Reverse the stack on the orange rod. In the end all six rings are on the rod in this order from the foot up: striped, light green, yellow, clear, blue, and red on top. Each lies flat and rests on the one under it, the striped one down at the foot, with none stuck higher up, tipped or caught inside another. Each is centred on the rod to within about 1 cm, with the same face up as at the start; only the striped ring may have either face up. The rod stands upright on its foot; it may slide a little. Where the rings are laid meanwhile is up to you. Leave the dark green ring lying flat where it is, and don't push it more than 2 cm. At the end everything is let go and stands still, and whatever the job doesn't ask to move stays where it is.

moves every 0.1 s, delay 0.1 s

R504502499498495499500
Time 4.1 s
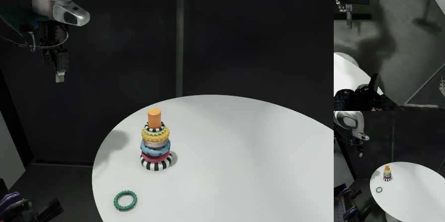C530 R415559414472596508436476573088e377457311

R508504498496489497500
R513505498493486496500
R514505497493484496500
R515505496493483496500
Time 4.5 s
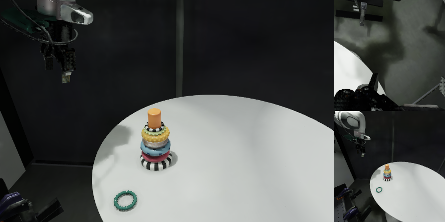C530 R419561413476597497424483563088e380457315

R515506497493484496500
R514506497493484495500
R514505497493483495500
R514505496493483495500
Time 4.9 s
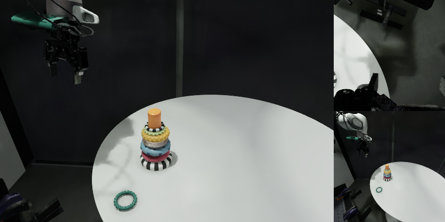C530 R425564411485597482410494543088e384458322

R515505497492483496500
R515506497492484496500
R515505498493484495500
R514504497493483495500
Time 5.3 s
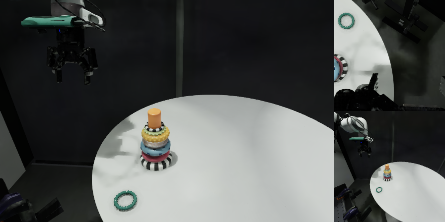C530 R431567409497595469402503519088e387460327

R514505496493483495500
R515506497493484496500
R516506497493484496500
R515505498493483495500
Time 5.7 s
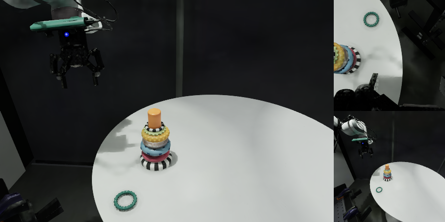C530 R437569408512591461401510493088e389461330

R514505497493483495500
R514505497493483495500
R516506497494483495500
R516506498494483495500
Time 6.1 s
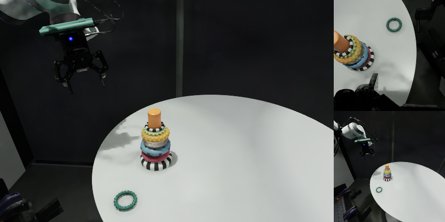C530 R443571406529585456407514466088e389462333

R514507497493484496500
R514506497493484496500
R515506498494483495500
R515506497494483495500
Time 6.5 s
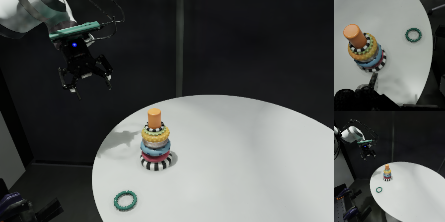C530 R449574405544579457419514443088e389462334

R514506496494483495500
R515505497494483495500
R515505497494483495500
R515505497494483496500
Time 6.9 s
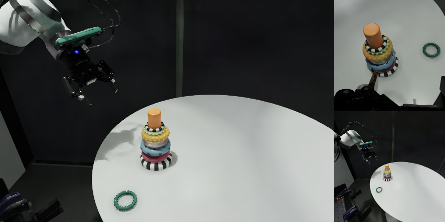C530 R455576404560571463438513423088e389462333

R515505497494483496500
R515505496494483495500
R515505496494483495500
R515506497494483496500
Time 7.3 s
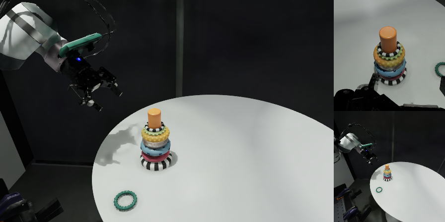C530 R461579403572563473460507409088e388461331

R515505497494483496500
R514505497496490497500
R512504497499496499500
R510503500
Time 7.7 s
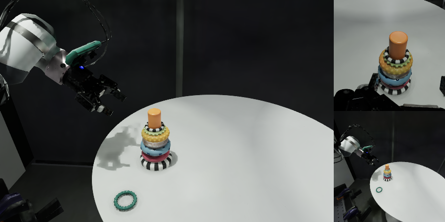C530 R467581401579558483478501403088e389461330

R508504500500498499500
R507504499
R507503499499499500500
R508503499
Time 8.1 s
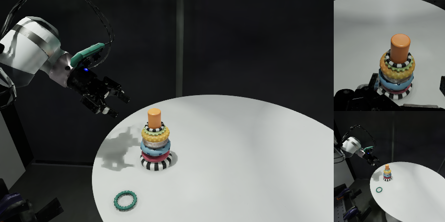C530 R470582401580558484479501402088e390461331

R507502500500498500500
R504502500
hold
hold
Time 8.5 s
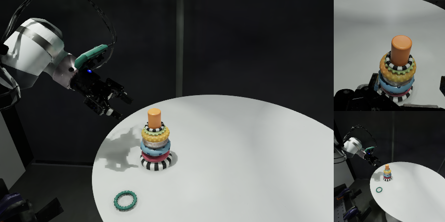C530 R472583400580558485481500402088e392462331

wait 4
R510506499
R521511498
R529517499
R528516501
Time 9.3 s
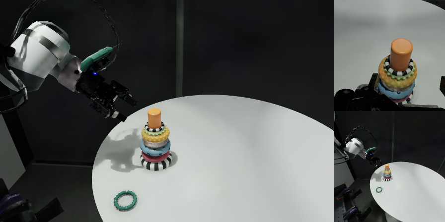C530 R476585399580558485481501402088e393462332

R515508502
R512506501
R513507500
R516510499
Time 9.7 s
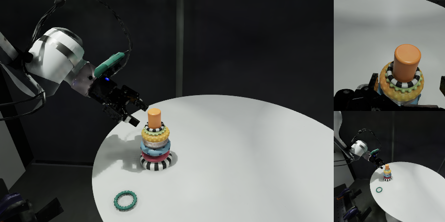C530 R485589399580558485481501402088e399465336

R512509501
R507505501
R506504500
R507506499
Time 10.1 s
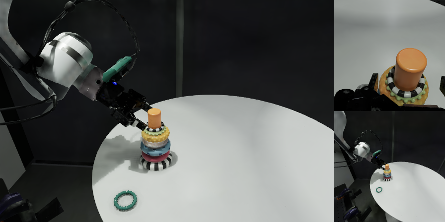C530 R489592398580558485481501402088e402467338

R507506501
R507505501
R507505501
R505504500
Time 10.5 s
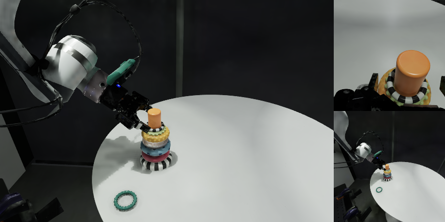C530 R492594398580558485481501402088e403468339

R502502501500500500460
R500500501500500500460
R500500501500501500460
R500501501500501500460
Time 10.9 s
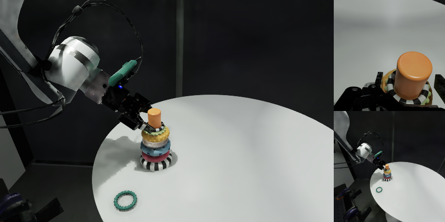C530 R493595398580558485481501402070e404468339

R500501501500500500460
R500501500499500500460
R500501500500500500460
R499501500500500500460
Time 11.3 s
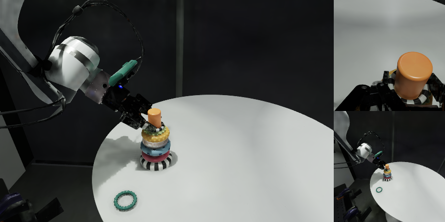C530 R493595398580558485481501402059e404468339

R499493500
R499485499
R499474499
R499470498
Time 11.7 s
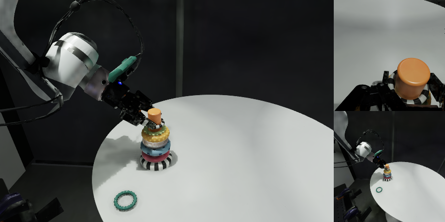C530 R493592398581557485481501402059e403467338

R500469499
R499471499
R499484500
R498497499
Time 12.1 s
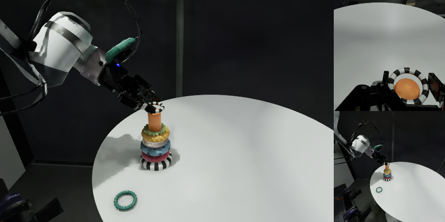C530 R493577398581557485481501402059e397463331

R499504499
hold
hold
hold
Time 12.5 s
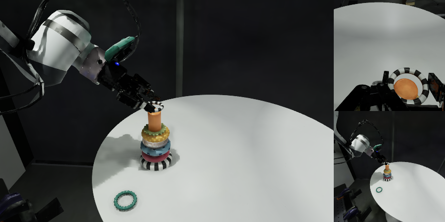C530 R493578398580558485481501402059e396462330

hold
R487497506
R473494512
R474492510
R476500507
R477510508
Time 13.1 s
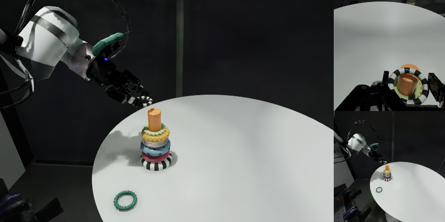C530 R484576402580558485481501402059e393462330

R468514513
R479508509
R485513506
R486522506
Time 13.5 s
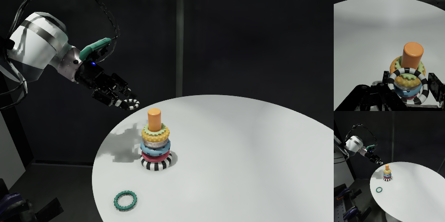C530 R474580406580558485481501402059e392463333

R478530510
R486517508
R491517506
R491524505
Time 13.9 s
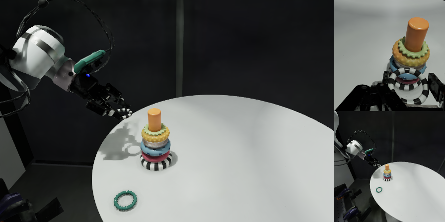C530 R467589409580558485481500402059e395466340

R485535507
R491522506
R495519505
R494525504
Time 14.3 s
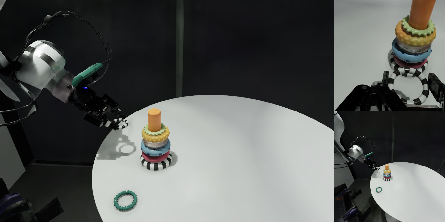C530 R462600411580558485481500402059e398471348

R490537505
R494524506
R497518504
R496519503
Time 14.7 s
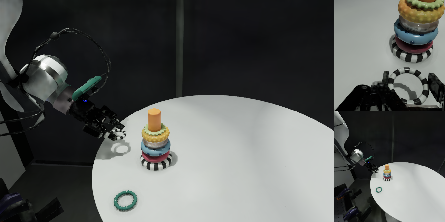C530 R459612413580558484481500402059e400477355

R495526502
R497521504
R500512503
R500510501
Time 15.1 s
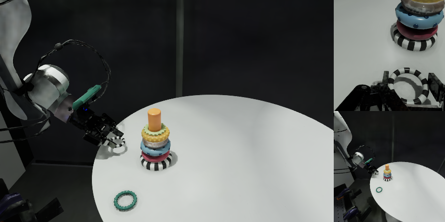C530 R457620413580558485481500402059e402481360

R500510501
R500509501
R501507501
R501506501
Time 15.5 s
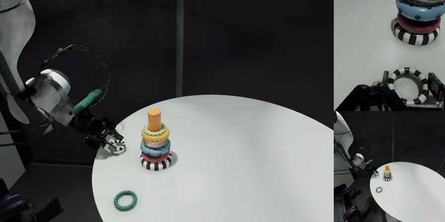C530 R457624413580558485481500402059e403484362

R501507501
R501506501
R501503501
hold
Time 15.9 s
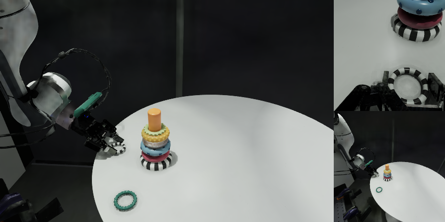C530 R457627413580558485481500402059e403486363

R501499501500500499529
R500500500500500499529
R500500500500500499529
R500501500500500500522
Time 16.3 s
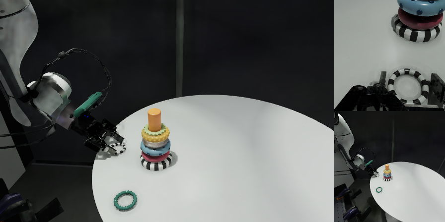C530 R457627414580558485481501402070e403486363

R501500500500500500513
hold
hold
hold
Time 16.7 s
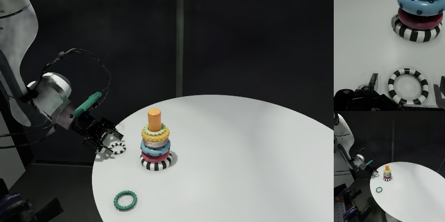C530 R457627414580558485481501402088e403485363

R504489499
R507477498
R516462493
R521458488
R528460484
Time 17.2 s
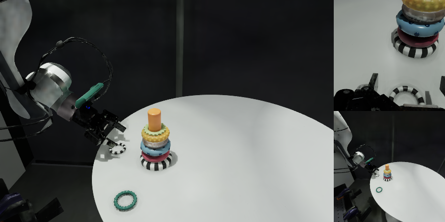C530 R462616412581557485481501402088e402479357

R530463482
R532464481
R532464481
R528467483
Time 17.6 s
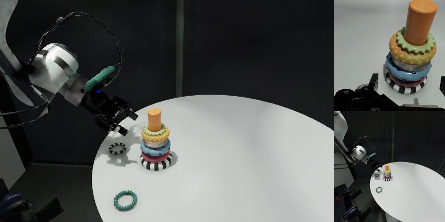C530 R475599405580558484480501402088e400470344

R525470485
R512484493
R503496498
R497503501
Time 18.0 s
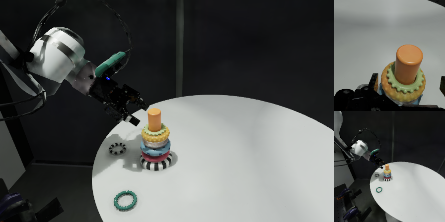C530 R484589400580558485480501402088e398465336

hold
hold
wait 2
R506506498
R513511497
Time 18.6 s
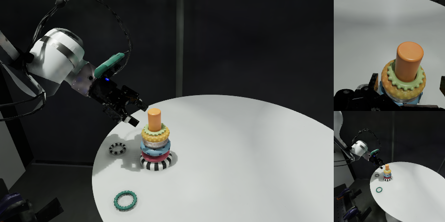C530 R483590400580558485481501402088e399465337

R511510498
R509507501
R507505500
R510508498
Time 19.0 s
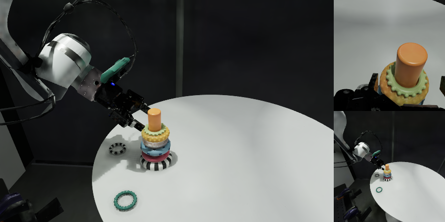C530 R487593399580558484481501402088e401467339

R509508499
R506505501
R505504500
R506505499
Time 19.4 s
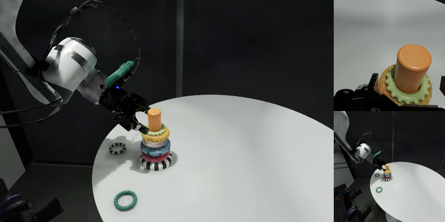C530 R490596398580558484481501402088e403469340

R507505500
R505504501
R502502501500500500460
R501501500500500500460
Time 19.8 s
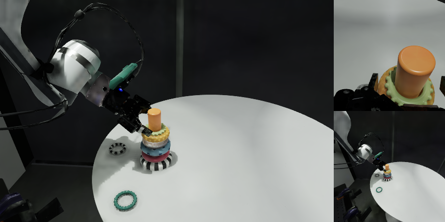C530 R492597398580558484480500402087e405469341

R501500500500500500460
R501500500500500500460
R500501500500500500460
R500501500500500500460
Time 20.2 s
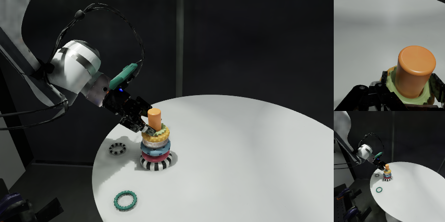C530 R493597398580558484480500402062e405470341

R500501500500500500460
R500501500500500500460
R500492500
R500483499
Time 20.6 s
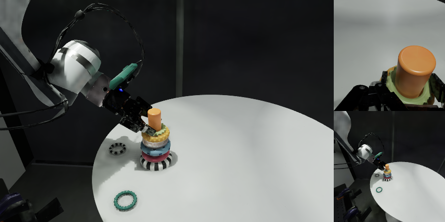C530 R493597398580558484480501402062e404469340

R500469499
R499463498
R499463498
R499466498
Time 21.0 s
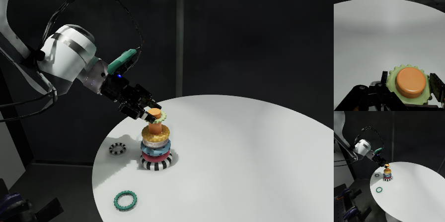C530 R493584398581557484481501402062e400465335

R499482499
R499496499
R499504499
hold
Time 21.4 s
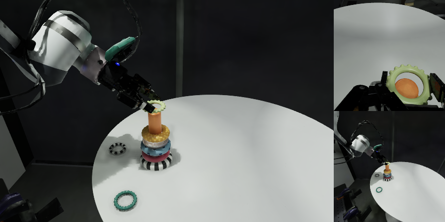C530 R493578398580557484480500402062e397463331

R500498501
hold
hold
R487496494
R473492488
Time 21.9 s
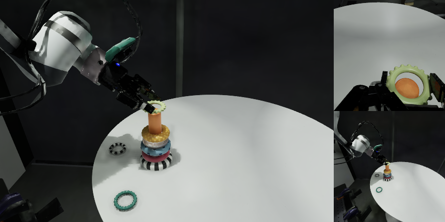C530 R492578398580558484480500402062e396462330

R475491488
R477500489
R476512489
R469515486
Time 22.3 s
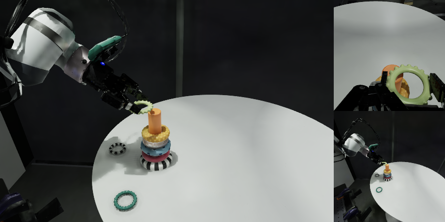C530 R482577393580558484481500402062e391460326

R473516489
R480523490
R483530492
R490518496
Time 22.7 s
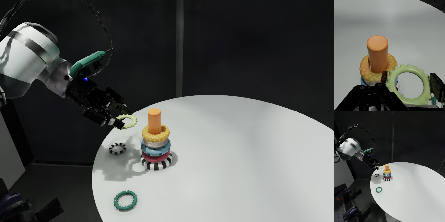C530 R471587389580558484480500402062e389460326

R493517498
R493524497
R489536495
R494522498
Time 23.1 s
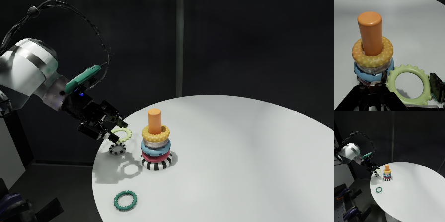C530 R467597387580558484480500402062e392462332

R496518500
R496525499
R493538497
R497524500
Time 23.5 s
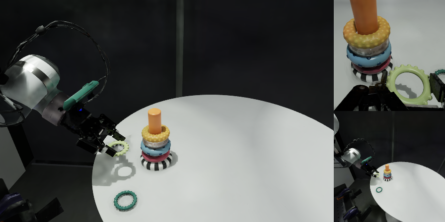C530 R464608385580558484480500402062e397466339

R499517503
R499517501
R498525499
R500520500
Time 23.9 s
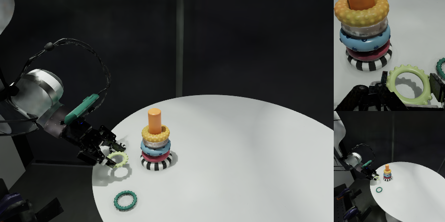C530 R463617385580558484480500402062e401471346

R500512501
R500509500
R501509501
R501509501
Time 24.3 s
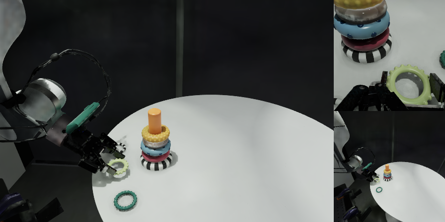C530 R463622385580558484480500402062e404475350

R501507501
R501507501
R501507501
R501506500
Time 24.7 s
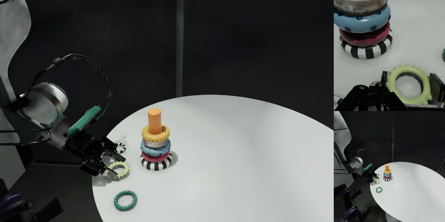C530 R463626385580558484480500402062e405477353

R501502500
hold
R500499501500500499526
R500499501500500500526
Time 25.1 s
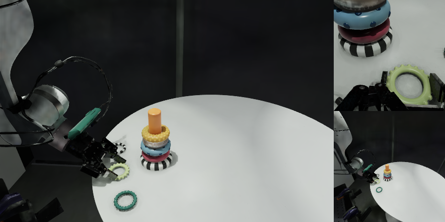C530 R463627385580558484480500402062e406478354

R500500501500500500526
R501500500500500500519
R501500500500500500510
hold
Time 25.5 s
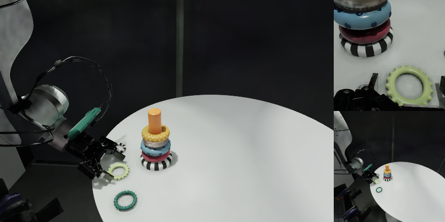C530 R463627385580558484481501402088e406478354

hold
R503490499
R506480499
R511467502
R515462505
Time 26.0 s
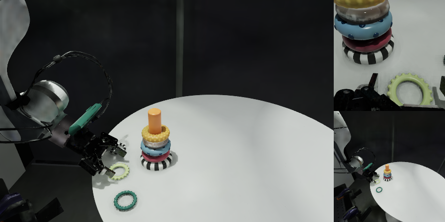C530 R465622386581557485481501402088e404475351

R519463514
R521467519
R522470524
R523471525
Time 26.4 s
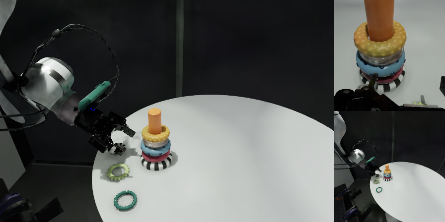C530 R474606392581557485481501402088e401469342

R520472521
R517474517
R508486507
R501497502
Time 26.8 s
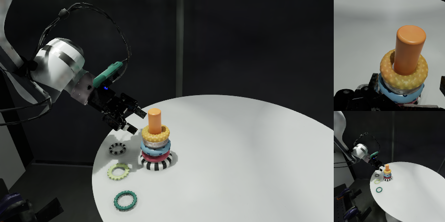C530 R482595401581557485481501402088e400468340

R498503498
hold
hold
hold
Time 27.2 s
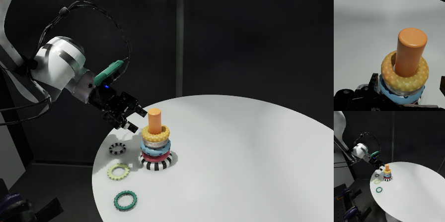C530 R482595401580557485481501402088e401468340

hold
R504508499
R509516498
R508514499
R509511500
R508507500
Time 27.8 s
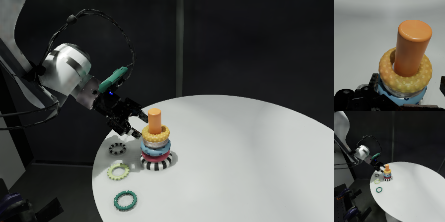C530 R485600400580558484480500402088e404470343

R509510499
R508509500
R507504501
R507502499
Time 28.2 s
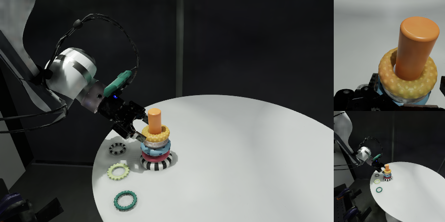C530 R488603399580558484480500402088e406472344

R508502499
R508502499
R507502500
R504502500
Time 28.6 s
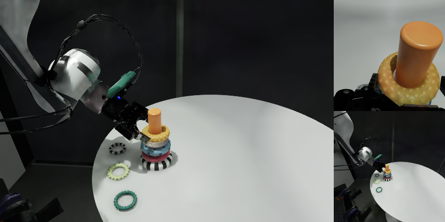C530 R491604399580558484480500402088e407472344

R502501500
hold
R501500501500500500460
R501500500500500500460
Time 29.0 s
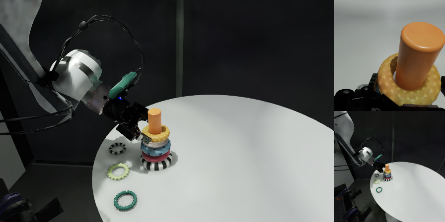C530 R491604398580558484480500402087e407473345

R500501500500500500460
R500501500500500500460
R500501500500500500460
hold
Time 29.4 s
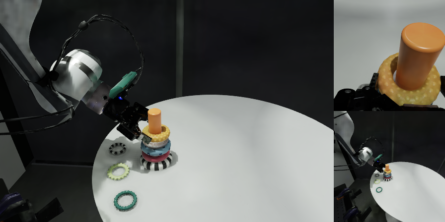C530 R491604399580558484480500402086e407472344

R499488500
R498475499
R498459498
R498454497
R499455498
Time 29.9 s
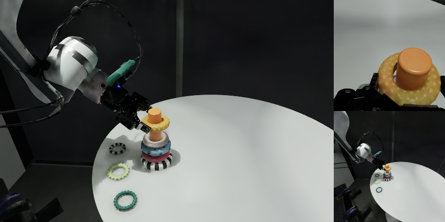C530 R491592399581557484480501402086e402468339

R500456499
R499475499
R499494498
R499506498
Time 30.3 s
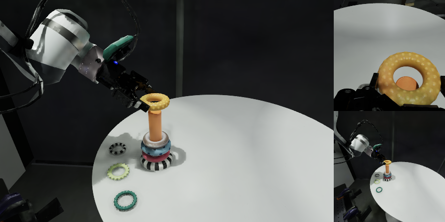C530 R491578398580557484480501402086e396462331

hold
R501497501
hold
hold
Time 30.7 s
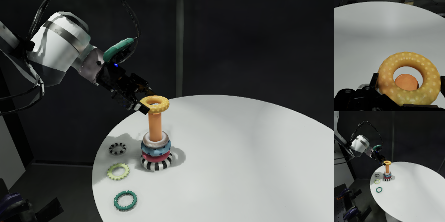C530 R491579398580558484480501402086e396463331

hold
R494496513
R488493526
R488493526
R489503524
R490511525
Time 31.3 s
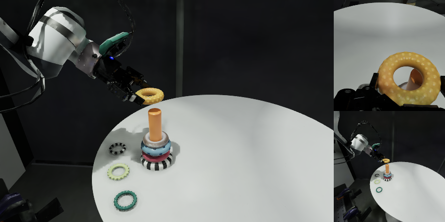C530 R487576407581557485481501402086e396464334

R487513532
R491507522
R494512517
R493521517
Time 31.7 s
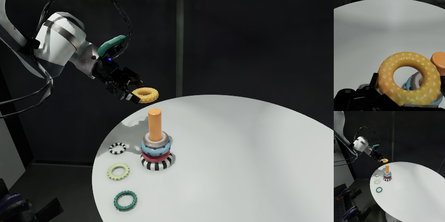C530 R483580418580557484481500402086e399468342

R489530524
R494519518
R497517514
R496523513
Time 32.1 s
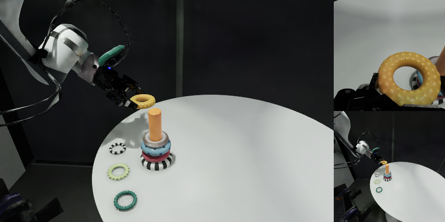C530 R480590425580558484480500402086e402474350

R493535517
R496524513
R498520510
R497524509
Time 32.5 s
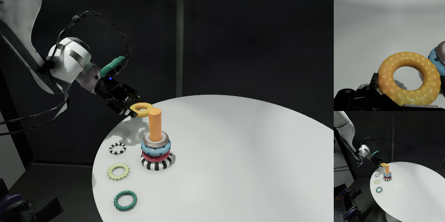C530 R478601430580558484480500402086e404481358

R495537512
R498527510
R500520508
R499520506
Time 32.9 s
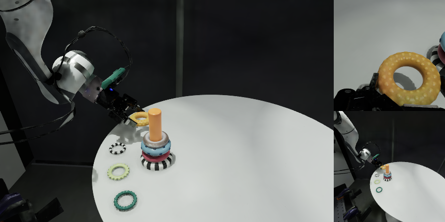C530 R476612434580558484480500402086e406488364

R498527506
R499523506
R500513505
R500509503
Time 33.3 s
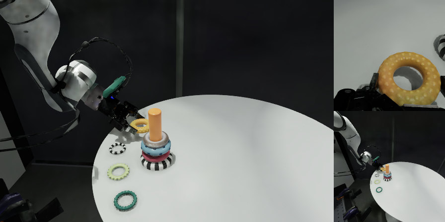C530 R475621436580558484480500402086e408494368

R500510501
R501510501
R501508501
R501508502
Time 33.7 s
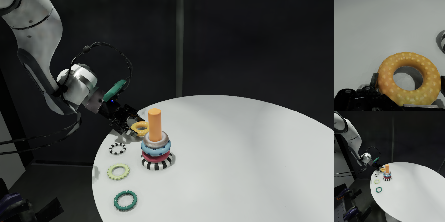C530 R475625436580558484480500402086e408497370

R500508502
R500508501
R501504501
hold
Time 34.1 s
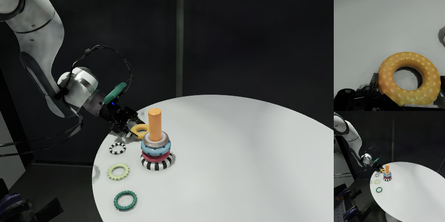C530 R475628436580558484480500402086e408499371

R501500501500499500514
hold
hold
hold
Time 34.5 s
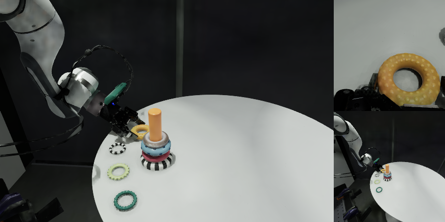C530 R475628436580558484481500402088e408499371

hold
hold
R503488499
R507476498
R510466485
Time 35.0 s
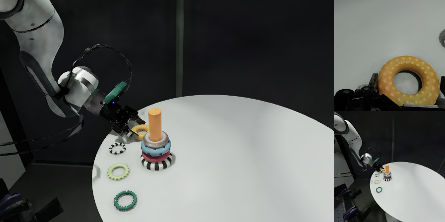C530 R476625436581557485481500402088e408496369

R510466471
R507475464
R505482468
R504488469
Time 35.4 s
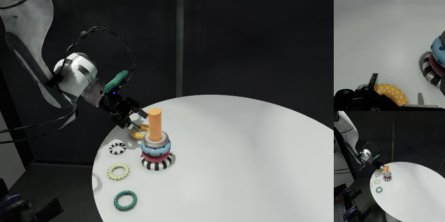C530 R480612425580558485481500402088e407484360

R502493482
R503491480
R503491476
R504489470
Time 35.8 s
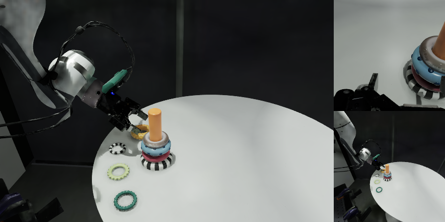C530 R481608415580558484481500402088e405478354

R503490479
R502493486
R502495488
R503494489
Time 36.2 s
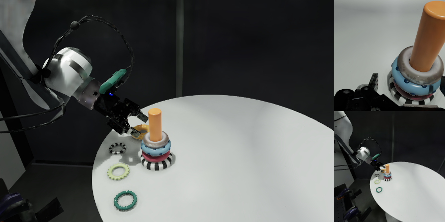C530 R482604407580558485481500402088e404474349

R503494491
R501496493
R501497494
R501497494
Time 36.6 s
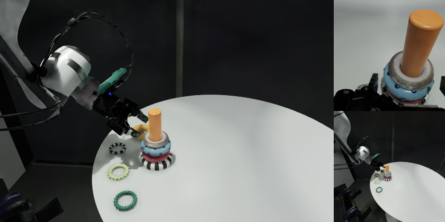C530 R483602403580558485481500402088e403471346

R502497494
R502497494
R501497497
hold
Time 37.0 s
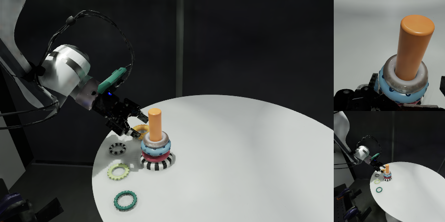C530 R483601400580558485481500402088e402470344

hold
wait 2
R506509500
R511516499
R510515499
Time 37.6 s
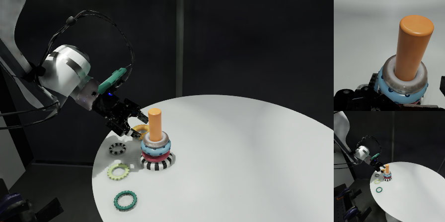C530 R484602400580558485481500402088e403470344

R510510500
R509506500
R510510498
R508510499
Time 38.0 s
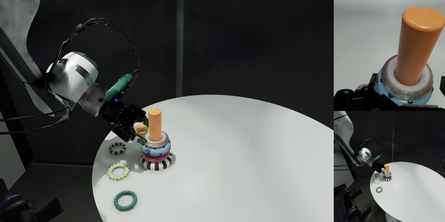C530 R488607399580558485481500402088e406473347

R507505500
R508502500
R509502499
R508503499
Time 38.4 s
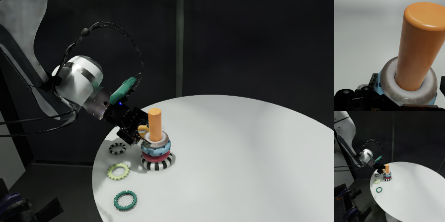C530 R491609399580558485481500402088e408475348

R507503499
R505502500
R503501500
hold
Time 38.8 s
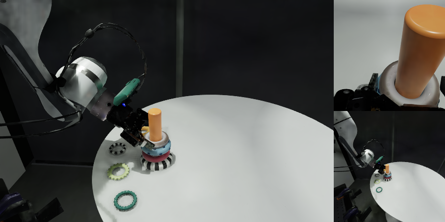C530 R493609398580558485481500402088e409476348

R501501500500500500460
R501501500500500500460
R501501500500500500460
R501501500500500500460
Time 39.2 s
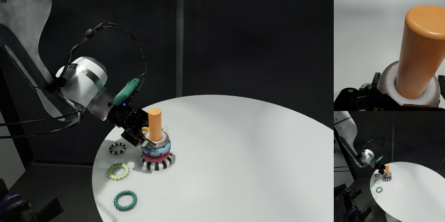C530 R494609398580558485481500402082e409476348

R501501500500500500460
R500501500500500500460
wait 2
R500490500
R499480499
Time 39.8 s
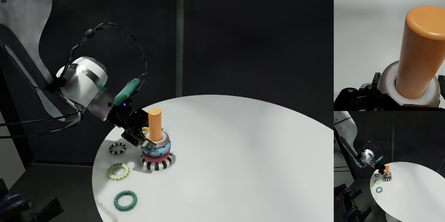C530 R494609398580558485481500402082e409476348

R499464498
R498458497
R499456497
R499458498
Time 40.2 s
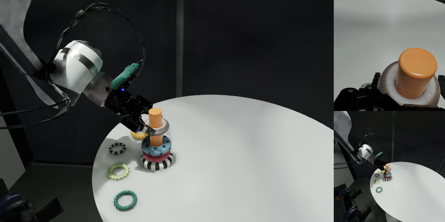C530 R494595398581557485481501402082e404469341

R499460498
R499461498
R498478498
R498494498
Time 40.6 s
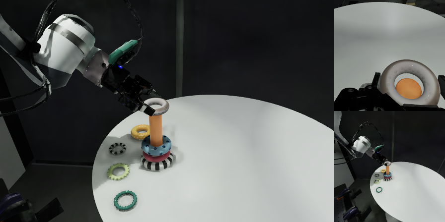C530 R494579398581557485481501402082e398464332

R498504499
hold
R500497500
R499498499
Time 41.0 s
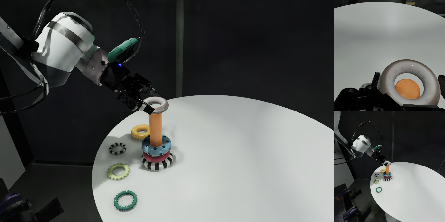C530 R494579398580558485481501402082e397463331

R499498499
R500498499
R505494485
R509491472
R507492476
R506499478
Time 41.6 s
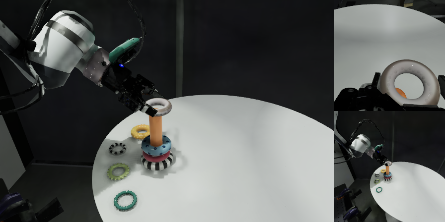C530 R497577391580558484481500402082e396462328

R508505475
R512506466
R511508469
R509513472
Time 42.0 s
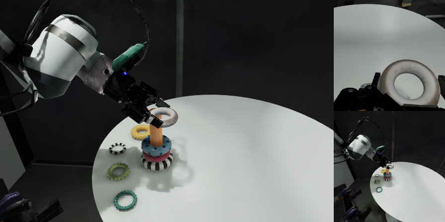C530 R500579381580558484481500402082e396461325

R508518473
R509521475
R509523478
R508526479
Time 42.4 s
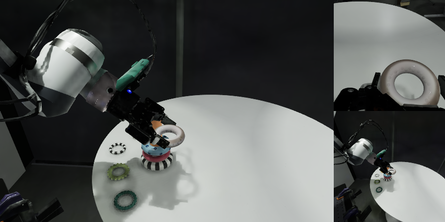C530 R504587368580558484481500402082e400462324

R508527482
R507527485
R507529487
R506531489
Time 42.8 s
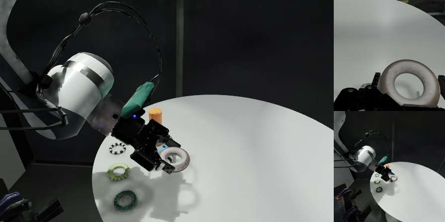C530 R506599360580558484481500402082e407466329

R506531490
R505531492
R504529495
R503525498
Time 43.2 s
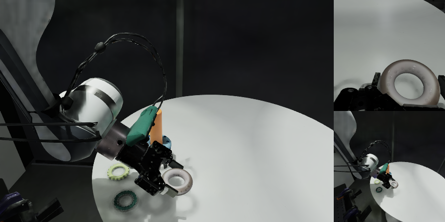C530 R508613356580558484481500402082e416472335

R502520500
R502515499
R502511499
R501508501
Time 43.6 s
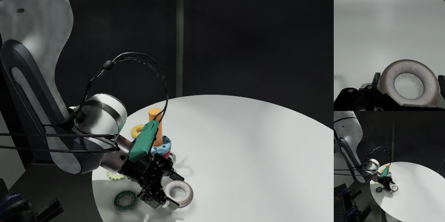C530 R508622355580558485481500402082e421477339

R501507502
R501506501
R501506500
R501506501
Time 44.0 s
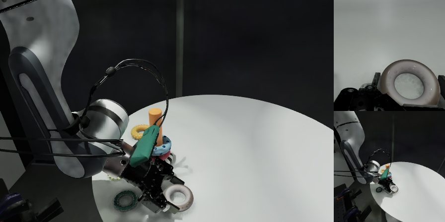C530 R508625355580558485481500402082e423479341

R501506501
R501504501
hold
R501498501
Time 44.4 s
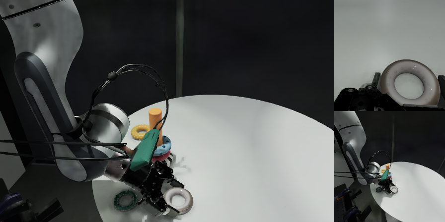C530 R508628355580558485481500402082e424481342

R501498501500500499514
R501498501500500499507
R500499501500500500507
hold
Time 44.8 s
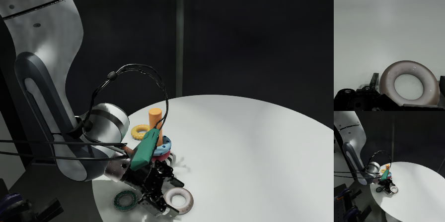C530 R509628355580557485481500402087e424481342

hold
hold
R492491502
R484483503
R472471507
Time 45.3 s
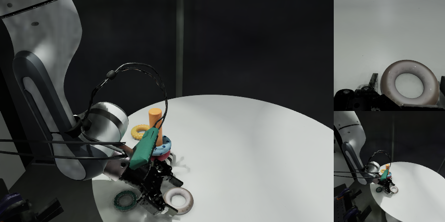C530 R507626356580558485481500402088e422480341

R466467511
R463468518500501498500
R463472523499501497500
R470481525499501497500
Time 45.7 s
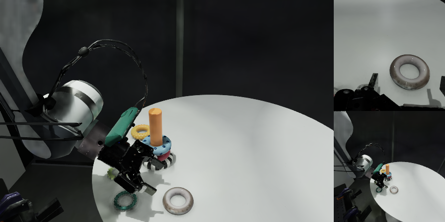C530 R494613362581557485481501402088e411470337

R477487525499501497500
R483491522
R484493526499501498500
R485494530
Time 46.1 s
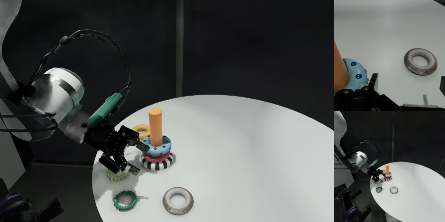C530 R484608374583554485481501402088e404468338

R486496530499500498500
R490500531
R493501529499501498500
R495502527
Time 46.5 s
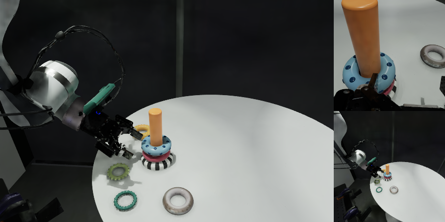C530 R479606387584552485482501402088e402469342

R496502519
R499501515
R501500512500500499500
R500501512
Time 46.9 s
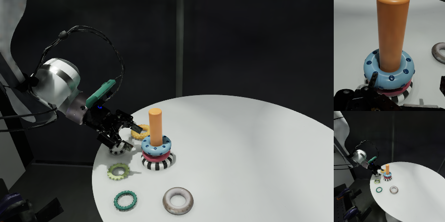C530 R478607395584551484481501402088e403472347

R499502509
R500501507
R500500506
R500500507
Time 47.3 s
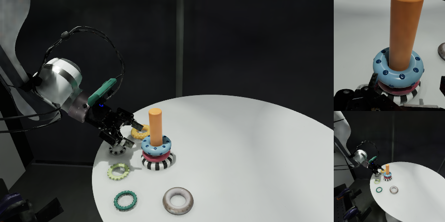C530 R479607399585551485481501402088e403473349

R499501507
R499501506
R499501503
hold
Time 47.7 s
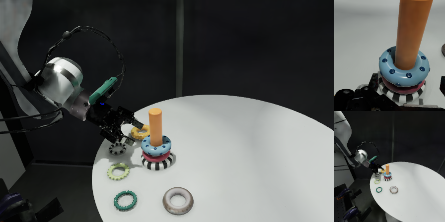C530 R479607402585551485481501402088e403474350

hold
hold
R504508498
R508516498
R508514500
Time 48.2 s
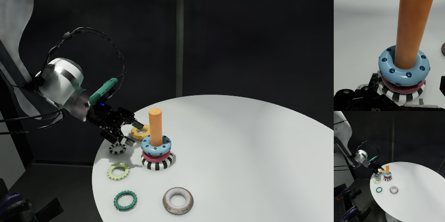C530 R479608402585551484481500402088e404475351

R509510500
R509506500
R510510498
R508509500
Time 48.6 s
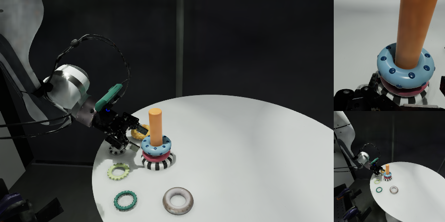C530 R483613401585551484481500402088e407478353

R506505501
R506501500
R508502498
R508503499
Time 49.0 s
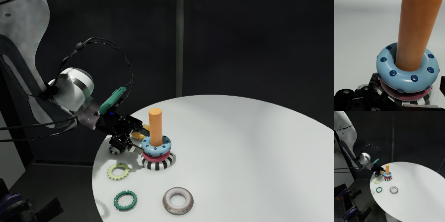C530 R485615400585551484481500402088e408480354

R508503500
R505502500
R502501500
hold
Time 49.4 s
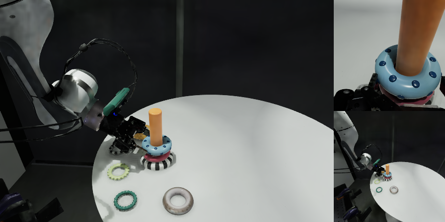C530 R488616400585551484481500402088e409481355

R500500501500500499460
R500500500500500499460
R500501500500500499460
hold
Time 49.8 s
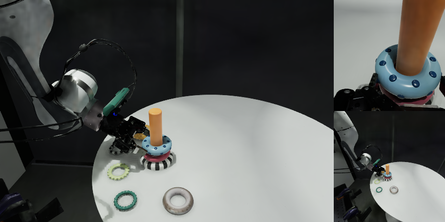C530 R487616400585550484481500402087e409480355

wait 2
R500487500
R498473499
R497455498
R496450497
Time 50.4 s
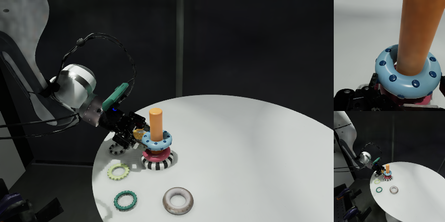C530 R488612400585549484481501402087e408478353

R498450498
R499451498
R500451498
R499452497
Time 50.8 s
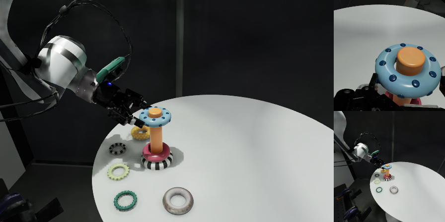C530 R488588400586549484481501402087e399467340

R499474498
R498494498
R499505499
hold
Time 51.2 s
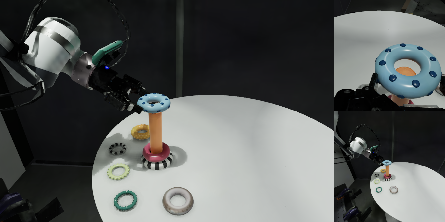C530 R487579399585550484481500402087e395463333

R501496501
hold
hold
hold
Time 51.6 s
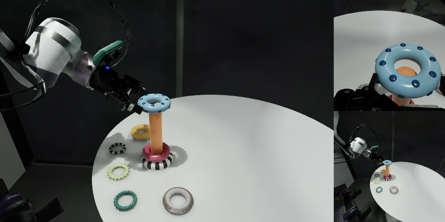C530 R487579400585550484481501402087e395463334

hold
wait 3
R498498514
R497496529
R497498528
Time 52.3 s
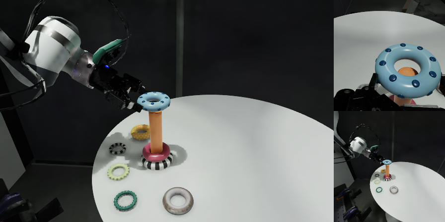C530 R487577403585550484481501402087e395464334

R498503526
R499504529
R498501538
R498502525
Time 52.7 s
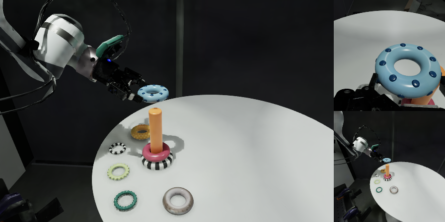C530 R486577416585550484481501402087e397467341

R498506522
R498509527
R497512537
R499509524
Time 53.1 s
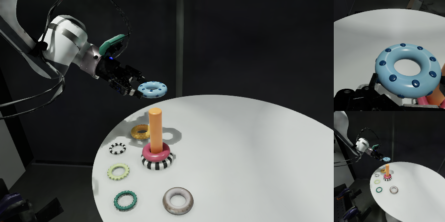C530 R485580427585550484481501402087e400472348

R500509521
R498512525
R496519535
R498514523
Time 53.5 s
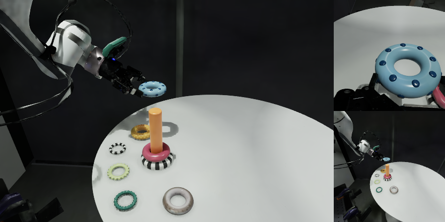C530 R484584438585550484481501402087e402478356

R500513520
R500516522
R498524530
R498518521
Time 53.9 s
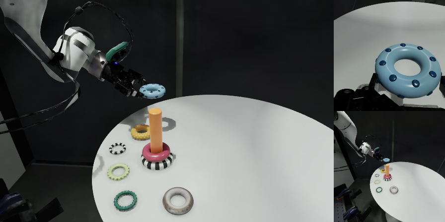C530 R483591447585550484481501402087e404486364

R499515518
R499519520
R498529526
R499521518
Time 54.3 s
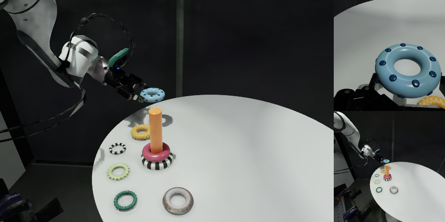C530 R483597454585550484481501402087e405495370

R500516515
R500520517
R498532522
R499524516
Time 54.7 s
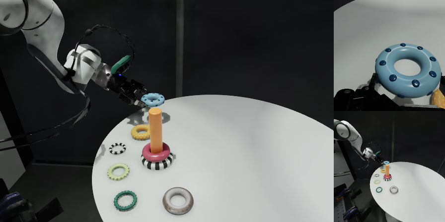C530 R482609462585550484481501402087e405506376

R500517512
R500516511
R500524511
R499522510
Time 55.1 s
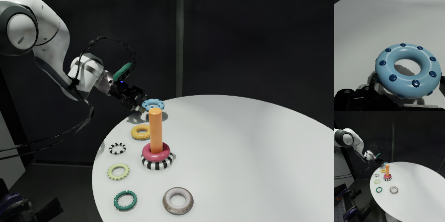C530 R481618467585550484481500402087e405517380

R500512509
R500508505
R500510502
R500510501
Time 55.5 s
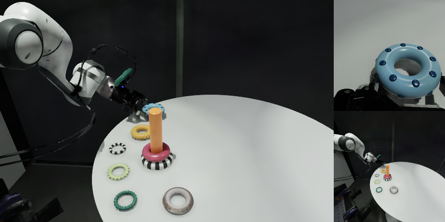C530 R481623469585550483481500402087e404525382

R500507503
R500507503
R500508502
R500507502
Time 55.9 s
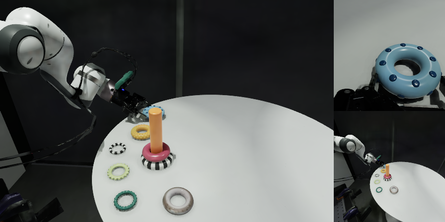C530 R481627470585550483481500402087e404528383

R500503502
hold
R500501501500500500514
hold
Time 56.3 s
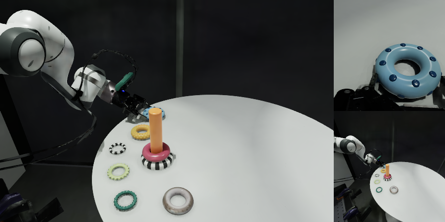C530 R481628470585550483480500402087e404529383

hold
hold
hold
hold
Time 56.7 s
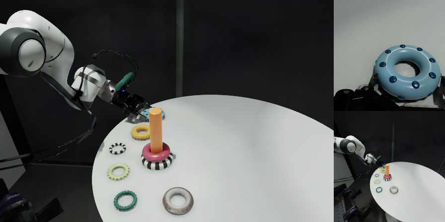C530 R481628470585550483480500402088e404529383

hold
hold
hold
R500489500
R500477500
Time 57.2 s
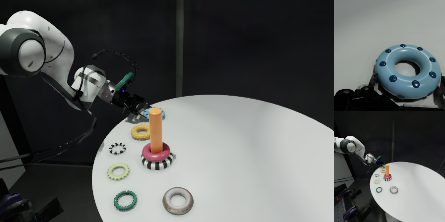C530 R481628470585550483481500402088e404528383

R500470488
R499472475
R499484464
R499489464
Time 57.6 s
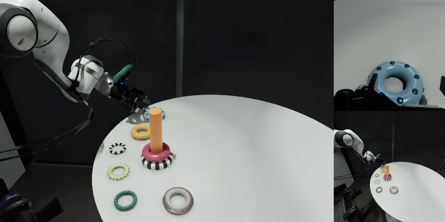C530 R481617464585550483480500402088e404516380

R498493465
R498494466
R499495465
R499497465
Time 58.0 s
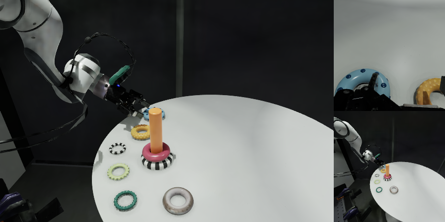C530 R481614450585550483480500402088e404502374

R499498465
R498498465
R498499465
R499499465
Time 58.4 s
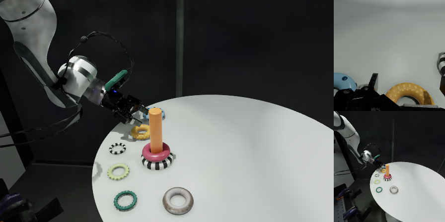C530 R481613435585550482480500402088e404493369

R499499465
R498499465
R498499465
R498499468
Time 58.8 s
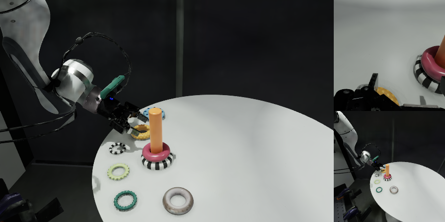C530 R480613421585550482480500402088e404486363

R499499472
R499499480
R499499484
R499499486
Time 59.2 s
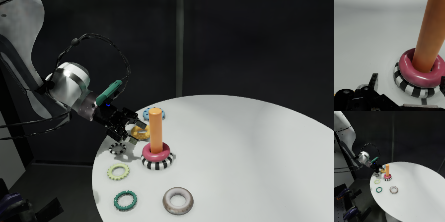C530 R480613410585550483480500402088e403481359

R499499487
R499499490
R499499492
R499499493
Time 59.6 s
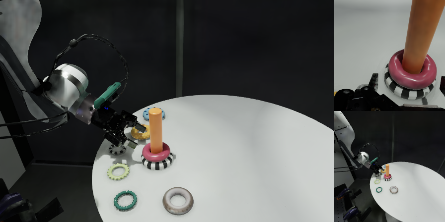C530 R480613405585550483480500402088e403480357

R499499492
R499499492
R499499493
R499499497
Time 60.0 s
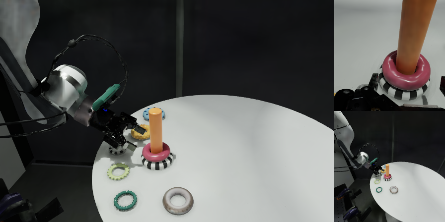C530 R480613402585550483480500402088e403479356

hold
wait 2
R504507499
R508515498
R508514498
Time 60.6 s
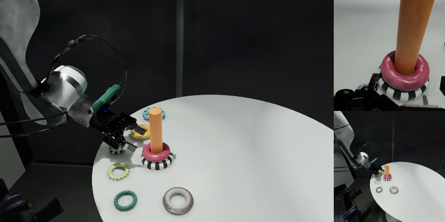C530 R480615401585550483480500402088e403479356

R508511501
R507507501
R508510499
R507510499
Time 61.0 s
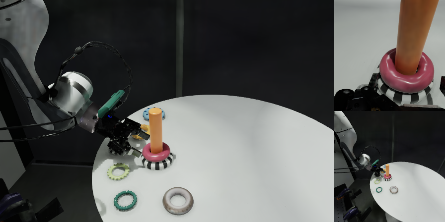C530 R484619401585550483480500402088e406482359

R506505500
R506502500
R507503499
R508504499
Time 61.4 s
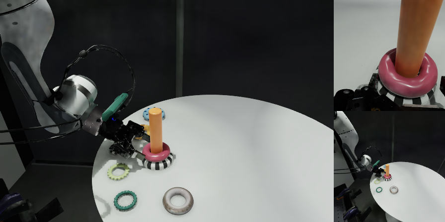C530 R486621400585550483480500402088e407484360

R507504499
R504502500
hold
R499500501500499500460
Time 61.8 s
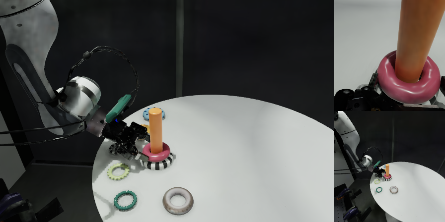C530 R488622400585550483480500402088e408485360

R499501501500499500460
R500501500500500500460
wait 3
R499489499
R499477499
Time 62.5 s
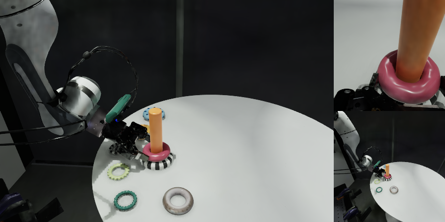C530 R488621400585550484481500402087e408484359

R498460499
R497454498
R498454497
R499455497
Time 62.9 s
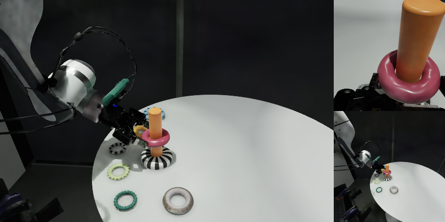C530 R488608400585550484481501402087e404476352

R500455498
R500454498
R499456498
R499458497
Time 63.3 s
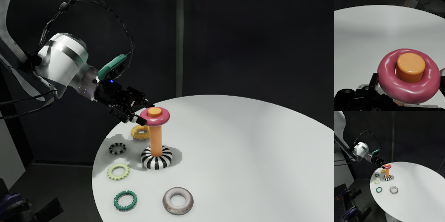C530 R489586400585550484481501402087e398467340

R499477498
R499494498
R499505498
hold
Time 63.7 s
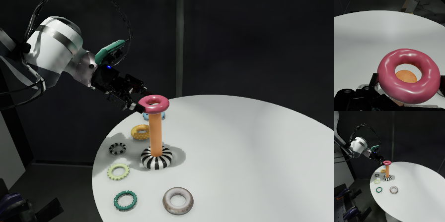C530 R489579400585551484481500402087e395463334

R500497501
R500498500
R500498499
R500498499
R500498499
R500498500
R500498500
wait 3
R510497510
R520495521
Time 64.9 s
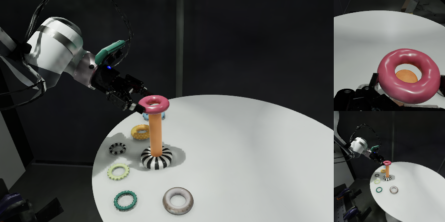C530 R489578400585550484481500402087e395464335

R518498520
R516503519
R518503521
R525502528
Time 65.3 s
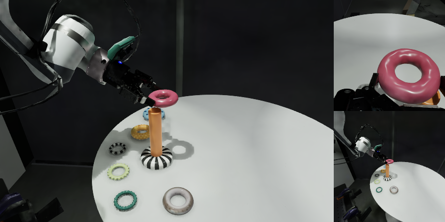C530 R497577408585550484481500402087e399467340

R517504517
R514508515
R516510519
R524516527
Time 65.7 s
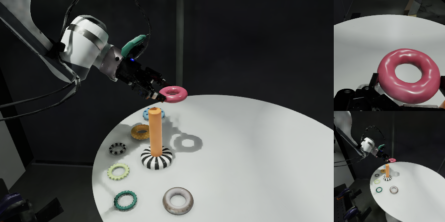C530 R504578416585550484481500402087e403472346

R516513517
R511515512
R511519513
R517529519
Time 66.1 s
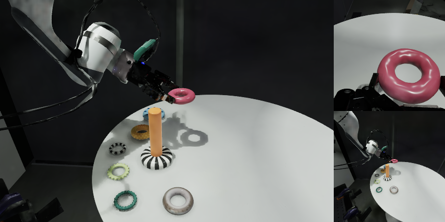C530 R511584423585550484481500402087e408479353

R512520513
R507518509
R506522508
R509536511
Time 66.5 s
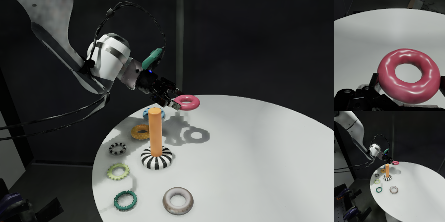C530 R515593427585550483481500402087e412486359

R508524508
R505519506
R504523504
R505538505
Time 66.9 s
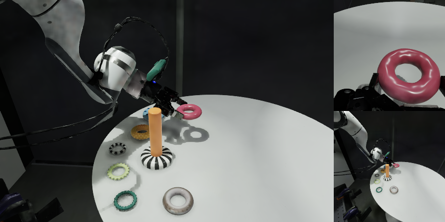C530 R517604430585550483480500402087e416495364

R505526505
R503517505
R501516502
R500525501
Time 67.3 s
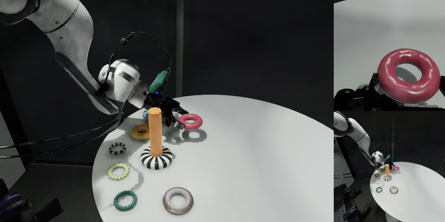C530 R519615431585551483480500402087e418502367

R502521503
R502511504
R501508502
R500510500
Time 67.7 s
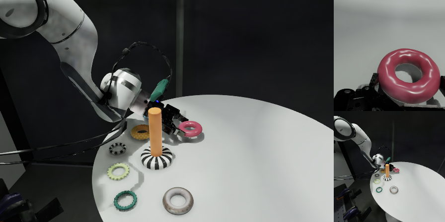C530 R519622431585550483480500402087e419507369

R500509501
R501508502
R501507502
R501508501
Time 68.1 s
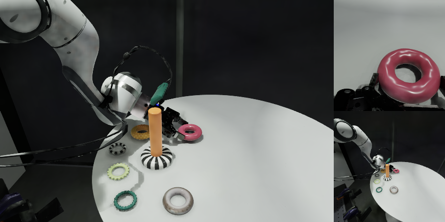C530 R519626431585551483480500402087e420510370

R500506501
R500503502
hold
R501501501500500500514
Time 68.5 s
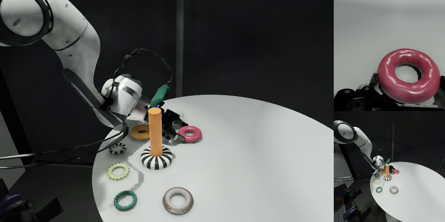C530 R519627431585550483480500402087e420511371

hold
hold
hold
hold
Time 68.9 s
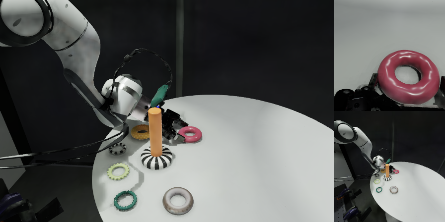C530 R519627431585550483480500402088e420511371

hold
hold
hold
hold
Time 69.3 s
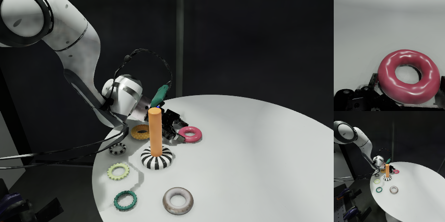C530 R519628432585551483480500402088e419511371

hold
R490491501
R480482503
R469479499
R465485493
R465492490
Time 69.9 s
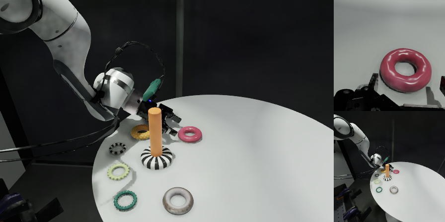C530 R510622433585551483481500402088e415505371

R480494494
R479494494
R473498490501500501500
R462497488501500502500
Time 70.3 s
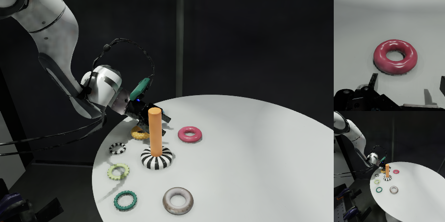C530 R500620430584551483481500402088e411499370

R474493492
R478497492
R474501490500500501500
R463500488
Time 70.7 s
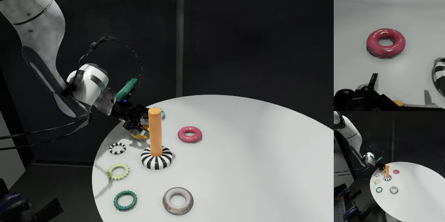C530 R488620427583553484481500402088e406493368

R474495491
R477498491500500501500
R474501490
R464500488501500502500
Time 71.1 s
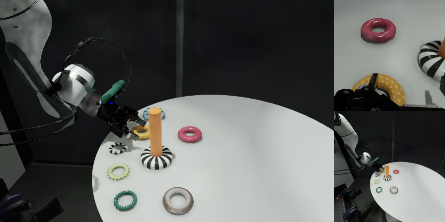C530 R477620424583554484481500402088e402489367

R474497491
R477498491
R474501490500501501500
R467500489500500502500
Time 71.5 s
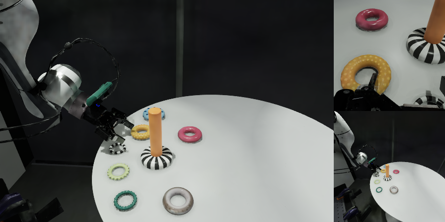C530 R465620420581556484481501402088e398485365

R474496492
R483497493
R486500494
R486499496
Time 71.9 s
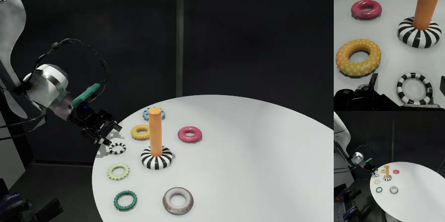C530 R456620418581557484481500402088e395483364

R488498496
R491498496
R493498496
R493498497
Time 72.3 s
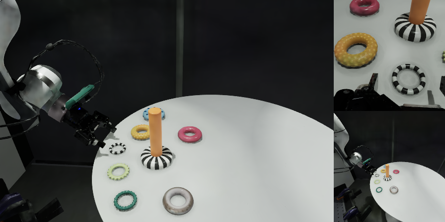C530 R451621417581557484481500402088e394482364

R492498497
R492498497500500500500
R494498498
R498497499
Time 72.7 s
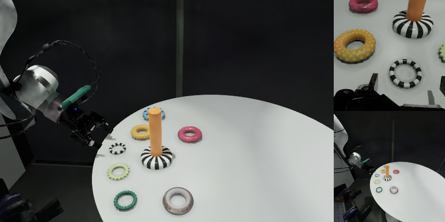C530 R448621416580557484481500402088e393482363

R499498499
R500498499
R500498499
R499498499
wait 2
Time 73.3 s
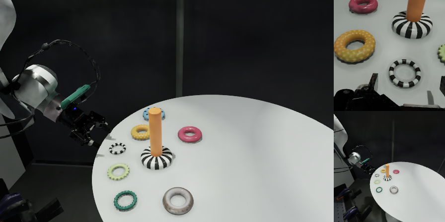C530 R447620416581557484481500402088e393481363

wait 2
R507505498
R513510497
R511510499
R509510501
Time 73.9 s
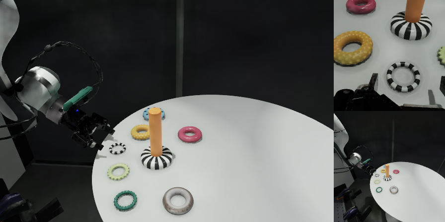C530 R450622414580557484480500402088e394482364

R507507502
R510509500
R508508501
R507506501
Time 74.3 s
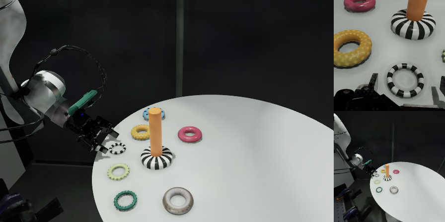C530 R454625414580557484480500402088e395484365

R505505501
R506506500
R507506500
R506505501
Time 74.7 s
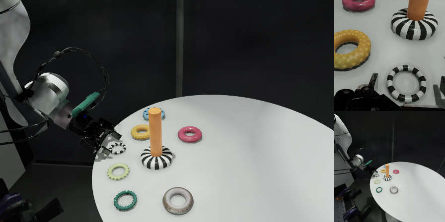C530 R456627414581557484480500402088e397485366

R503503502501500500460
R501502502501500500460
R500501501500499500460
R500502501500499500460
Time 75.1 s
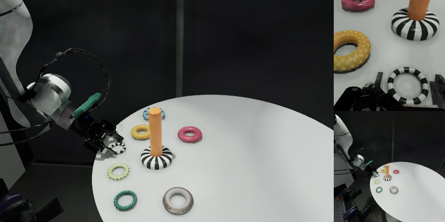C530 R457627414580557484480500402070e397486366

R500501501500500500460
R500501501500500500460
R500501501500500500460
R500502501500500500460
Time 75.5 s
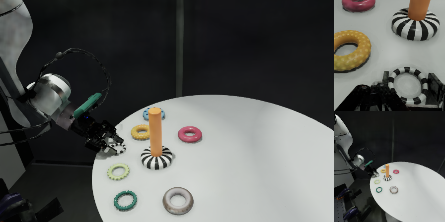C530 R457627414581557484480500402059e397486366

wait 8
R501488499
R502475499
R506455497
R510446494
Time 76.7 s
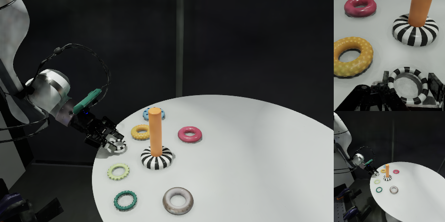C530 R458621414581557484480501402059e396482362

R514444491
R516446491
R519449490
R521450489
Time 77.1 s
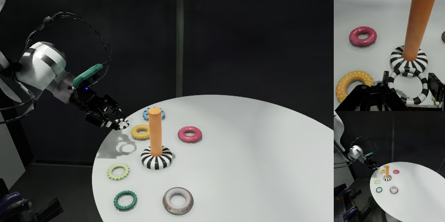C530 R464598412581557484480501402059e393470348

R527454486
R531457485
R532472485
R529484488
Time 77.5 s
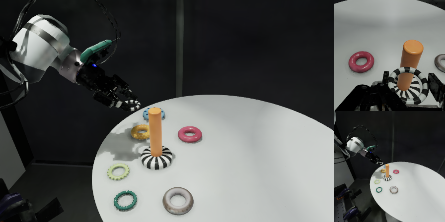C530 R476580406580557484480501402059e392463335

R524491490
R519491493
R516495494
R513500494
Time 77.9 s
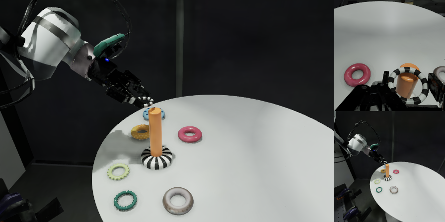C530 R485576403580557484480501402059e393462332

R513502495
R511502496
R508500497
R507500497
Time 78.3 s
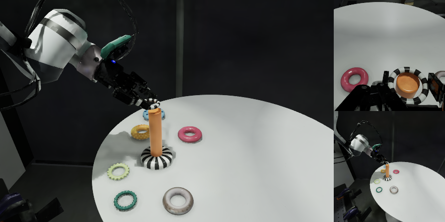C530 R490577401580557484480500402059e395463332

R507500498
R508501497
R507501497
R504499498
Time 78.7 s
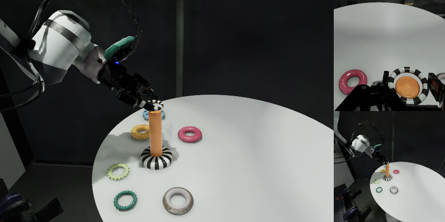C530 R492578400580557484480500402059e395463333

R502499500
hold
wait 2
R500498500
hold
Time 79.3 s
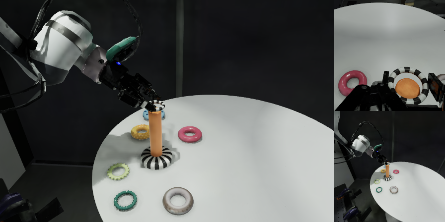C530 R493578399580557484480500402059e396463333

hold
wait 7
R499503499
R498506499
R499512499
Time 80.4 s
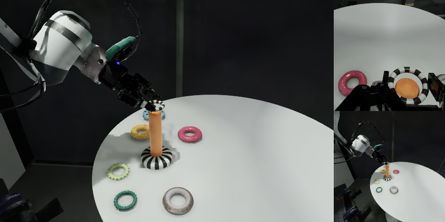C530 R493578399581557484480500402059e396463333

R501515501
R501522502
R501525503
R501532502
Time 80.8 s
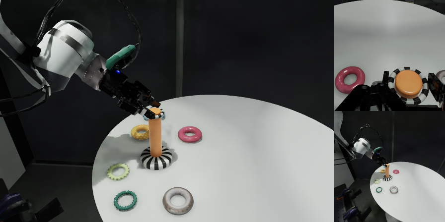C530 R492585399581557484480500402059e398465337

R501535503
R501528502
R501527503
R501530503
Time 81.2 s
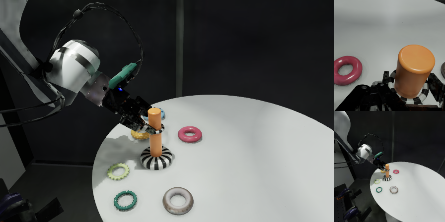C530 R492598399580557484480500402059e402470344

R500530502
R501527503
R501520503
R500521501
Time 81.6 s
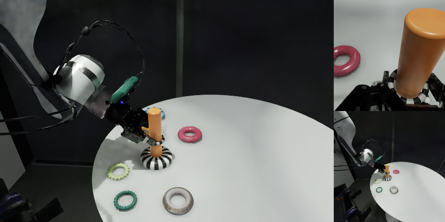C530 R492609399580557484480500402059e406476350

R501519501
R501511502
R501508502
R500509501
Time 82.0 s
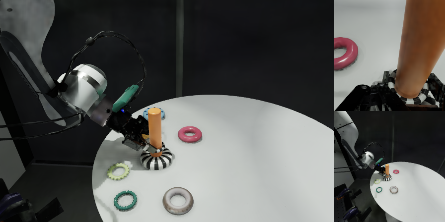C530 R492615399581557484480500402059e408479354

R500510501
R500509502
R501508502
R501509501
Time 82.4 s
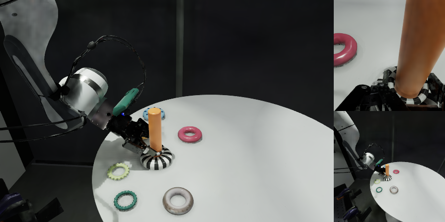C530 R492618399580557484480500402059e409481356

R501508501
R501503501
hold
R500500500500500500529
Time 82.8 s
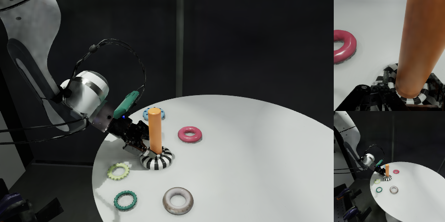C530 R492620399580557484480500402059e409482357

R500501500500500500529
R500501500500500500529
R500501500500500500522
R500501501500500500513
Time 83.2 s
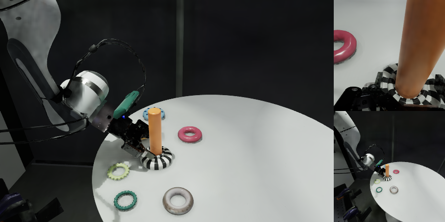C530 R492620399580557484480500402080e409482357

R500501501
R501501500
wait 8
R490499502
R480498504
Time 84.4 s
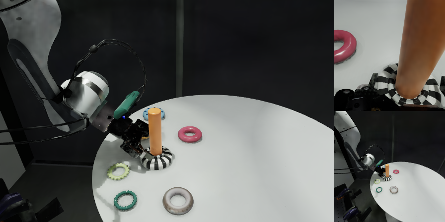C530 R492621400580557484480500402088e409482357

R467496502
R464494498
R472496496
R475498490
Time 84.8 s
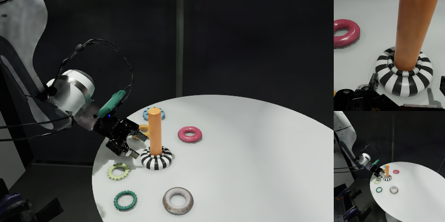C530 R479620401581557485481501402088e404480357

R473500484
R471499482
R472497483
R476499484
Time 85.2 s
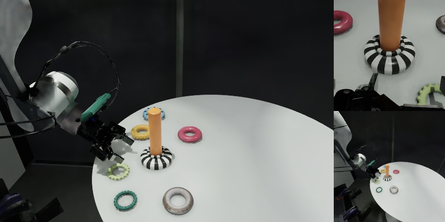C530 R468620396580557485481501402088e400477355

R479499483
R484498488
R487498491
R488499493
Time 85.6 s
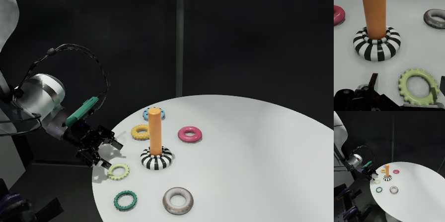C530 R461621391580557485481501402088e398475354

R489498494
R491498495
R493498495
R493498495
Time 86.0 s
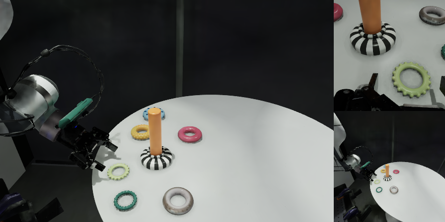C530 R457621389580557485481501402088e396474353

R493498496
R492498496
R495498496
R497498497
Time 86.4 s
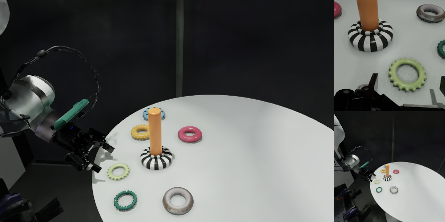C530 R454621388580557485481501402088e395474353

R499498499
R499498499
R499498499
R499498499
R499498499
R499498499
R500499499
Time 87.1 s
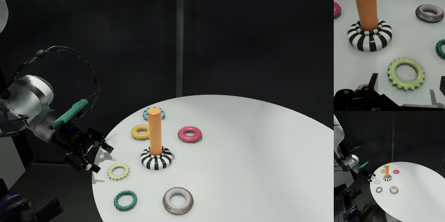C530 R454621388580557484480501402088e395473353

hold
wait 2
R506505498
R512510496
R510510498
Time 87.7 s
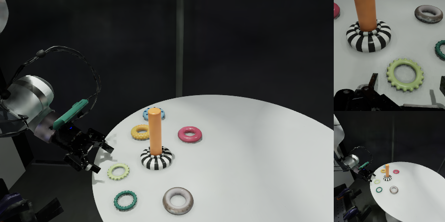C530 R455621387581557484480500402088e396474353

R509509500
R507507501
R509509499
R508509499
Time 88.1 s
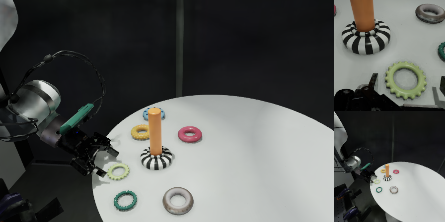C530 R459624386581557484480500402088e398476355

R507505500
R506505500
R506506500
R506507500
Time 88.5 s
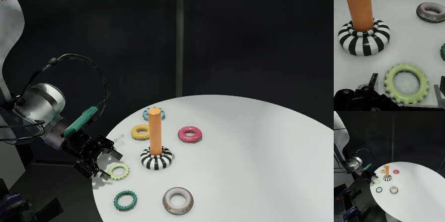C530 R461626385581557484480500402088e400477356

R505505500
R502502501501499501460
R501501501501499501460
R501500501500500500460
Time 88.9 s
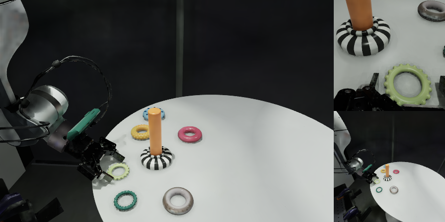C530 R462628385580557484481500402080e401478357

R500500500500500500460
R500501500500500500460
R500501500500500500460
R500501500500500500460
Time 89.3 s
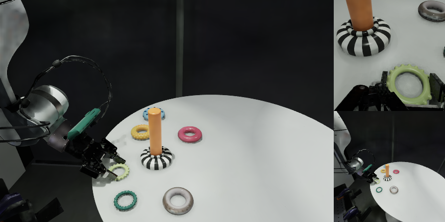C530 R463628385580558484481500402062e401478357

R500501500500500500460
R500488500
R501476501
R503457501
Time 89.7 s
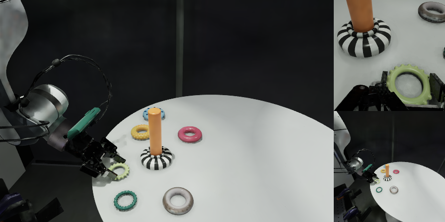C530 R463625385580557484481500402062e400476354

R505450501
R508448502
R509449503
R513450505
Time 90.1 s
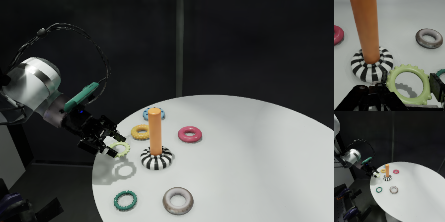C530 R466604387581557485481501402062e394466339

R515451506
R521454510
R526458512
R529472514
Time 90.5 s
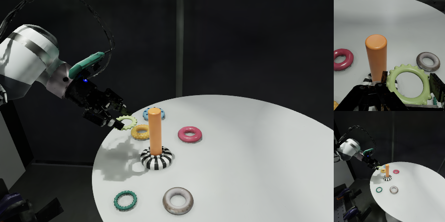C530 R474583390581557484481501402062e389460327

R527486513
R523494512
R518495510
R514498508
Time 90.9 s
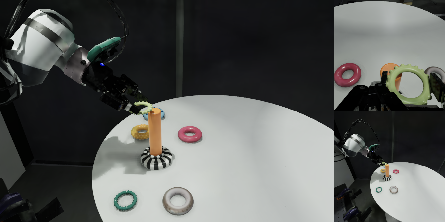C530 R484576395581557484480500402062e391460327

R512503507
R511505507
R510503506
R508502504
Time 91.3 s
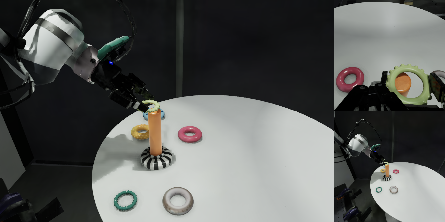C530 R489577397580558484480500402062e393462330

R508502503
R508503504
R508502505
R506501504
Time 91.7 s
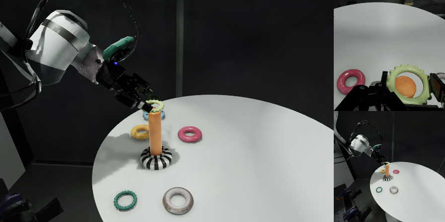C530 R492578398580558484480500402062e395463332

R504501502
R502500501
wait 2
R501506501
R500510500
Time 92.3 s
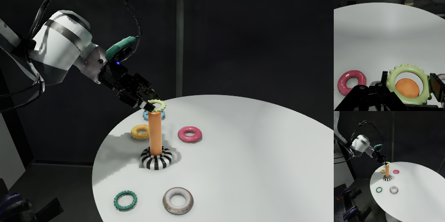C530 R493578399580558484480500402062e396463333

R501515500
R501515501
R501520502
R501525502
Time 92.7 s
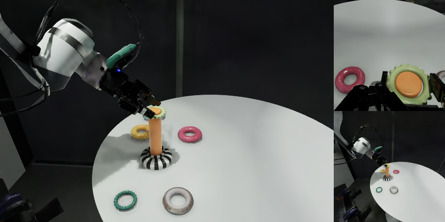C530 R493584399580558484480500402062e398465336

R501532502
R501534502
R501523502
R501523502
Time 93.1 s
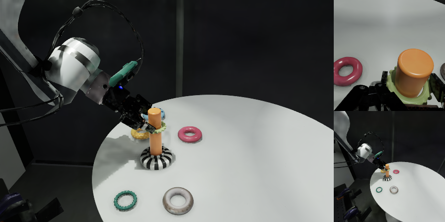C530 R492597399580558484480500402062e402470343

R500526502
R500526501
R501521503
R501515502
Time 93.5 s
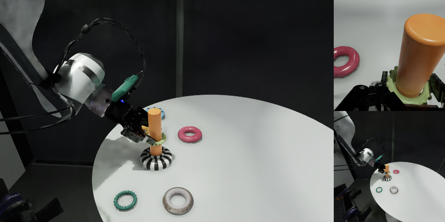C530 R492607399580558484480500402062e406475349

R499518500
R500516502
R501509503
R501507501
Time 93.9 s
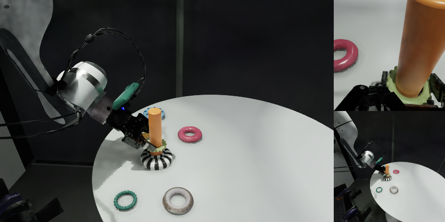C530 R492613399580558484480500402062e407478353

R500507500
R500508501
R501507502
R501508502
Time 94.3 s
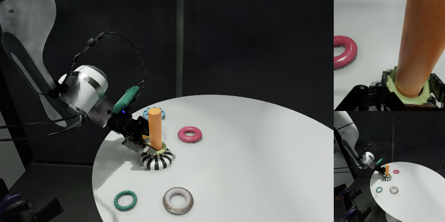C530 R492616399580558484480500402062e408480354

R500507501
R500504501
hold
R500499501500500500526
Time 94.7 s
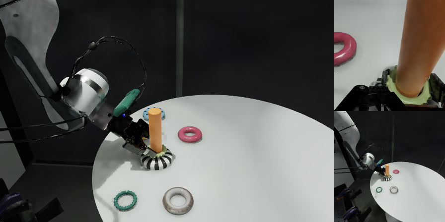C530 R492619399580558484480500402062e409481356

R500500500500500500526
R500500500500500500526
R500500500500500500519
R500500500500500500510
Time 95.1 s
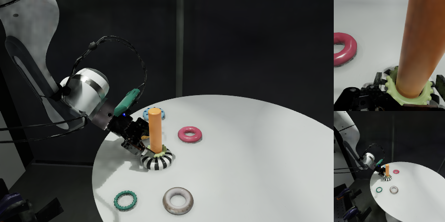C530 R492618399580558484480500402083e409481356

hold
hold
R487499503
R475498505
R467496513
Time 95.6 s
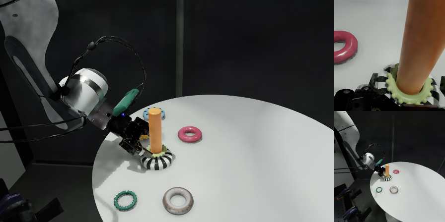C530 R489619400580558484481500402088e408481356

R471496519
R477499520
R483501524
R487503529
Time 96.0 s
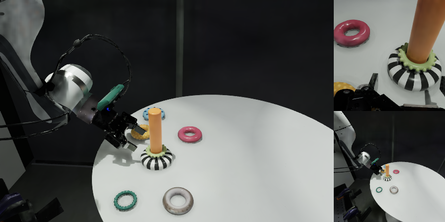C530 R478618408580558485481500402088e403481358

R488503534
R492503520
R492501520
R492501525
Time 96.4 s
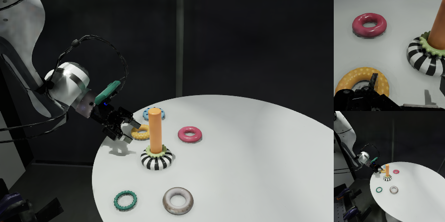C530 R473619419580558484481500402088e402485363

R490502531
R492504523
R494503516
R496500513
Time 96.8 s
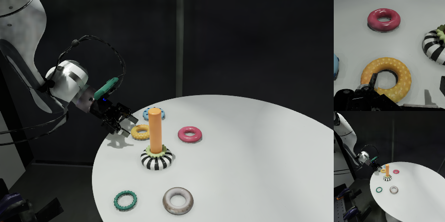C530 R470620430580558484481500402088e401489367

R494500512
R494501509
R496501507
R498500506
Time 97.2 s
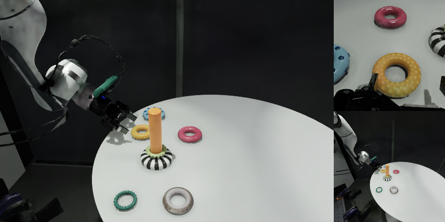C530 R468620434580558484481500402088e400491369

R497500507
R496501507
R496501507
R498501504
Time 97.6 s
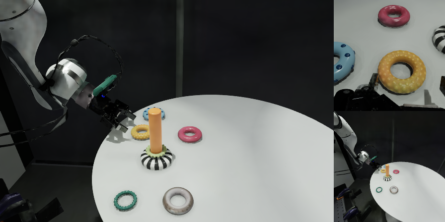C530 R467620437580558484481500402088e400492370

hold
hold
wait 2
R505508499
R509516499
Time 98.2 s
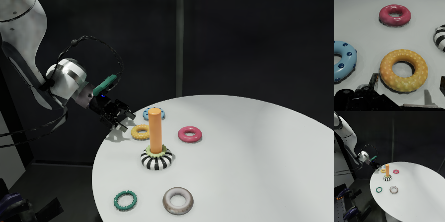C530 R467620438580558484480500402088e400493371

R508514500
R508510501
R508506501
R510509500
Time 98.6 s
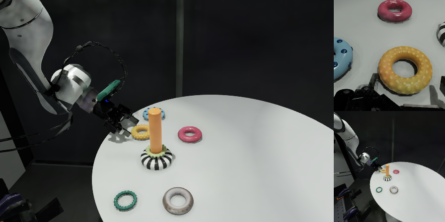C530 R470625437580558483480500402088e402497372

R508509500
R507504500
R507501500
R508501500
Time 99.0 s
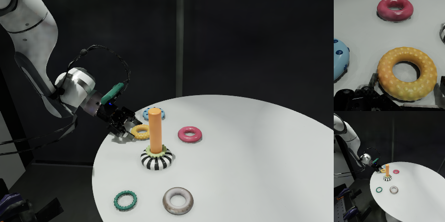C530 R473628436580558483480500402088e403499373

R508502500
R507502500
R505502501
R502501501
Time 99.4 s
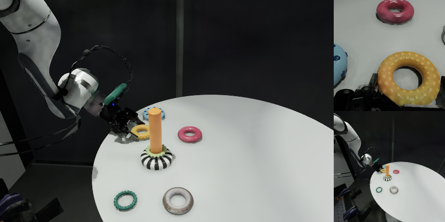C530 R475628436580558483480500402088e404499373

hold
R500500501501499500460
R500500501501499500460
R501500500500499500460
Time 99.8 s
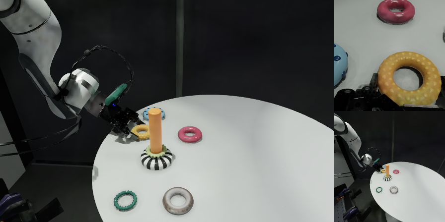C530 R476629436580558484480500402086e404499373

R501500499500500500460
R501500499500500500460
hold
hold
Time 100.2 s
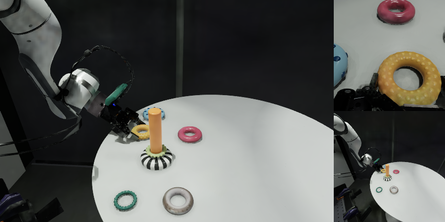C530 R476629436580558484480500402086e404499372

hold
R500487499
R501474498
R503455492
R504448487
R505447482
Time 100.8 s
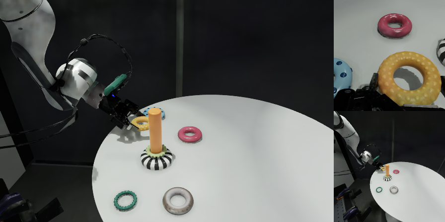C530 R477616435580557484480500402086e403491368

R506449481
R507451478
R509451476
R511455471
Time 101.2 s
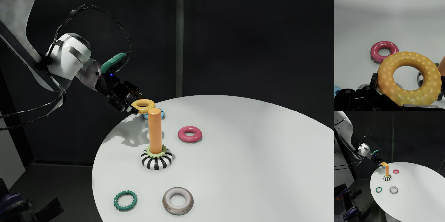C530 R480594427580557484480500402086e400476354

R512459467
R512473466
R511485469
R510493475
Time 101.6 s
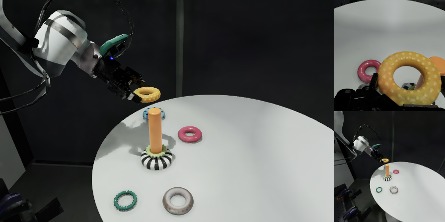C530 R485579413580558484480500402086e396466340

R509494482
R507496485
R505501487
R504504489
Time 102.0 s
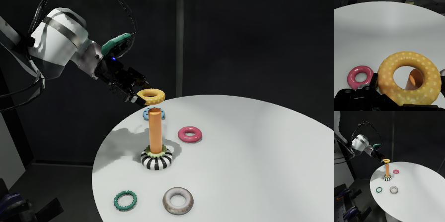C530 R489577405580558484480500402086e395464335

R504502492
R503500493
R503500493
R503500493
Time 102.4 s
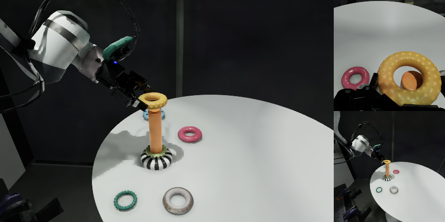C530 R490578402580558484480500402086e396463334

R503501493
R503501494
R501500497
hold
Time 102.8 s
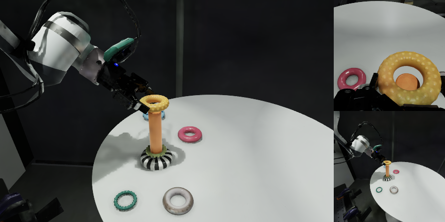C530 R491579399580558484480500402086e396463333

hold
hold
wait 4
R500505499
R501510499
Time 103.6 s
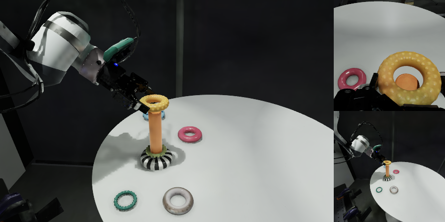C530 R491579399580558484480500402086e396463333

R501515500
R502517501
R502517502
R502518501
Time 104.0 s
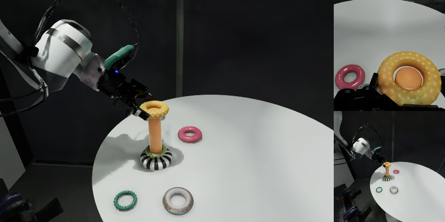C530 R491584399580558484480500402086e398465336

R502526502
R501534502
R502523502
R502521502
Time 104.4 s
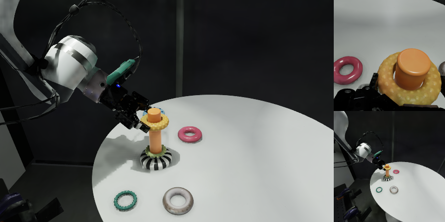C530 R491596399580558484480500402086e401469342

R501523502
R500527500
R502523502
R501516502
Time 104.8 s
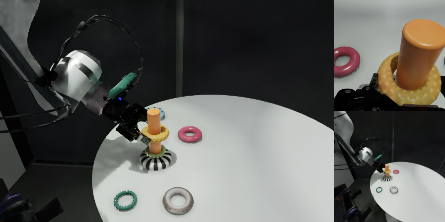C530 R491605399580558484480500402086e405473347

R500519500
R501518501
R502510502
R501507501
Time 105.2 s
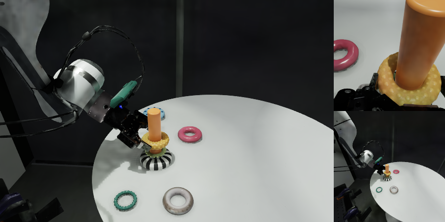C530 R491612399580558484481500402086e407477351

R501507501
R501509501
R501509501
R501508501
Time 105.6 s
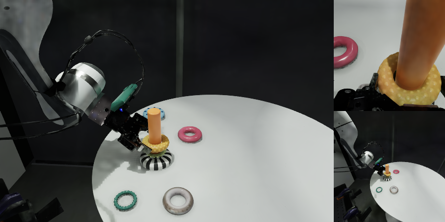C530 R491615399580558484481500402086e408478353

R501507501
R501504501
R501502500
R501500501500500499514
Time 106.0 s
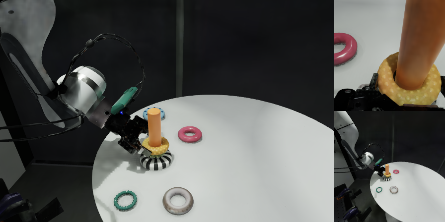C530 R490617399580558484481500402086e408480354

R501501500
R501501500
hold
hold
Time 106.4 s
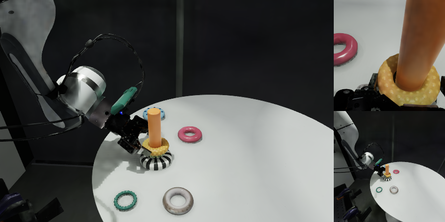C530 R490617399580557484481500402088e408480354

hold
hold
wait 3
R491493502
R481486504
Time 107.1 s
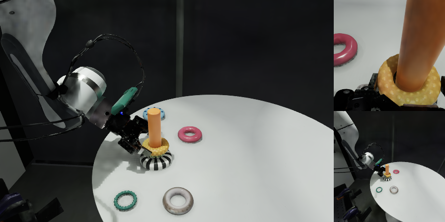C530 R491617399581557484481500402088e408480354

R473480495
R473479485
R483485472
R490489467
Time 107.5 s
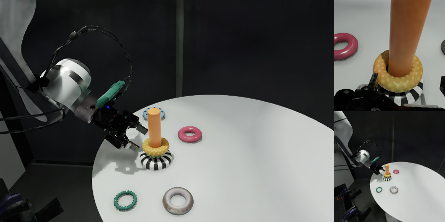C530 R481610397581557484481500402088e403473349

R494493466
R498496466
R502498466
R504501464
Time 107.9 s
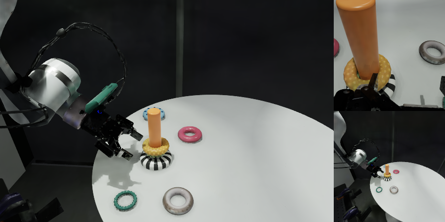C530 R479607383581557484480500402088e400468341

R509504467
R513506470
R515509471
R518513474
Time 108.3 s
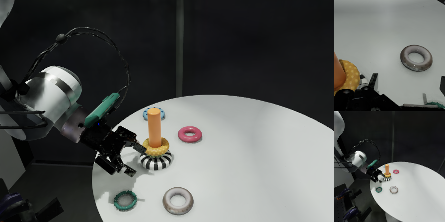C530 R484609369581557484480500402088e402467337

R520514480
R520514485
R514511490
R511509494
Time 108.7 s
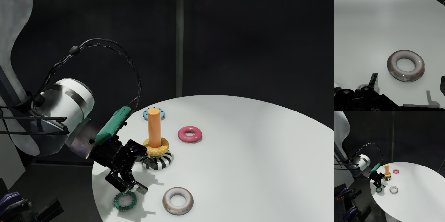C530 R491614360581557484480500402088e408469338

R510508496
R510508497
R508507497
R506505498
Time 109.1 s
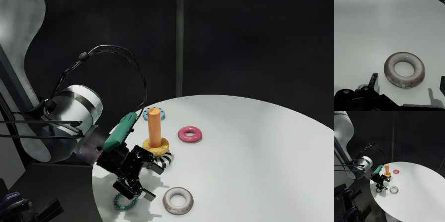C530 R495617358581557484480500402088e411472340

R505504498
R505504498
R506505498
R505505498
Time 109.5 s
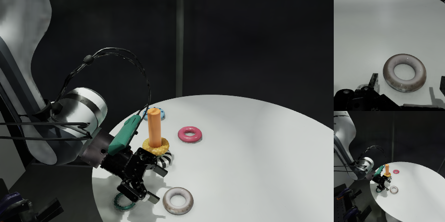C530 R498619357581557484480500402088e413473341

R502503499
hold
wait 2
R505508499
R510516498
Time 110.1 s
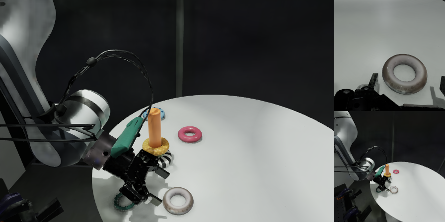C530 R499620357581557484481500402088e414475342

R509515498
R509512499
R509507500
R510510498
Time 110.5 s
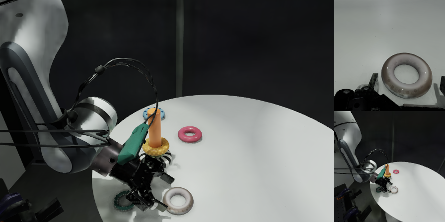C530 R502624356581557484481500402088e418478344

R508510498
R506505500
R506502499
R508503498
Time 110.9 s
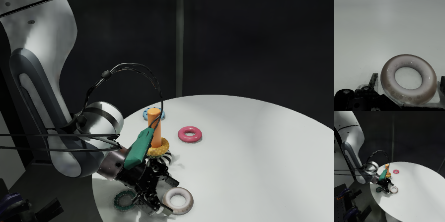C530 R506627356581557484481500402088e421481346

R508503498
R507503499
R504502499
R502502499
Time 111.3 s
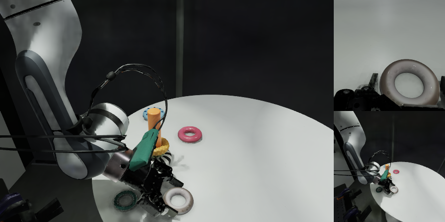C530 R508628355581557484481500402088e422482346

hold
R501501500500500501460
R501501500500500501460
R501501499500500500460
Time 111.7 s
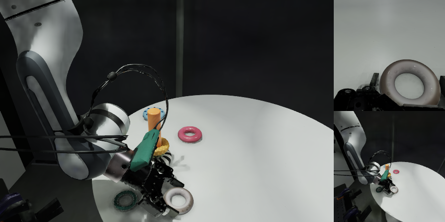C530 R509628355580557484481500402086e422482346

R500501499500500500460
R499501500500500500460
R499501500500500500460
R499489500
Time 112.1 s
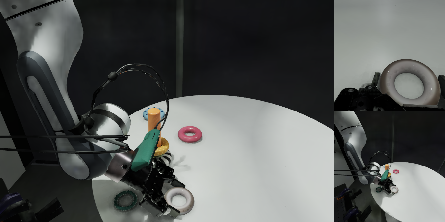C530 R509628355580557484481500402082e422482345

R499477500
R498458501
R496450502
R494448507
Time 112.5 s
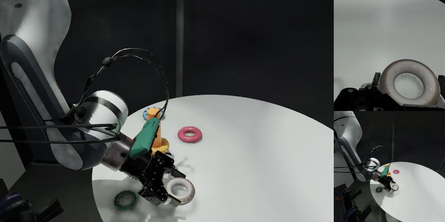C530 R509620356581557485481501402082e418477341

R493450510
R492452516
R491453519
R488458526
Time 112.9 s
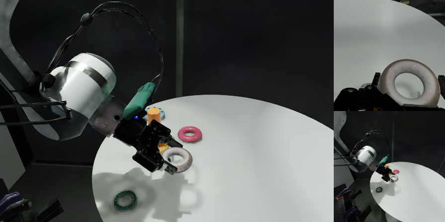C530 R507595362581557485481501402082e405465329

R486462530
R486473531
R488482528
R490488526
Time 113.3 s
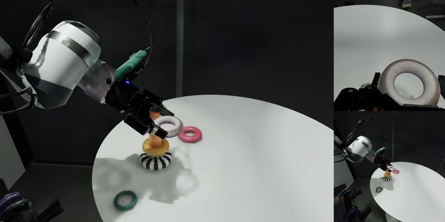C530 R502581375581557485481501402082e396461324

R489491529
R489495529
R490499525
R494500519
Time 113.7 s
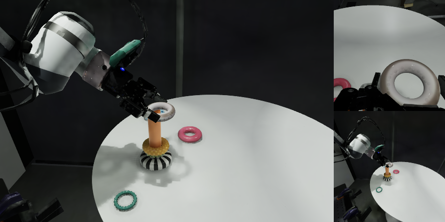C530 R498577387581557485481501402082e395461326

R495500515
R495501512
R495502510
R497501508
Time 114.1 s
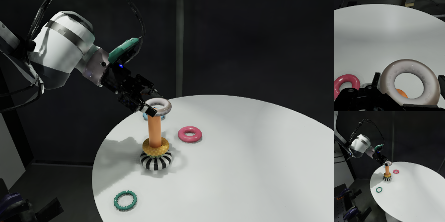C530 R496578394581557485481501402082e396462330

R498501506
R498501506
R497501506
R497501507
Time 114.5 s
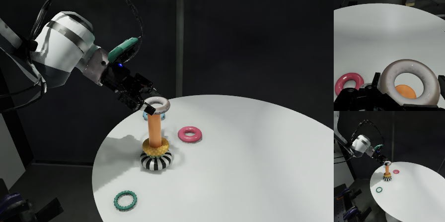C530 R495578397581557485481501402082e396463331

R497501505
R499501502
hold
hold
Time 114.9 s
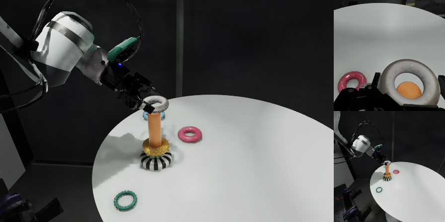C530 R494578399581557485481501402082e396463333

hold
R498504499
R497507499
R497513499
R499515500
R500518500
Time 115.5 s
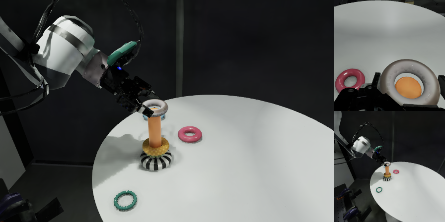C530 R493582398580558484480500402082e397464334

R500519502
R500526502
R500533502
R500525502
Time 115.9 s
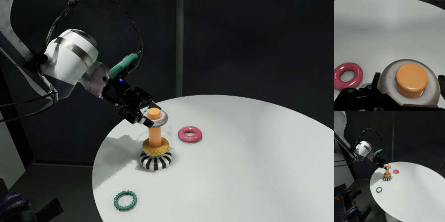C530 R493592398580558484480500402082e400467340

R501520502
R500517502
R499522500
R500519501
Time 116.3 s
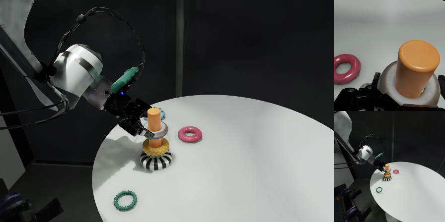C530 R493601398580558484480500402082e404471345

R500509502
R500507501
R500507501
R500509501
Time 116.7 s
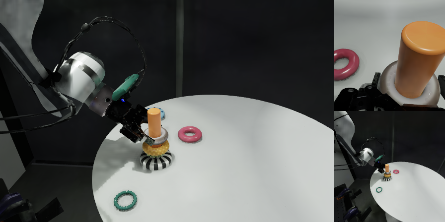C530 R493606398580557484480500402082e405474348

R500508501
R500507501
R499507501
R499506501
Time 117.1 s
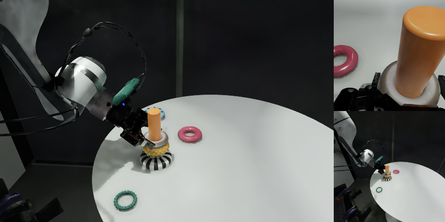C530 R493609398580557484480500402082e407476350

R500503501
hold
R500499501500500500514
R500500500500500500507
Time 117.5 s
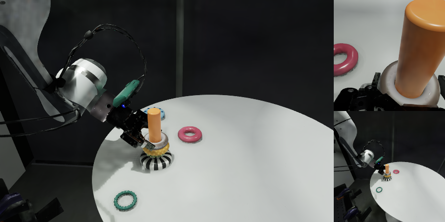C530 R493610398580557484480500402082e407477351

R500500500500500500507
hold
hold
hold
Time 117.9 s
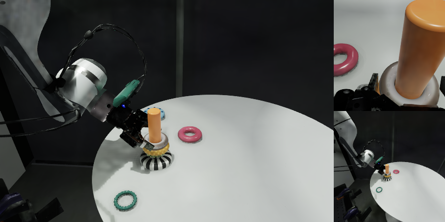C530 R493610399580557484480500402088e406476351

R488499502
R476498505
R469497515
R473498522
R485500518
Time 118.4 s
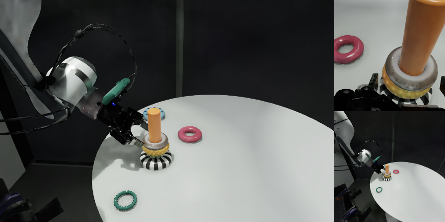C530 R484610403580558485481501402088e404476352

R492503520
R494504527
R491505536
R494504522
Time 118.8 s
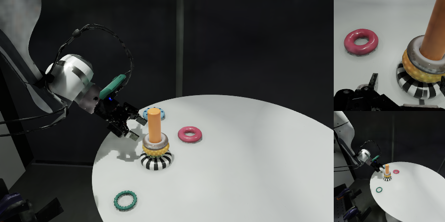C530 R480611414580558485481501402088e403479356

R497504520500500499500
R498503526500500499500
R495506537499500498500
R496505523
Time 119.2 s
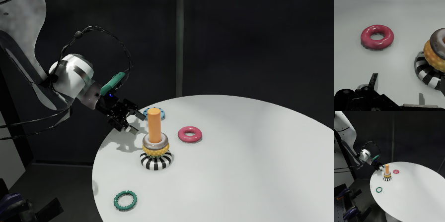C530 R478613425581557485481501402088e403484362

R498504521
R499502526500500499500
R497505537
R496506523
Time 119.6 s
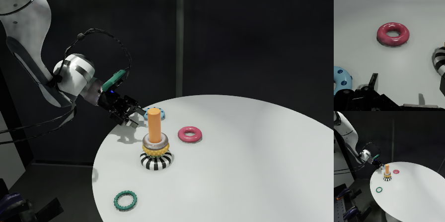C530 R477614434582555485481501402088e402489367

R498504521499500499500
R500502527500500499500
R497506537500501498500
R496506523
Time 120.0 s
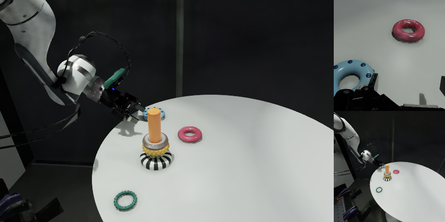C530 R476616448583553485481501402088e402498373

R497503522
R498501525500500499500
R497503531
R496506523
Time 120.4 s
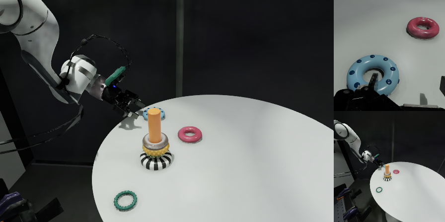C530 R475618458584552484481501402088e401507378

R497503518
R499500515499500500500
R497501513
R497502511
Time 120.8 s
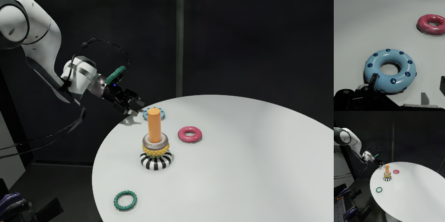C530 R474619466584551484481500402088e400515381

R498501509
R499500507
R498500507
R497500507
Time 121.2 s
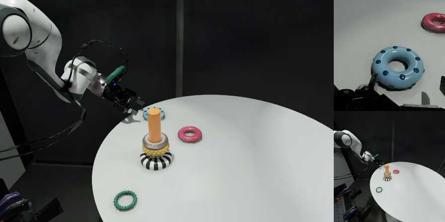C530 R473620469585551484481500402088e399519383

R498501507500500499500
R499501504
hold
hold
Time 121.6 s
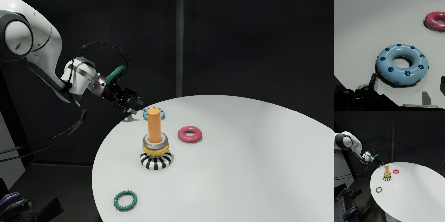C530 R472620471585550484481500402088e398521384

R501498500
hold
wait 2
R504508500
R509516499
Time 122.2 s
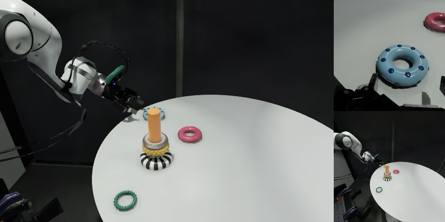C530 R473620471585550484481500402088e398521384

R508514500
R509510501
R509506501
R510510500
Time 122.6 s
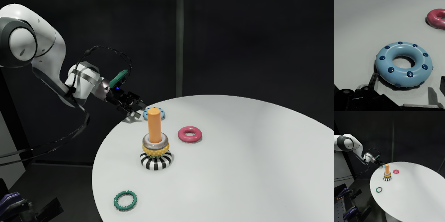C530 R476625471585550483481500402088e400526384

R509510500
R506504501
R506501501
R507503500
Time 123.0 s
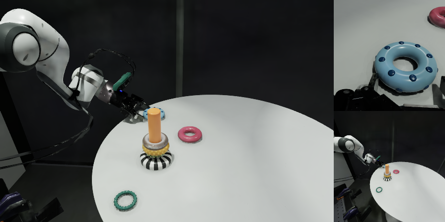C530 R479627470585550483481500402088e401528384

R508504500
R508504500
R505502501
R502501501
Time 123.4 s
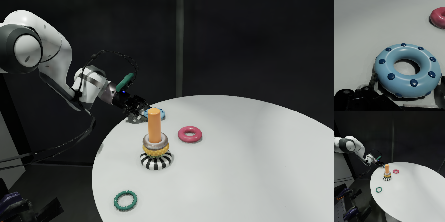C530 R482628469585550483481500402088e402529384

hold
R500501501500500500460
R500501501500500500460
R500501501500500500460
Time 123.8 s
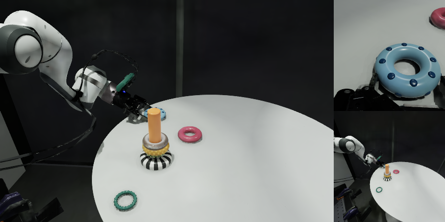C530 R482628470585550484481500402087e402529384

R500501500500500500460
R500501500500500500460
hold
R500489499
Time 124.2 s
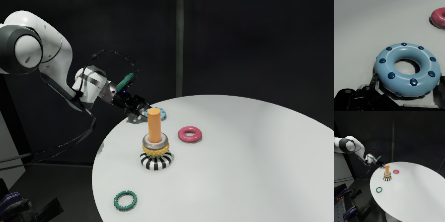C530 R482628470585550484481500402086e402528384

R500476497
R501459487
R501452478
R501453469
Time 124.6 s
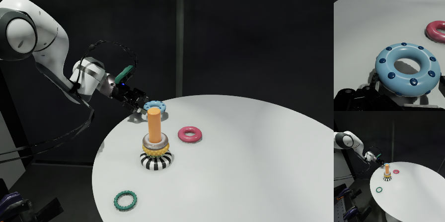C530 R483616467585550483481500402085e402518381

R501456468
R502459465
R502460463
R502463459
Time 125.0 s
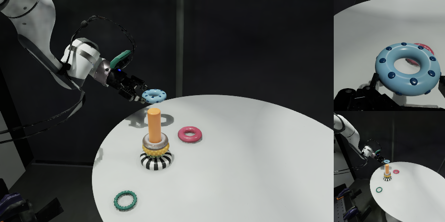C530 R484597454585550483480500402085e401495371

R502466457
R502475461
R502482467
R501486469
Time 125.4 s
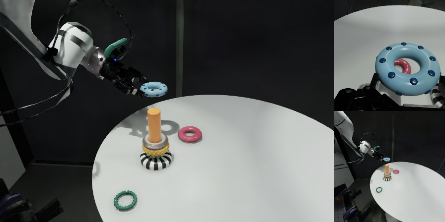C530 R485584437585550483481500402085e399479359

R500491481
R501492479
R502493473
R503490463
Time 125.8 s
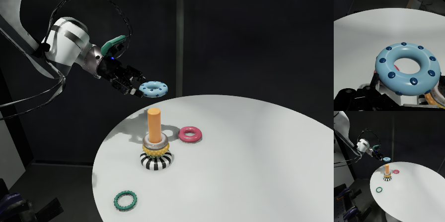C530 R485580427585550483480500402085e397473351

R501491477
R500497479
R501501476
R502499469
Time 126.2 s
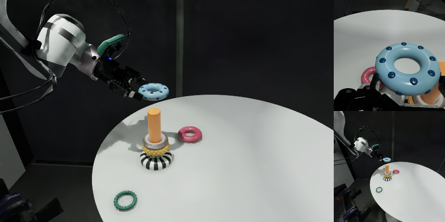C530 R486578416585550483481500402085e395468344

R502496476
R501499482
R500502486
R500502488
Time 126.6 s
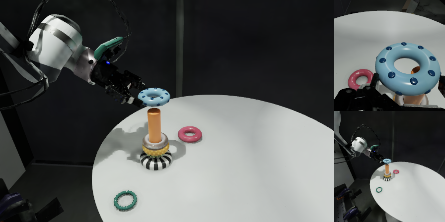C530 R486577407585550483481500402085e394465338

R500500490
R501500491
R501501492
R500501493
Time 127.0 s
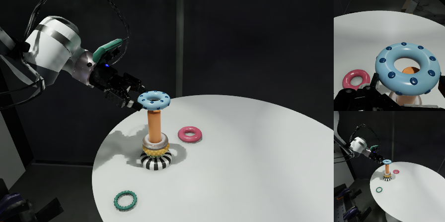C530 R486578403585550483481500402085e394464336

R500501493
R500500494
R500500496
hold
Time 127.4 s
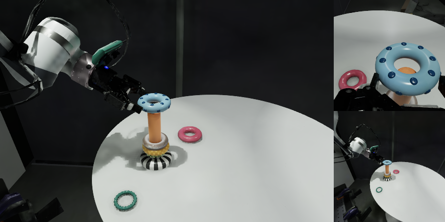C530 R487578400585550483481500402085e394463334

hold
hold
R499502500
R498505499
R498510500
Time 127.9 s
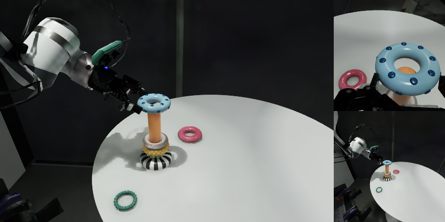C530 R486579400585550484481500402084e394463334

R499513501
R500516502
R501516502
R501521502
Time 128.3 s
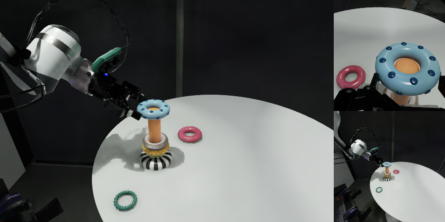C530 R486584399585550484481500402084e395465338

R501525502
R501527502
R501524502
R500519502
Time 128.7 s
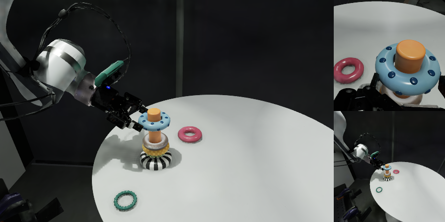C530 R486594400585550483481500402084e398469344

R500515501
R500510501
R501508502
R501508502
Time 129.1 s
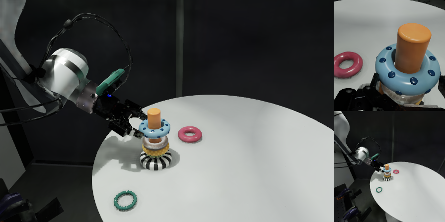C530 R486600400585550484481500402084e400471348

R500509501
R500509501
R500507501
R500508501
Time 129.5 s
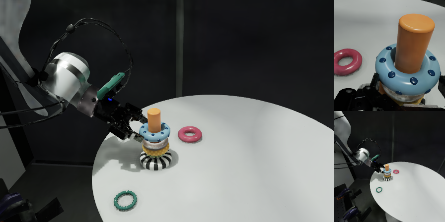C530 R486603400585550484481500402084e401473349

R500505501
R500502502
hold
R500501500500500500514
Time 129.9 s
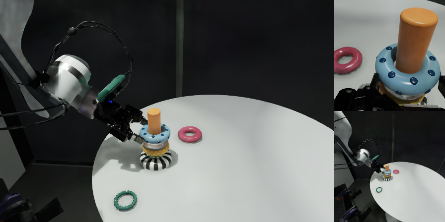C530 R486605400585550484481500402084e401474351

hold
hold
hold
hold
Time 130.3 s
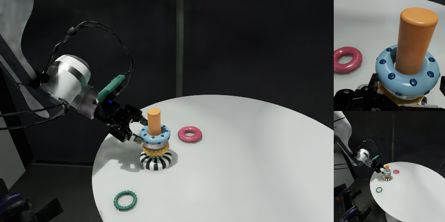C530 R486605400585550484481500402088e401474351

hold
R489499503
R477498505
R472496513
R476494519
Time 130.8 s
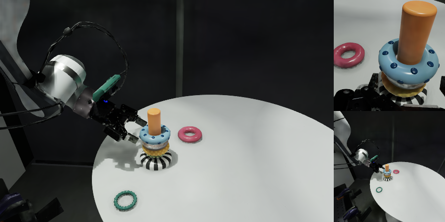C530 R480605402585550484482501402088e400474351

R493497528
R504501532
R509503531
R512504529
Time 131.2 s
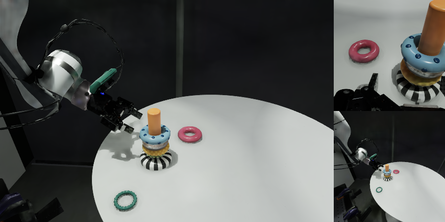C530 R478604414585550484481501402088e399477355

R516505528
R520507529
R523511525
R525511522
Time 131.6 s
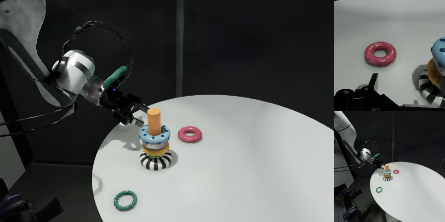C530 R485606425585550484481501402088e403484362

R527512520
R528515516
R526516511
R524514507
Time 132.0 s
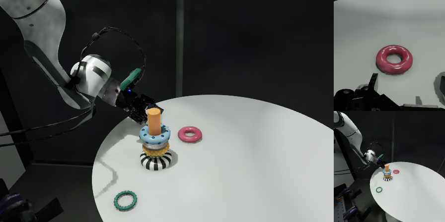C530 R496612432585550484481500402088e408493367

R518509507
R514507504
R511508502
R511507501
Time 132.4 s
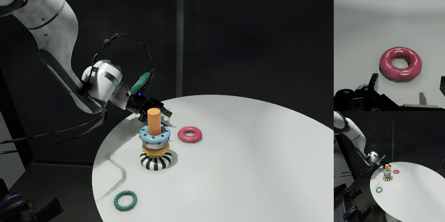C530 R504616434585550483481500402088e412499369

R509506501
R507504501
R506504501
R506504501
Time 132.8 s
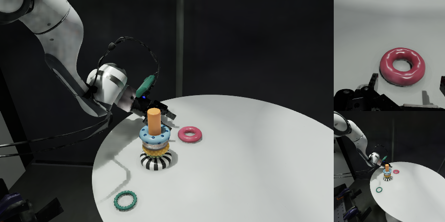C530 R507618433585550483481500402088e413502370

R506504501
R505503501
R503501501
hold
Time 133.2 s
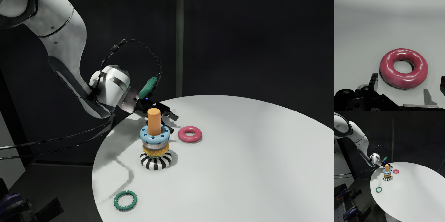C530 R509620433585550483481500402088e414503370

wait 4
R505507499
R510515498
R508514499
R508511500
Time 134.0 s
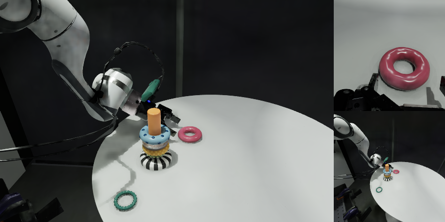C530 R512623433585550483481500402088e416506371

R507506501
R509509499
R508509499
R507504500
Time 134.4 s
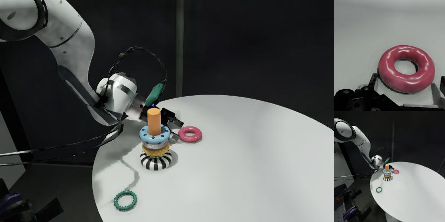C530 R515627432585550483481500402088e417509372

R506502500
R507503499
R507504499
R507503500
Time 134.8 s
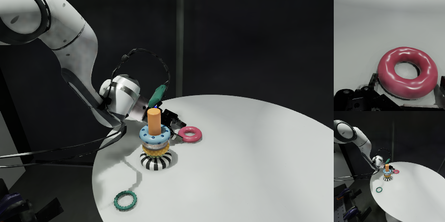C530 R517628432585550484481500402088e419511372

R504502500
hold
R500500501500500500460
R500500501500500500460
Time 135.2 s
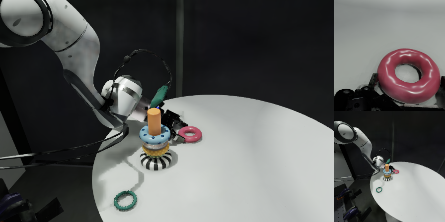C530 R519628432585550484481500402087e419512371

R500501500500500500460
R500501500500500500460
R500501500500500500460
hold
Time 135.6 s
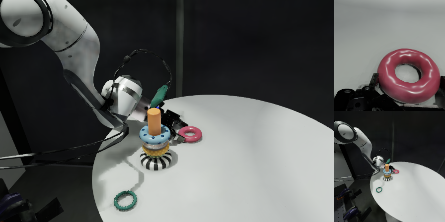C530 R519628432585550484481500402086e419511371

R500489500
R500477500
R498458498
R496450495
R493448492
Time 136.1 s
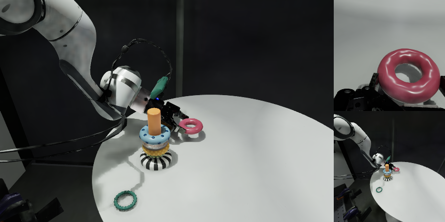C530 R519616432585550484482501402086e417504369

R490449490
R486452485
R483452482
R478457476
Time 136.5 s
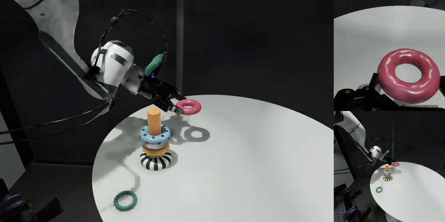C530 R516597429585550484482501402086e413490362

R475461472
R473473471
R475482473
R477488475
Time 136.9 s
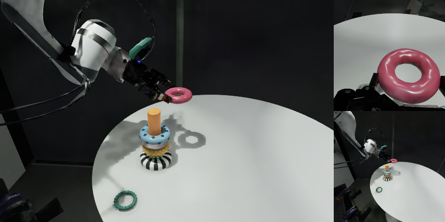C530 R506580418585550484481500402086e404474349

R477491474
R477494474
R479497477
R485497484
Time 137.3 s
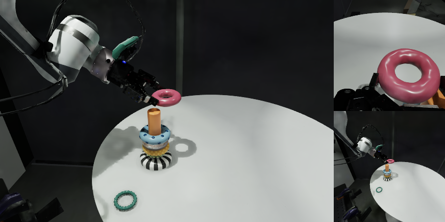C530 R498578409585550484481500402086e399468341

R488498487
R490500488
R491501490
R493500492
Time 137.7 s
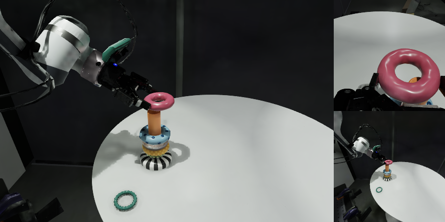C530 R492578403585550484481500402086e396465337

R494499493
R494499493
R494499494
R494500494
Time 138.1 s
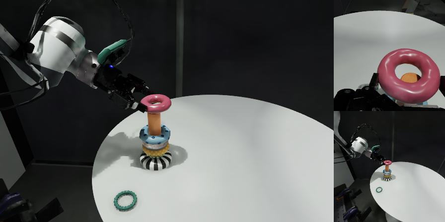C530 R490578401585550484481500402086e395464335

R495499495
R497498497
R499498499
hold
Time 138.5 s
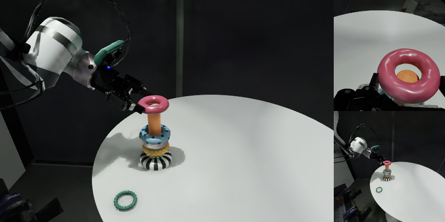C530 R488578400585550484481500402086e394463334

hold
hold
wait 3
R500503498
R500506498
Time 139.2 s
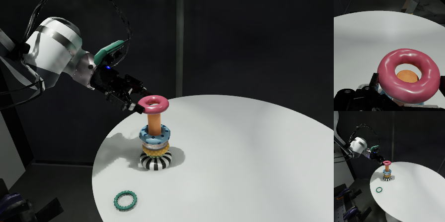C530 R488578399585550484481500402086e394463334

R501511498
R502513500
R502516501
R501517502
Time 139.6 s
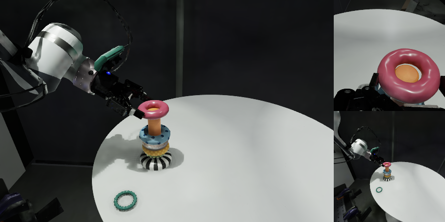C530 R488583399585550484481500402086e395465337

R501520502
R501520502
R501518502
R501513501
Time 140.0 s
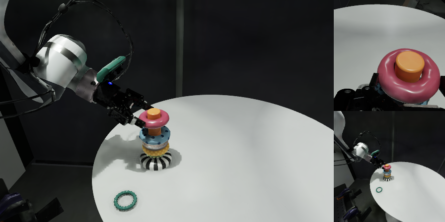C530 R488590399585550483481500402086e398467341

R501510501
R500509501
R500509501
R500508501
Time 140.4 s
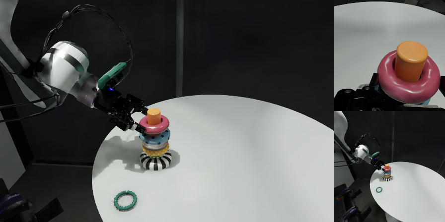C530 R488595399585550484481500402086e399469344

R501508501
R501508502
R501506501
R500503501
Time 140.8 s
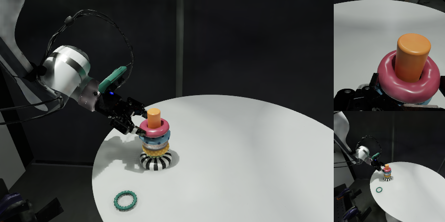C530 R488597399585550484481500402086e400470346

hold
R500500501500500500514
hold
hold
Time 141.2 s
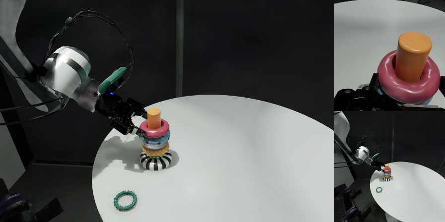C530 R488598399585550484481500402087e400471346

hold
hold
hold
R492496502
R483490503
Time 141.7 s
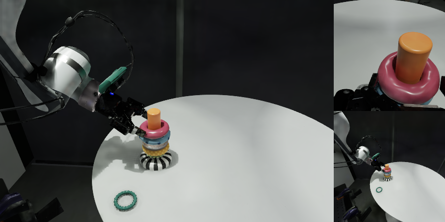C530 R488598399585550484481500402088e400470346

R470482504
R464477504
R462477505
R463477505
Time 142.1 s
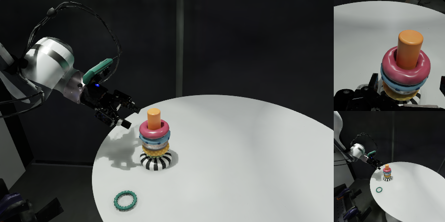C530 R476591402585550484481501402088e394467342

R467480504
R470481503
R484490500
R495497498
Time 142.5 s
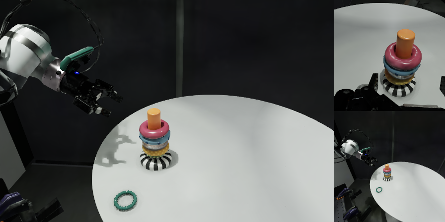C530 R463583405585550484481501402088e388463336

R503502497
hold
hold
hold
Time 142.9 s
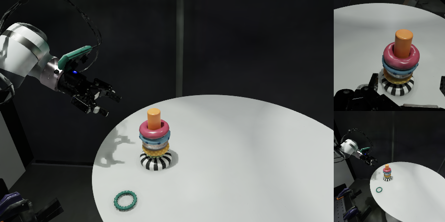C530 R462582405585550483481500402088e388463336

hold
hold
hold
hold
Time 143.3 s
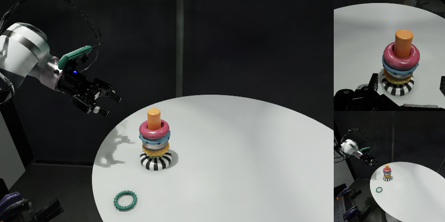C530 R462583405585550484481500402088e388463336

hold
hold
hold
hold
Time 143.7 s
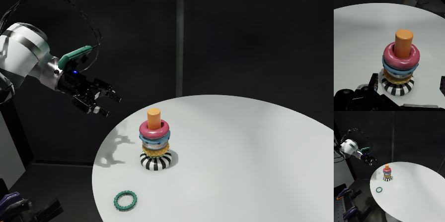C530 R462583405585550484481500402088e388463336

hold
hold
hold
hold
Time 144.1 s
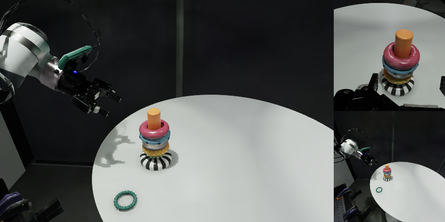C530 R462582405585550484481500402088e388463336

done
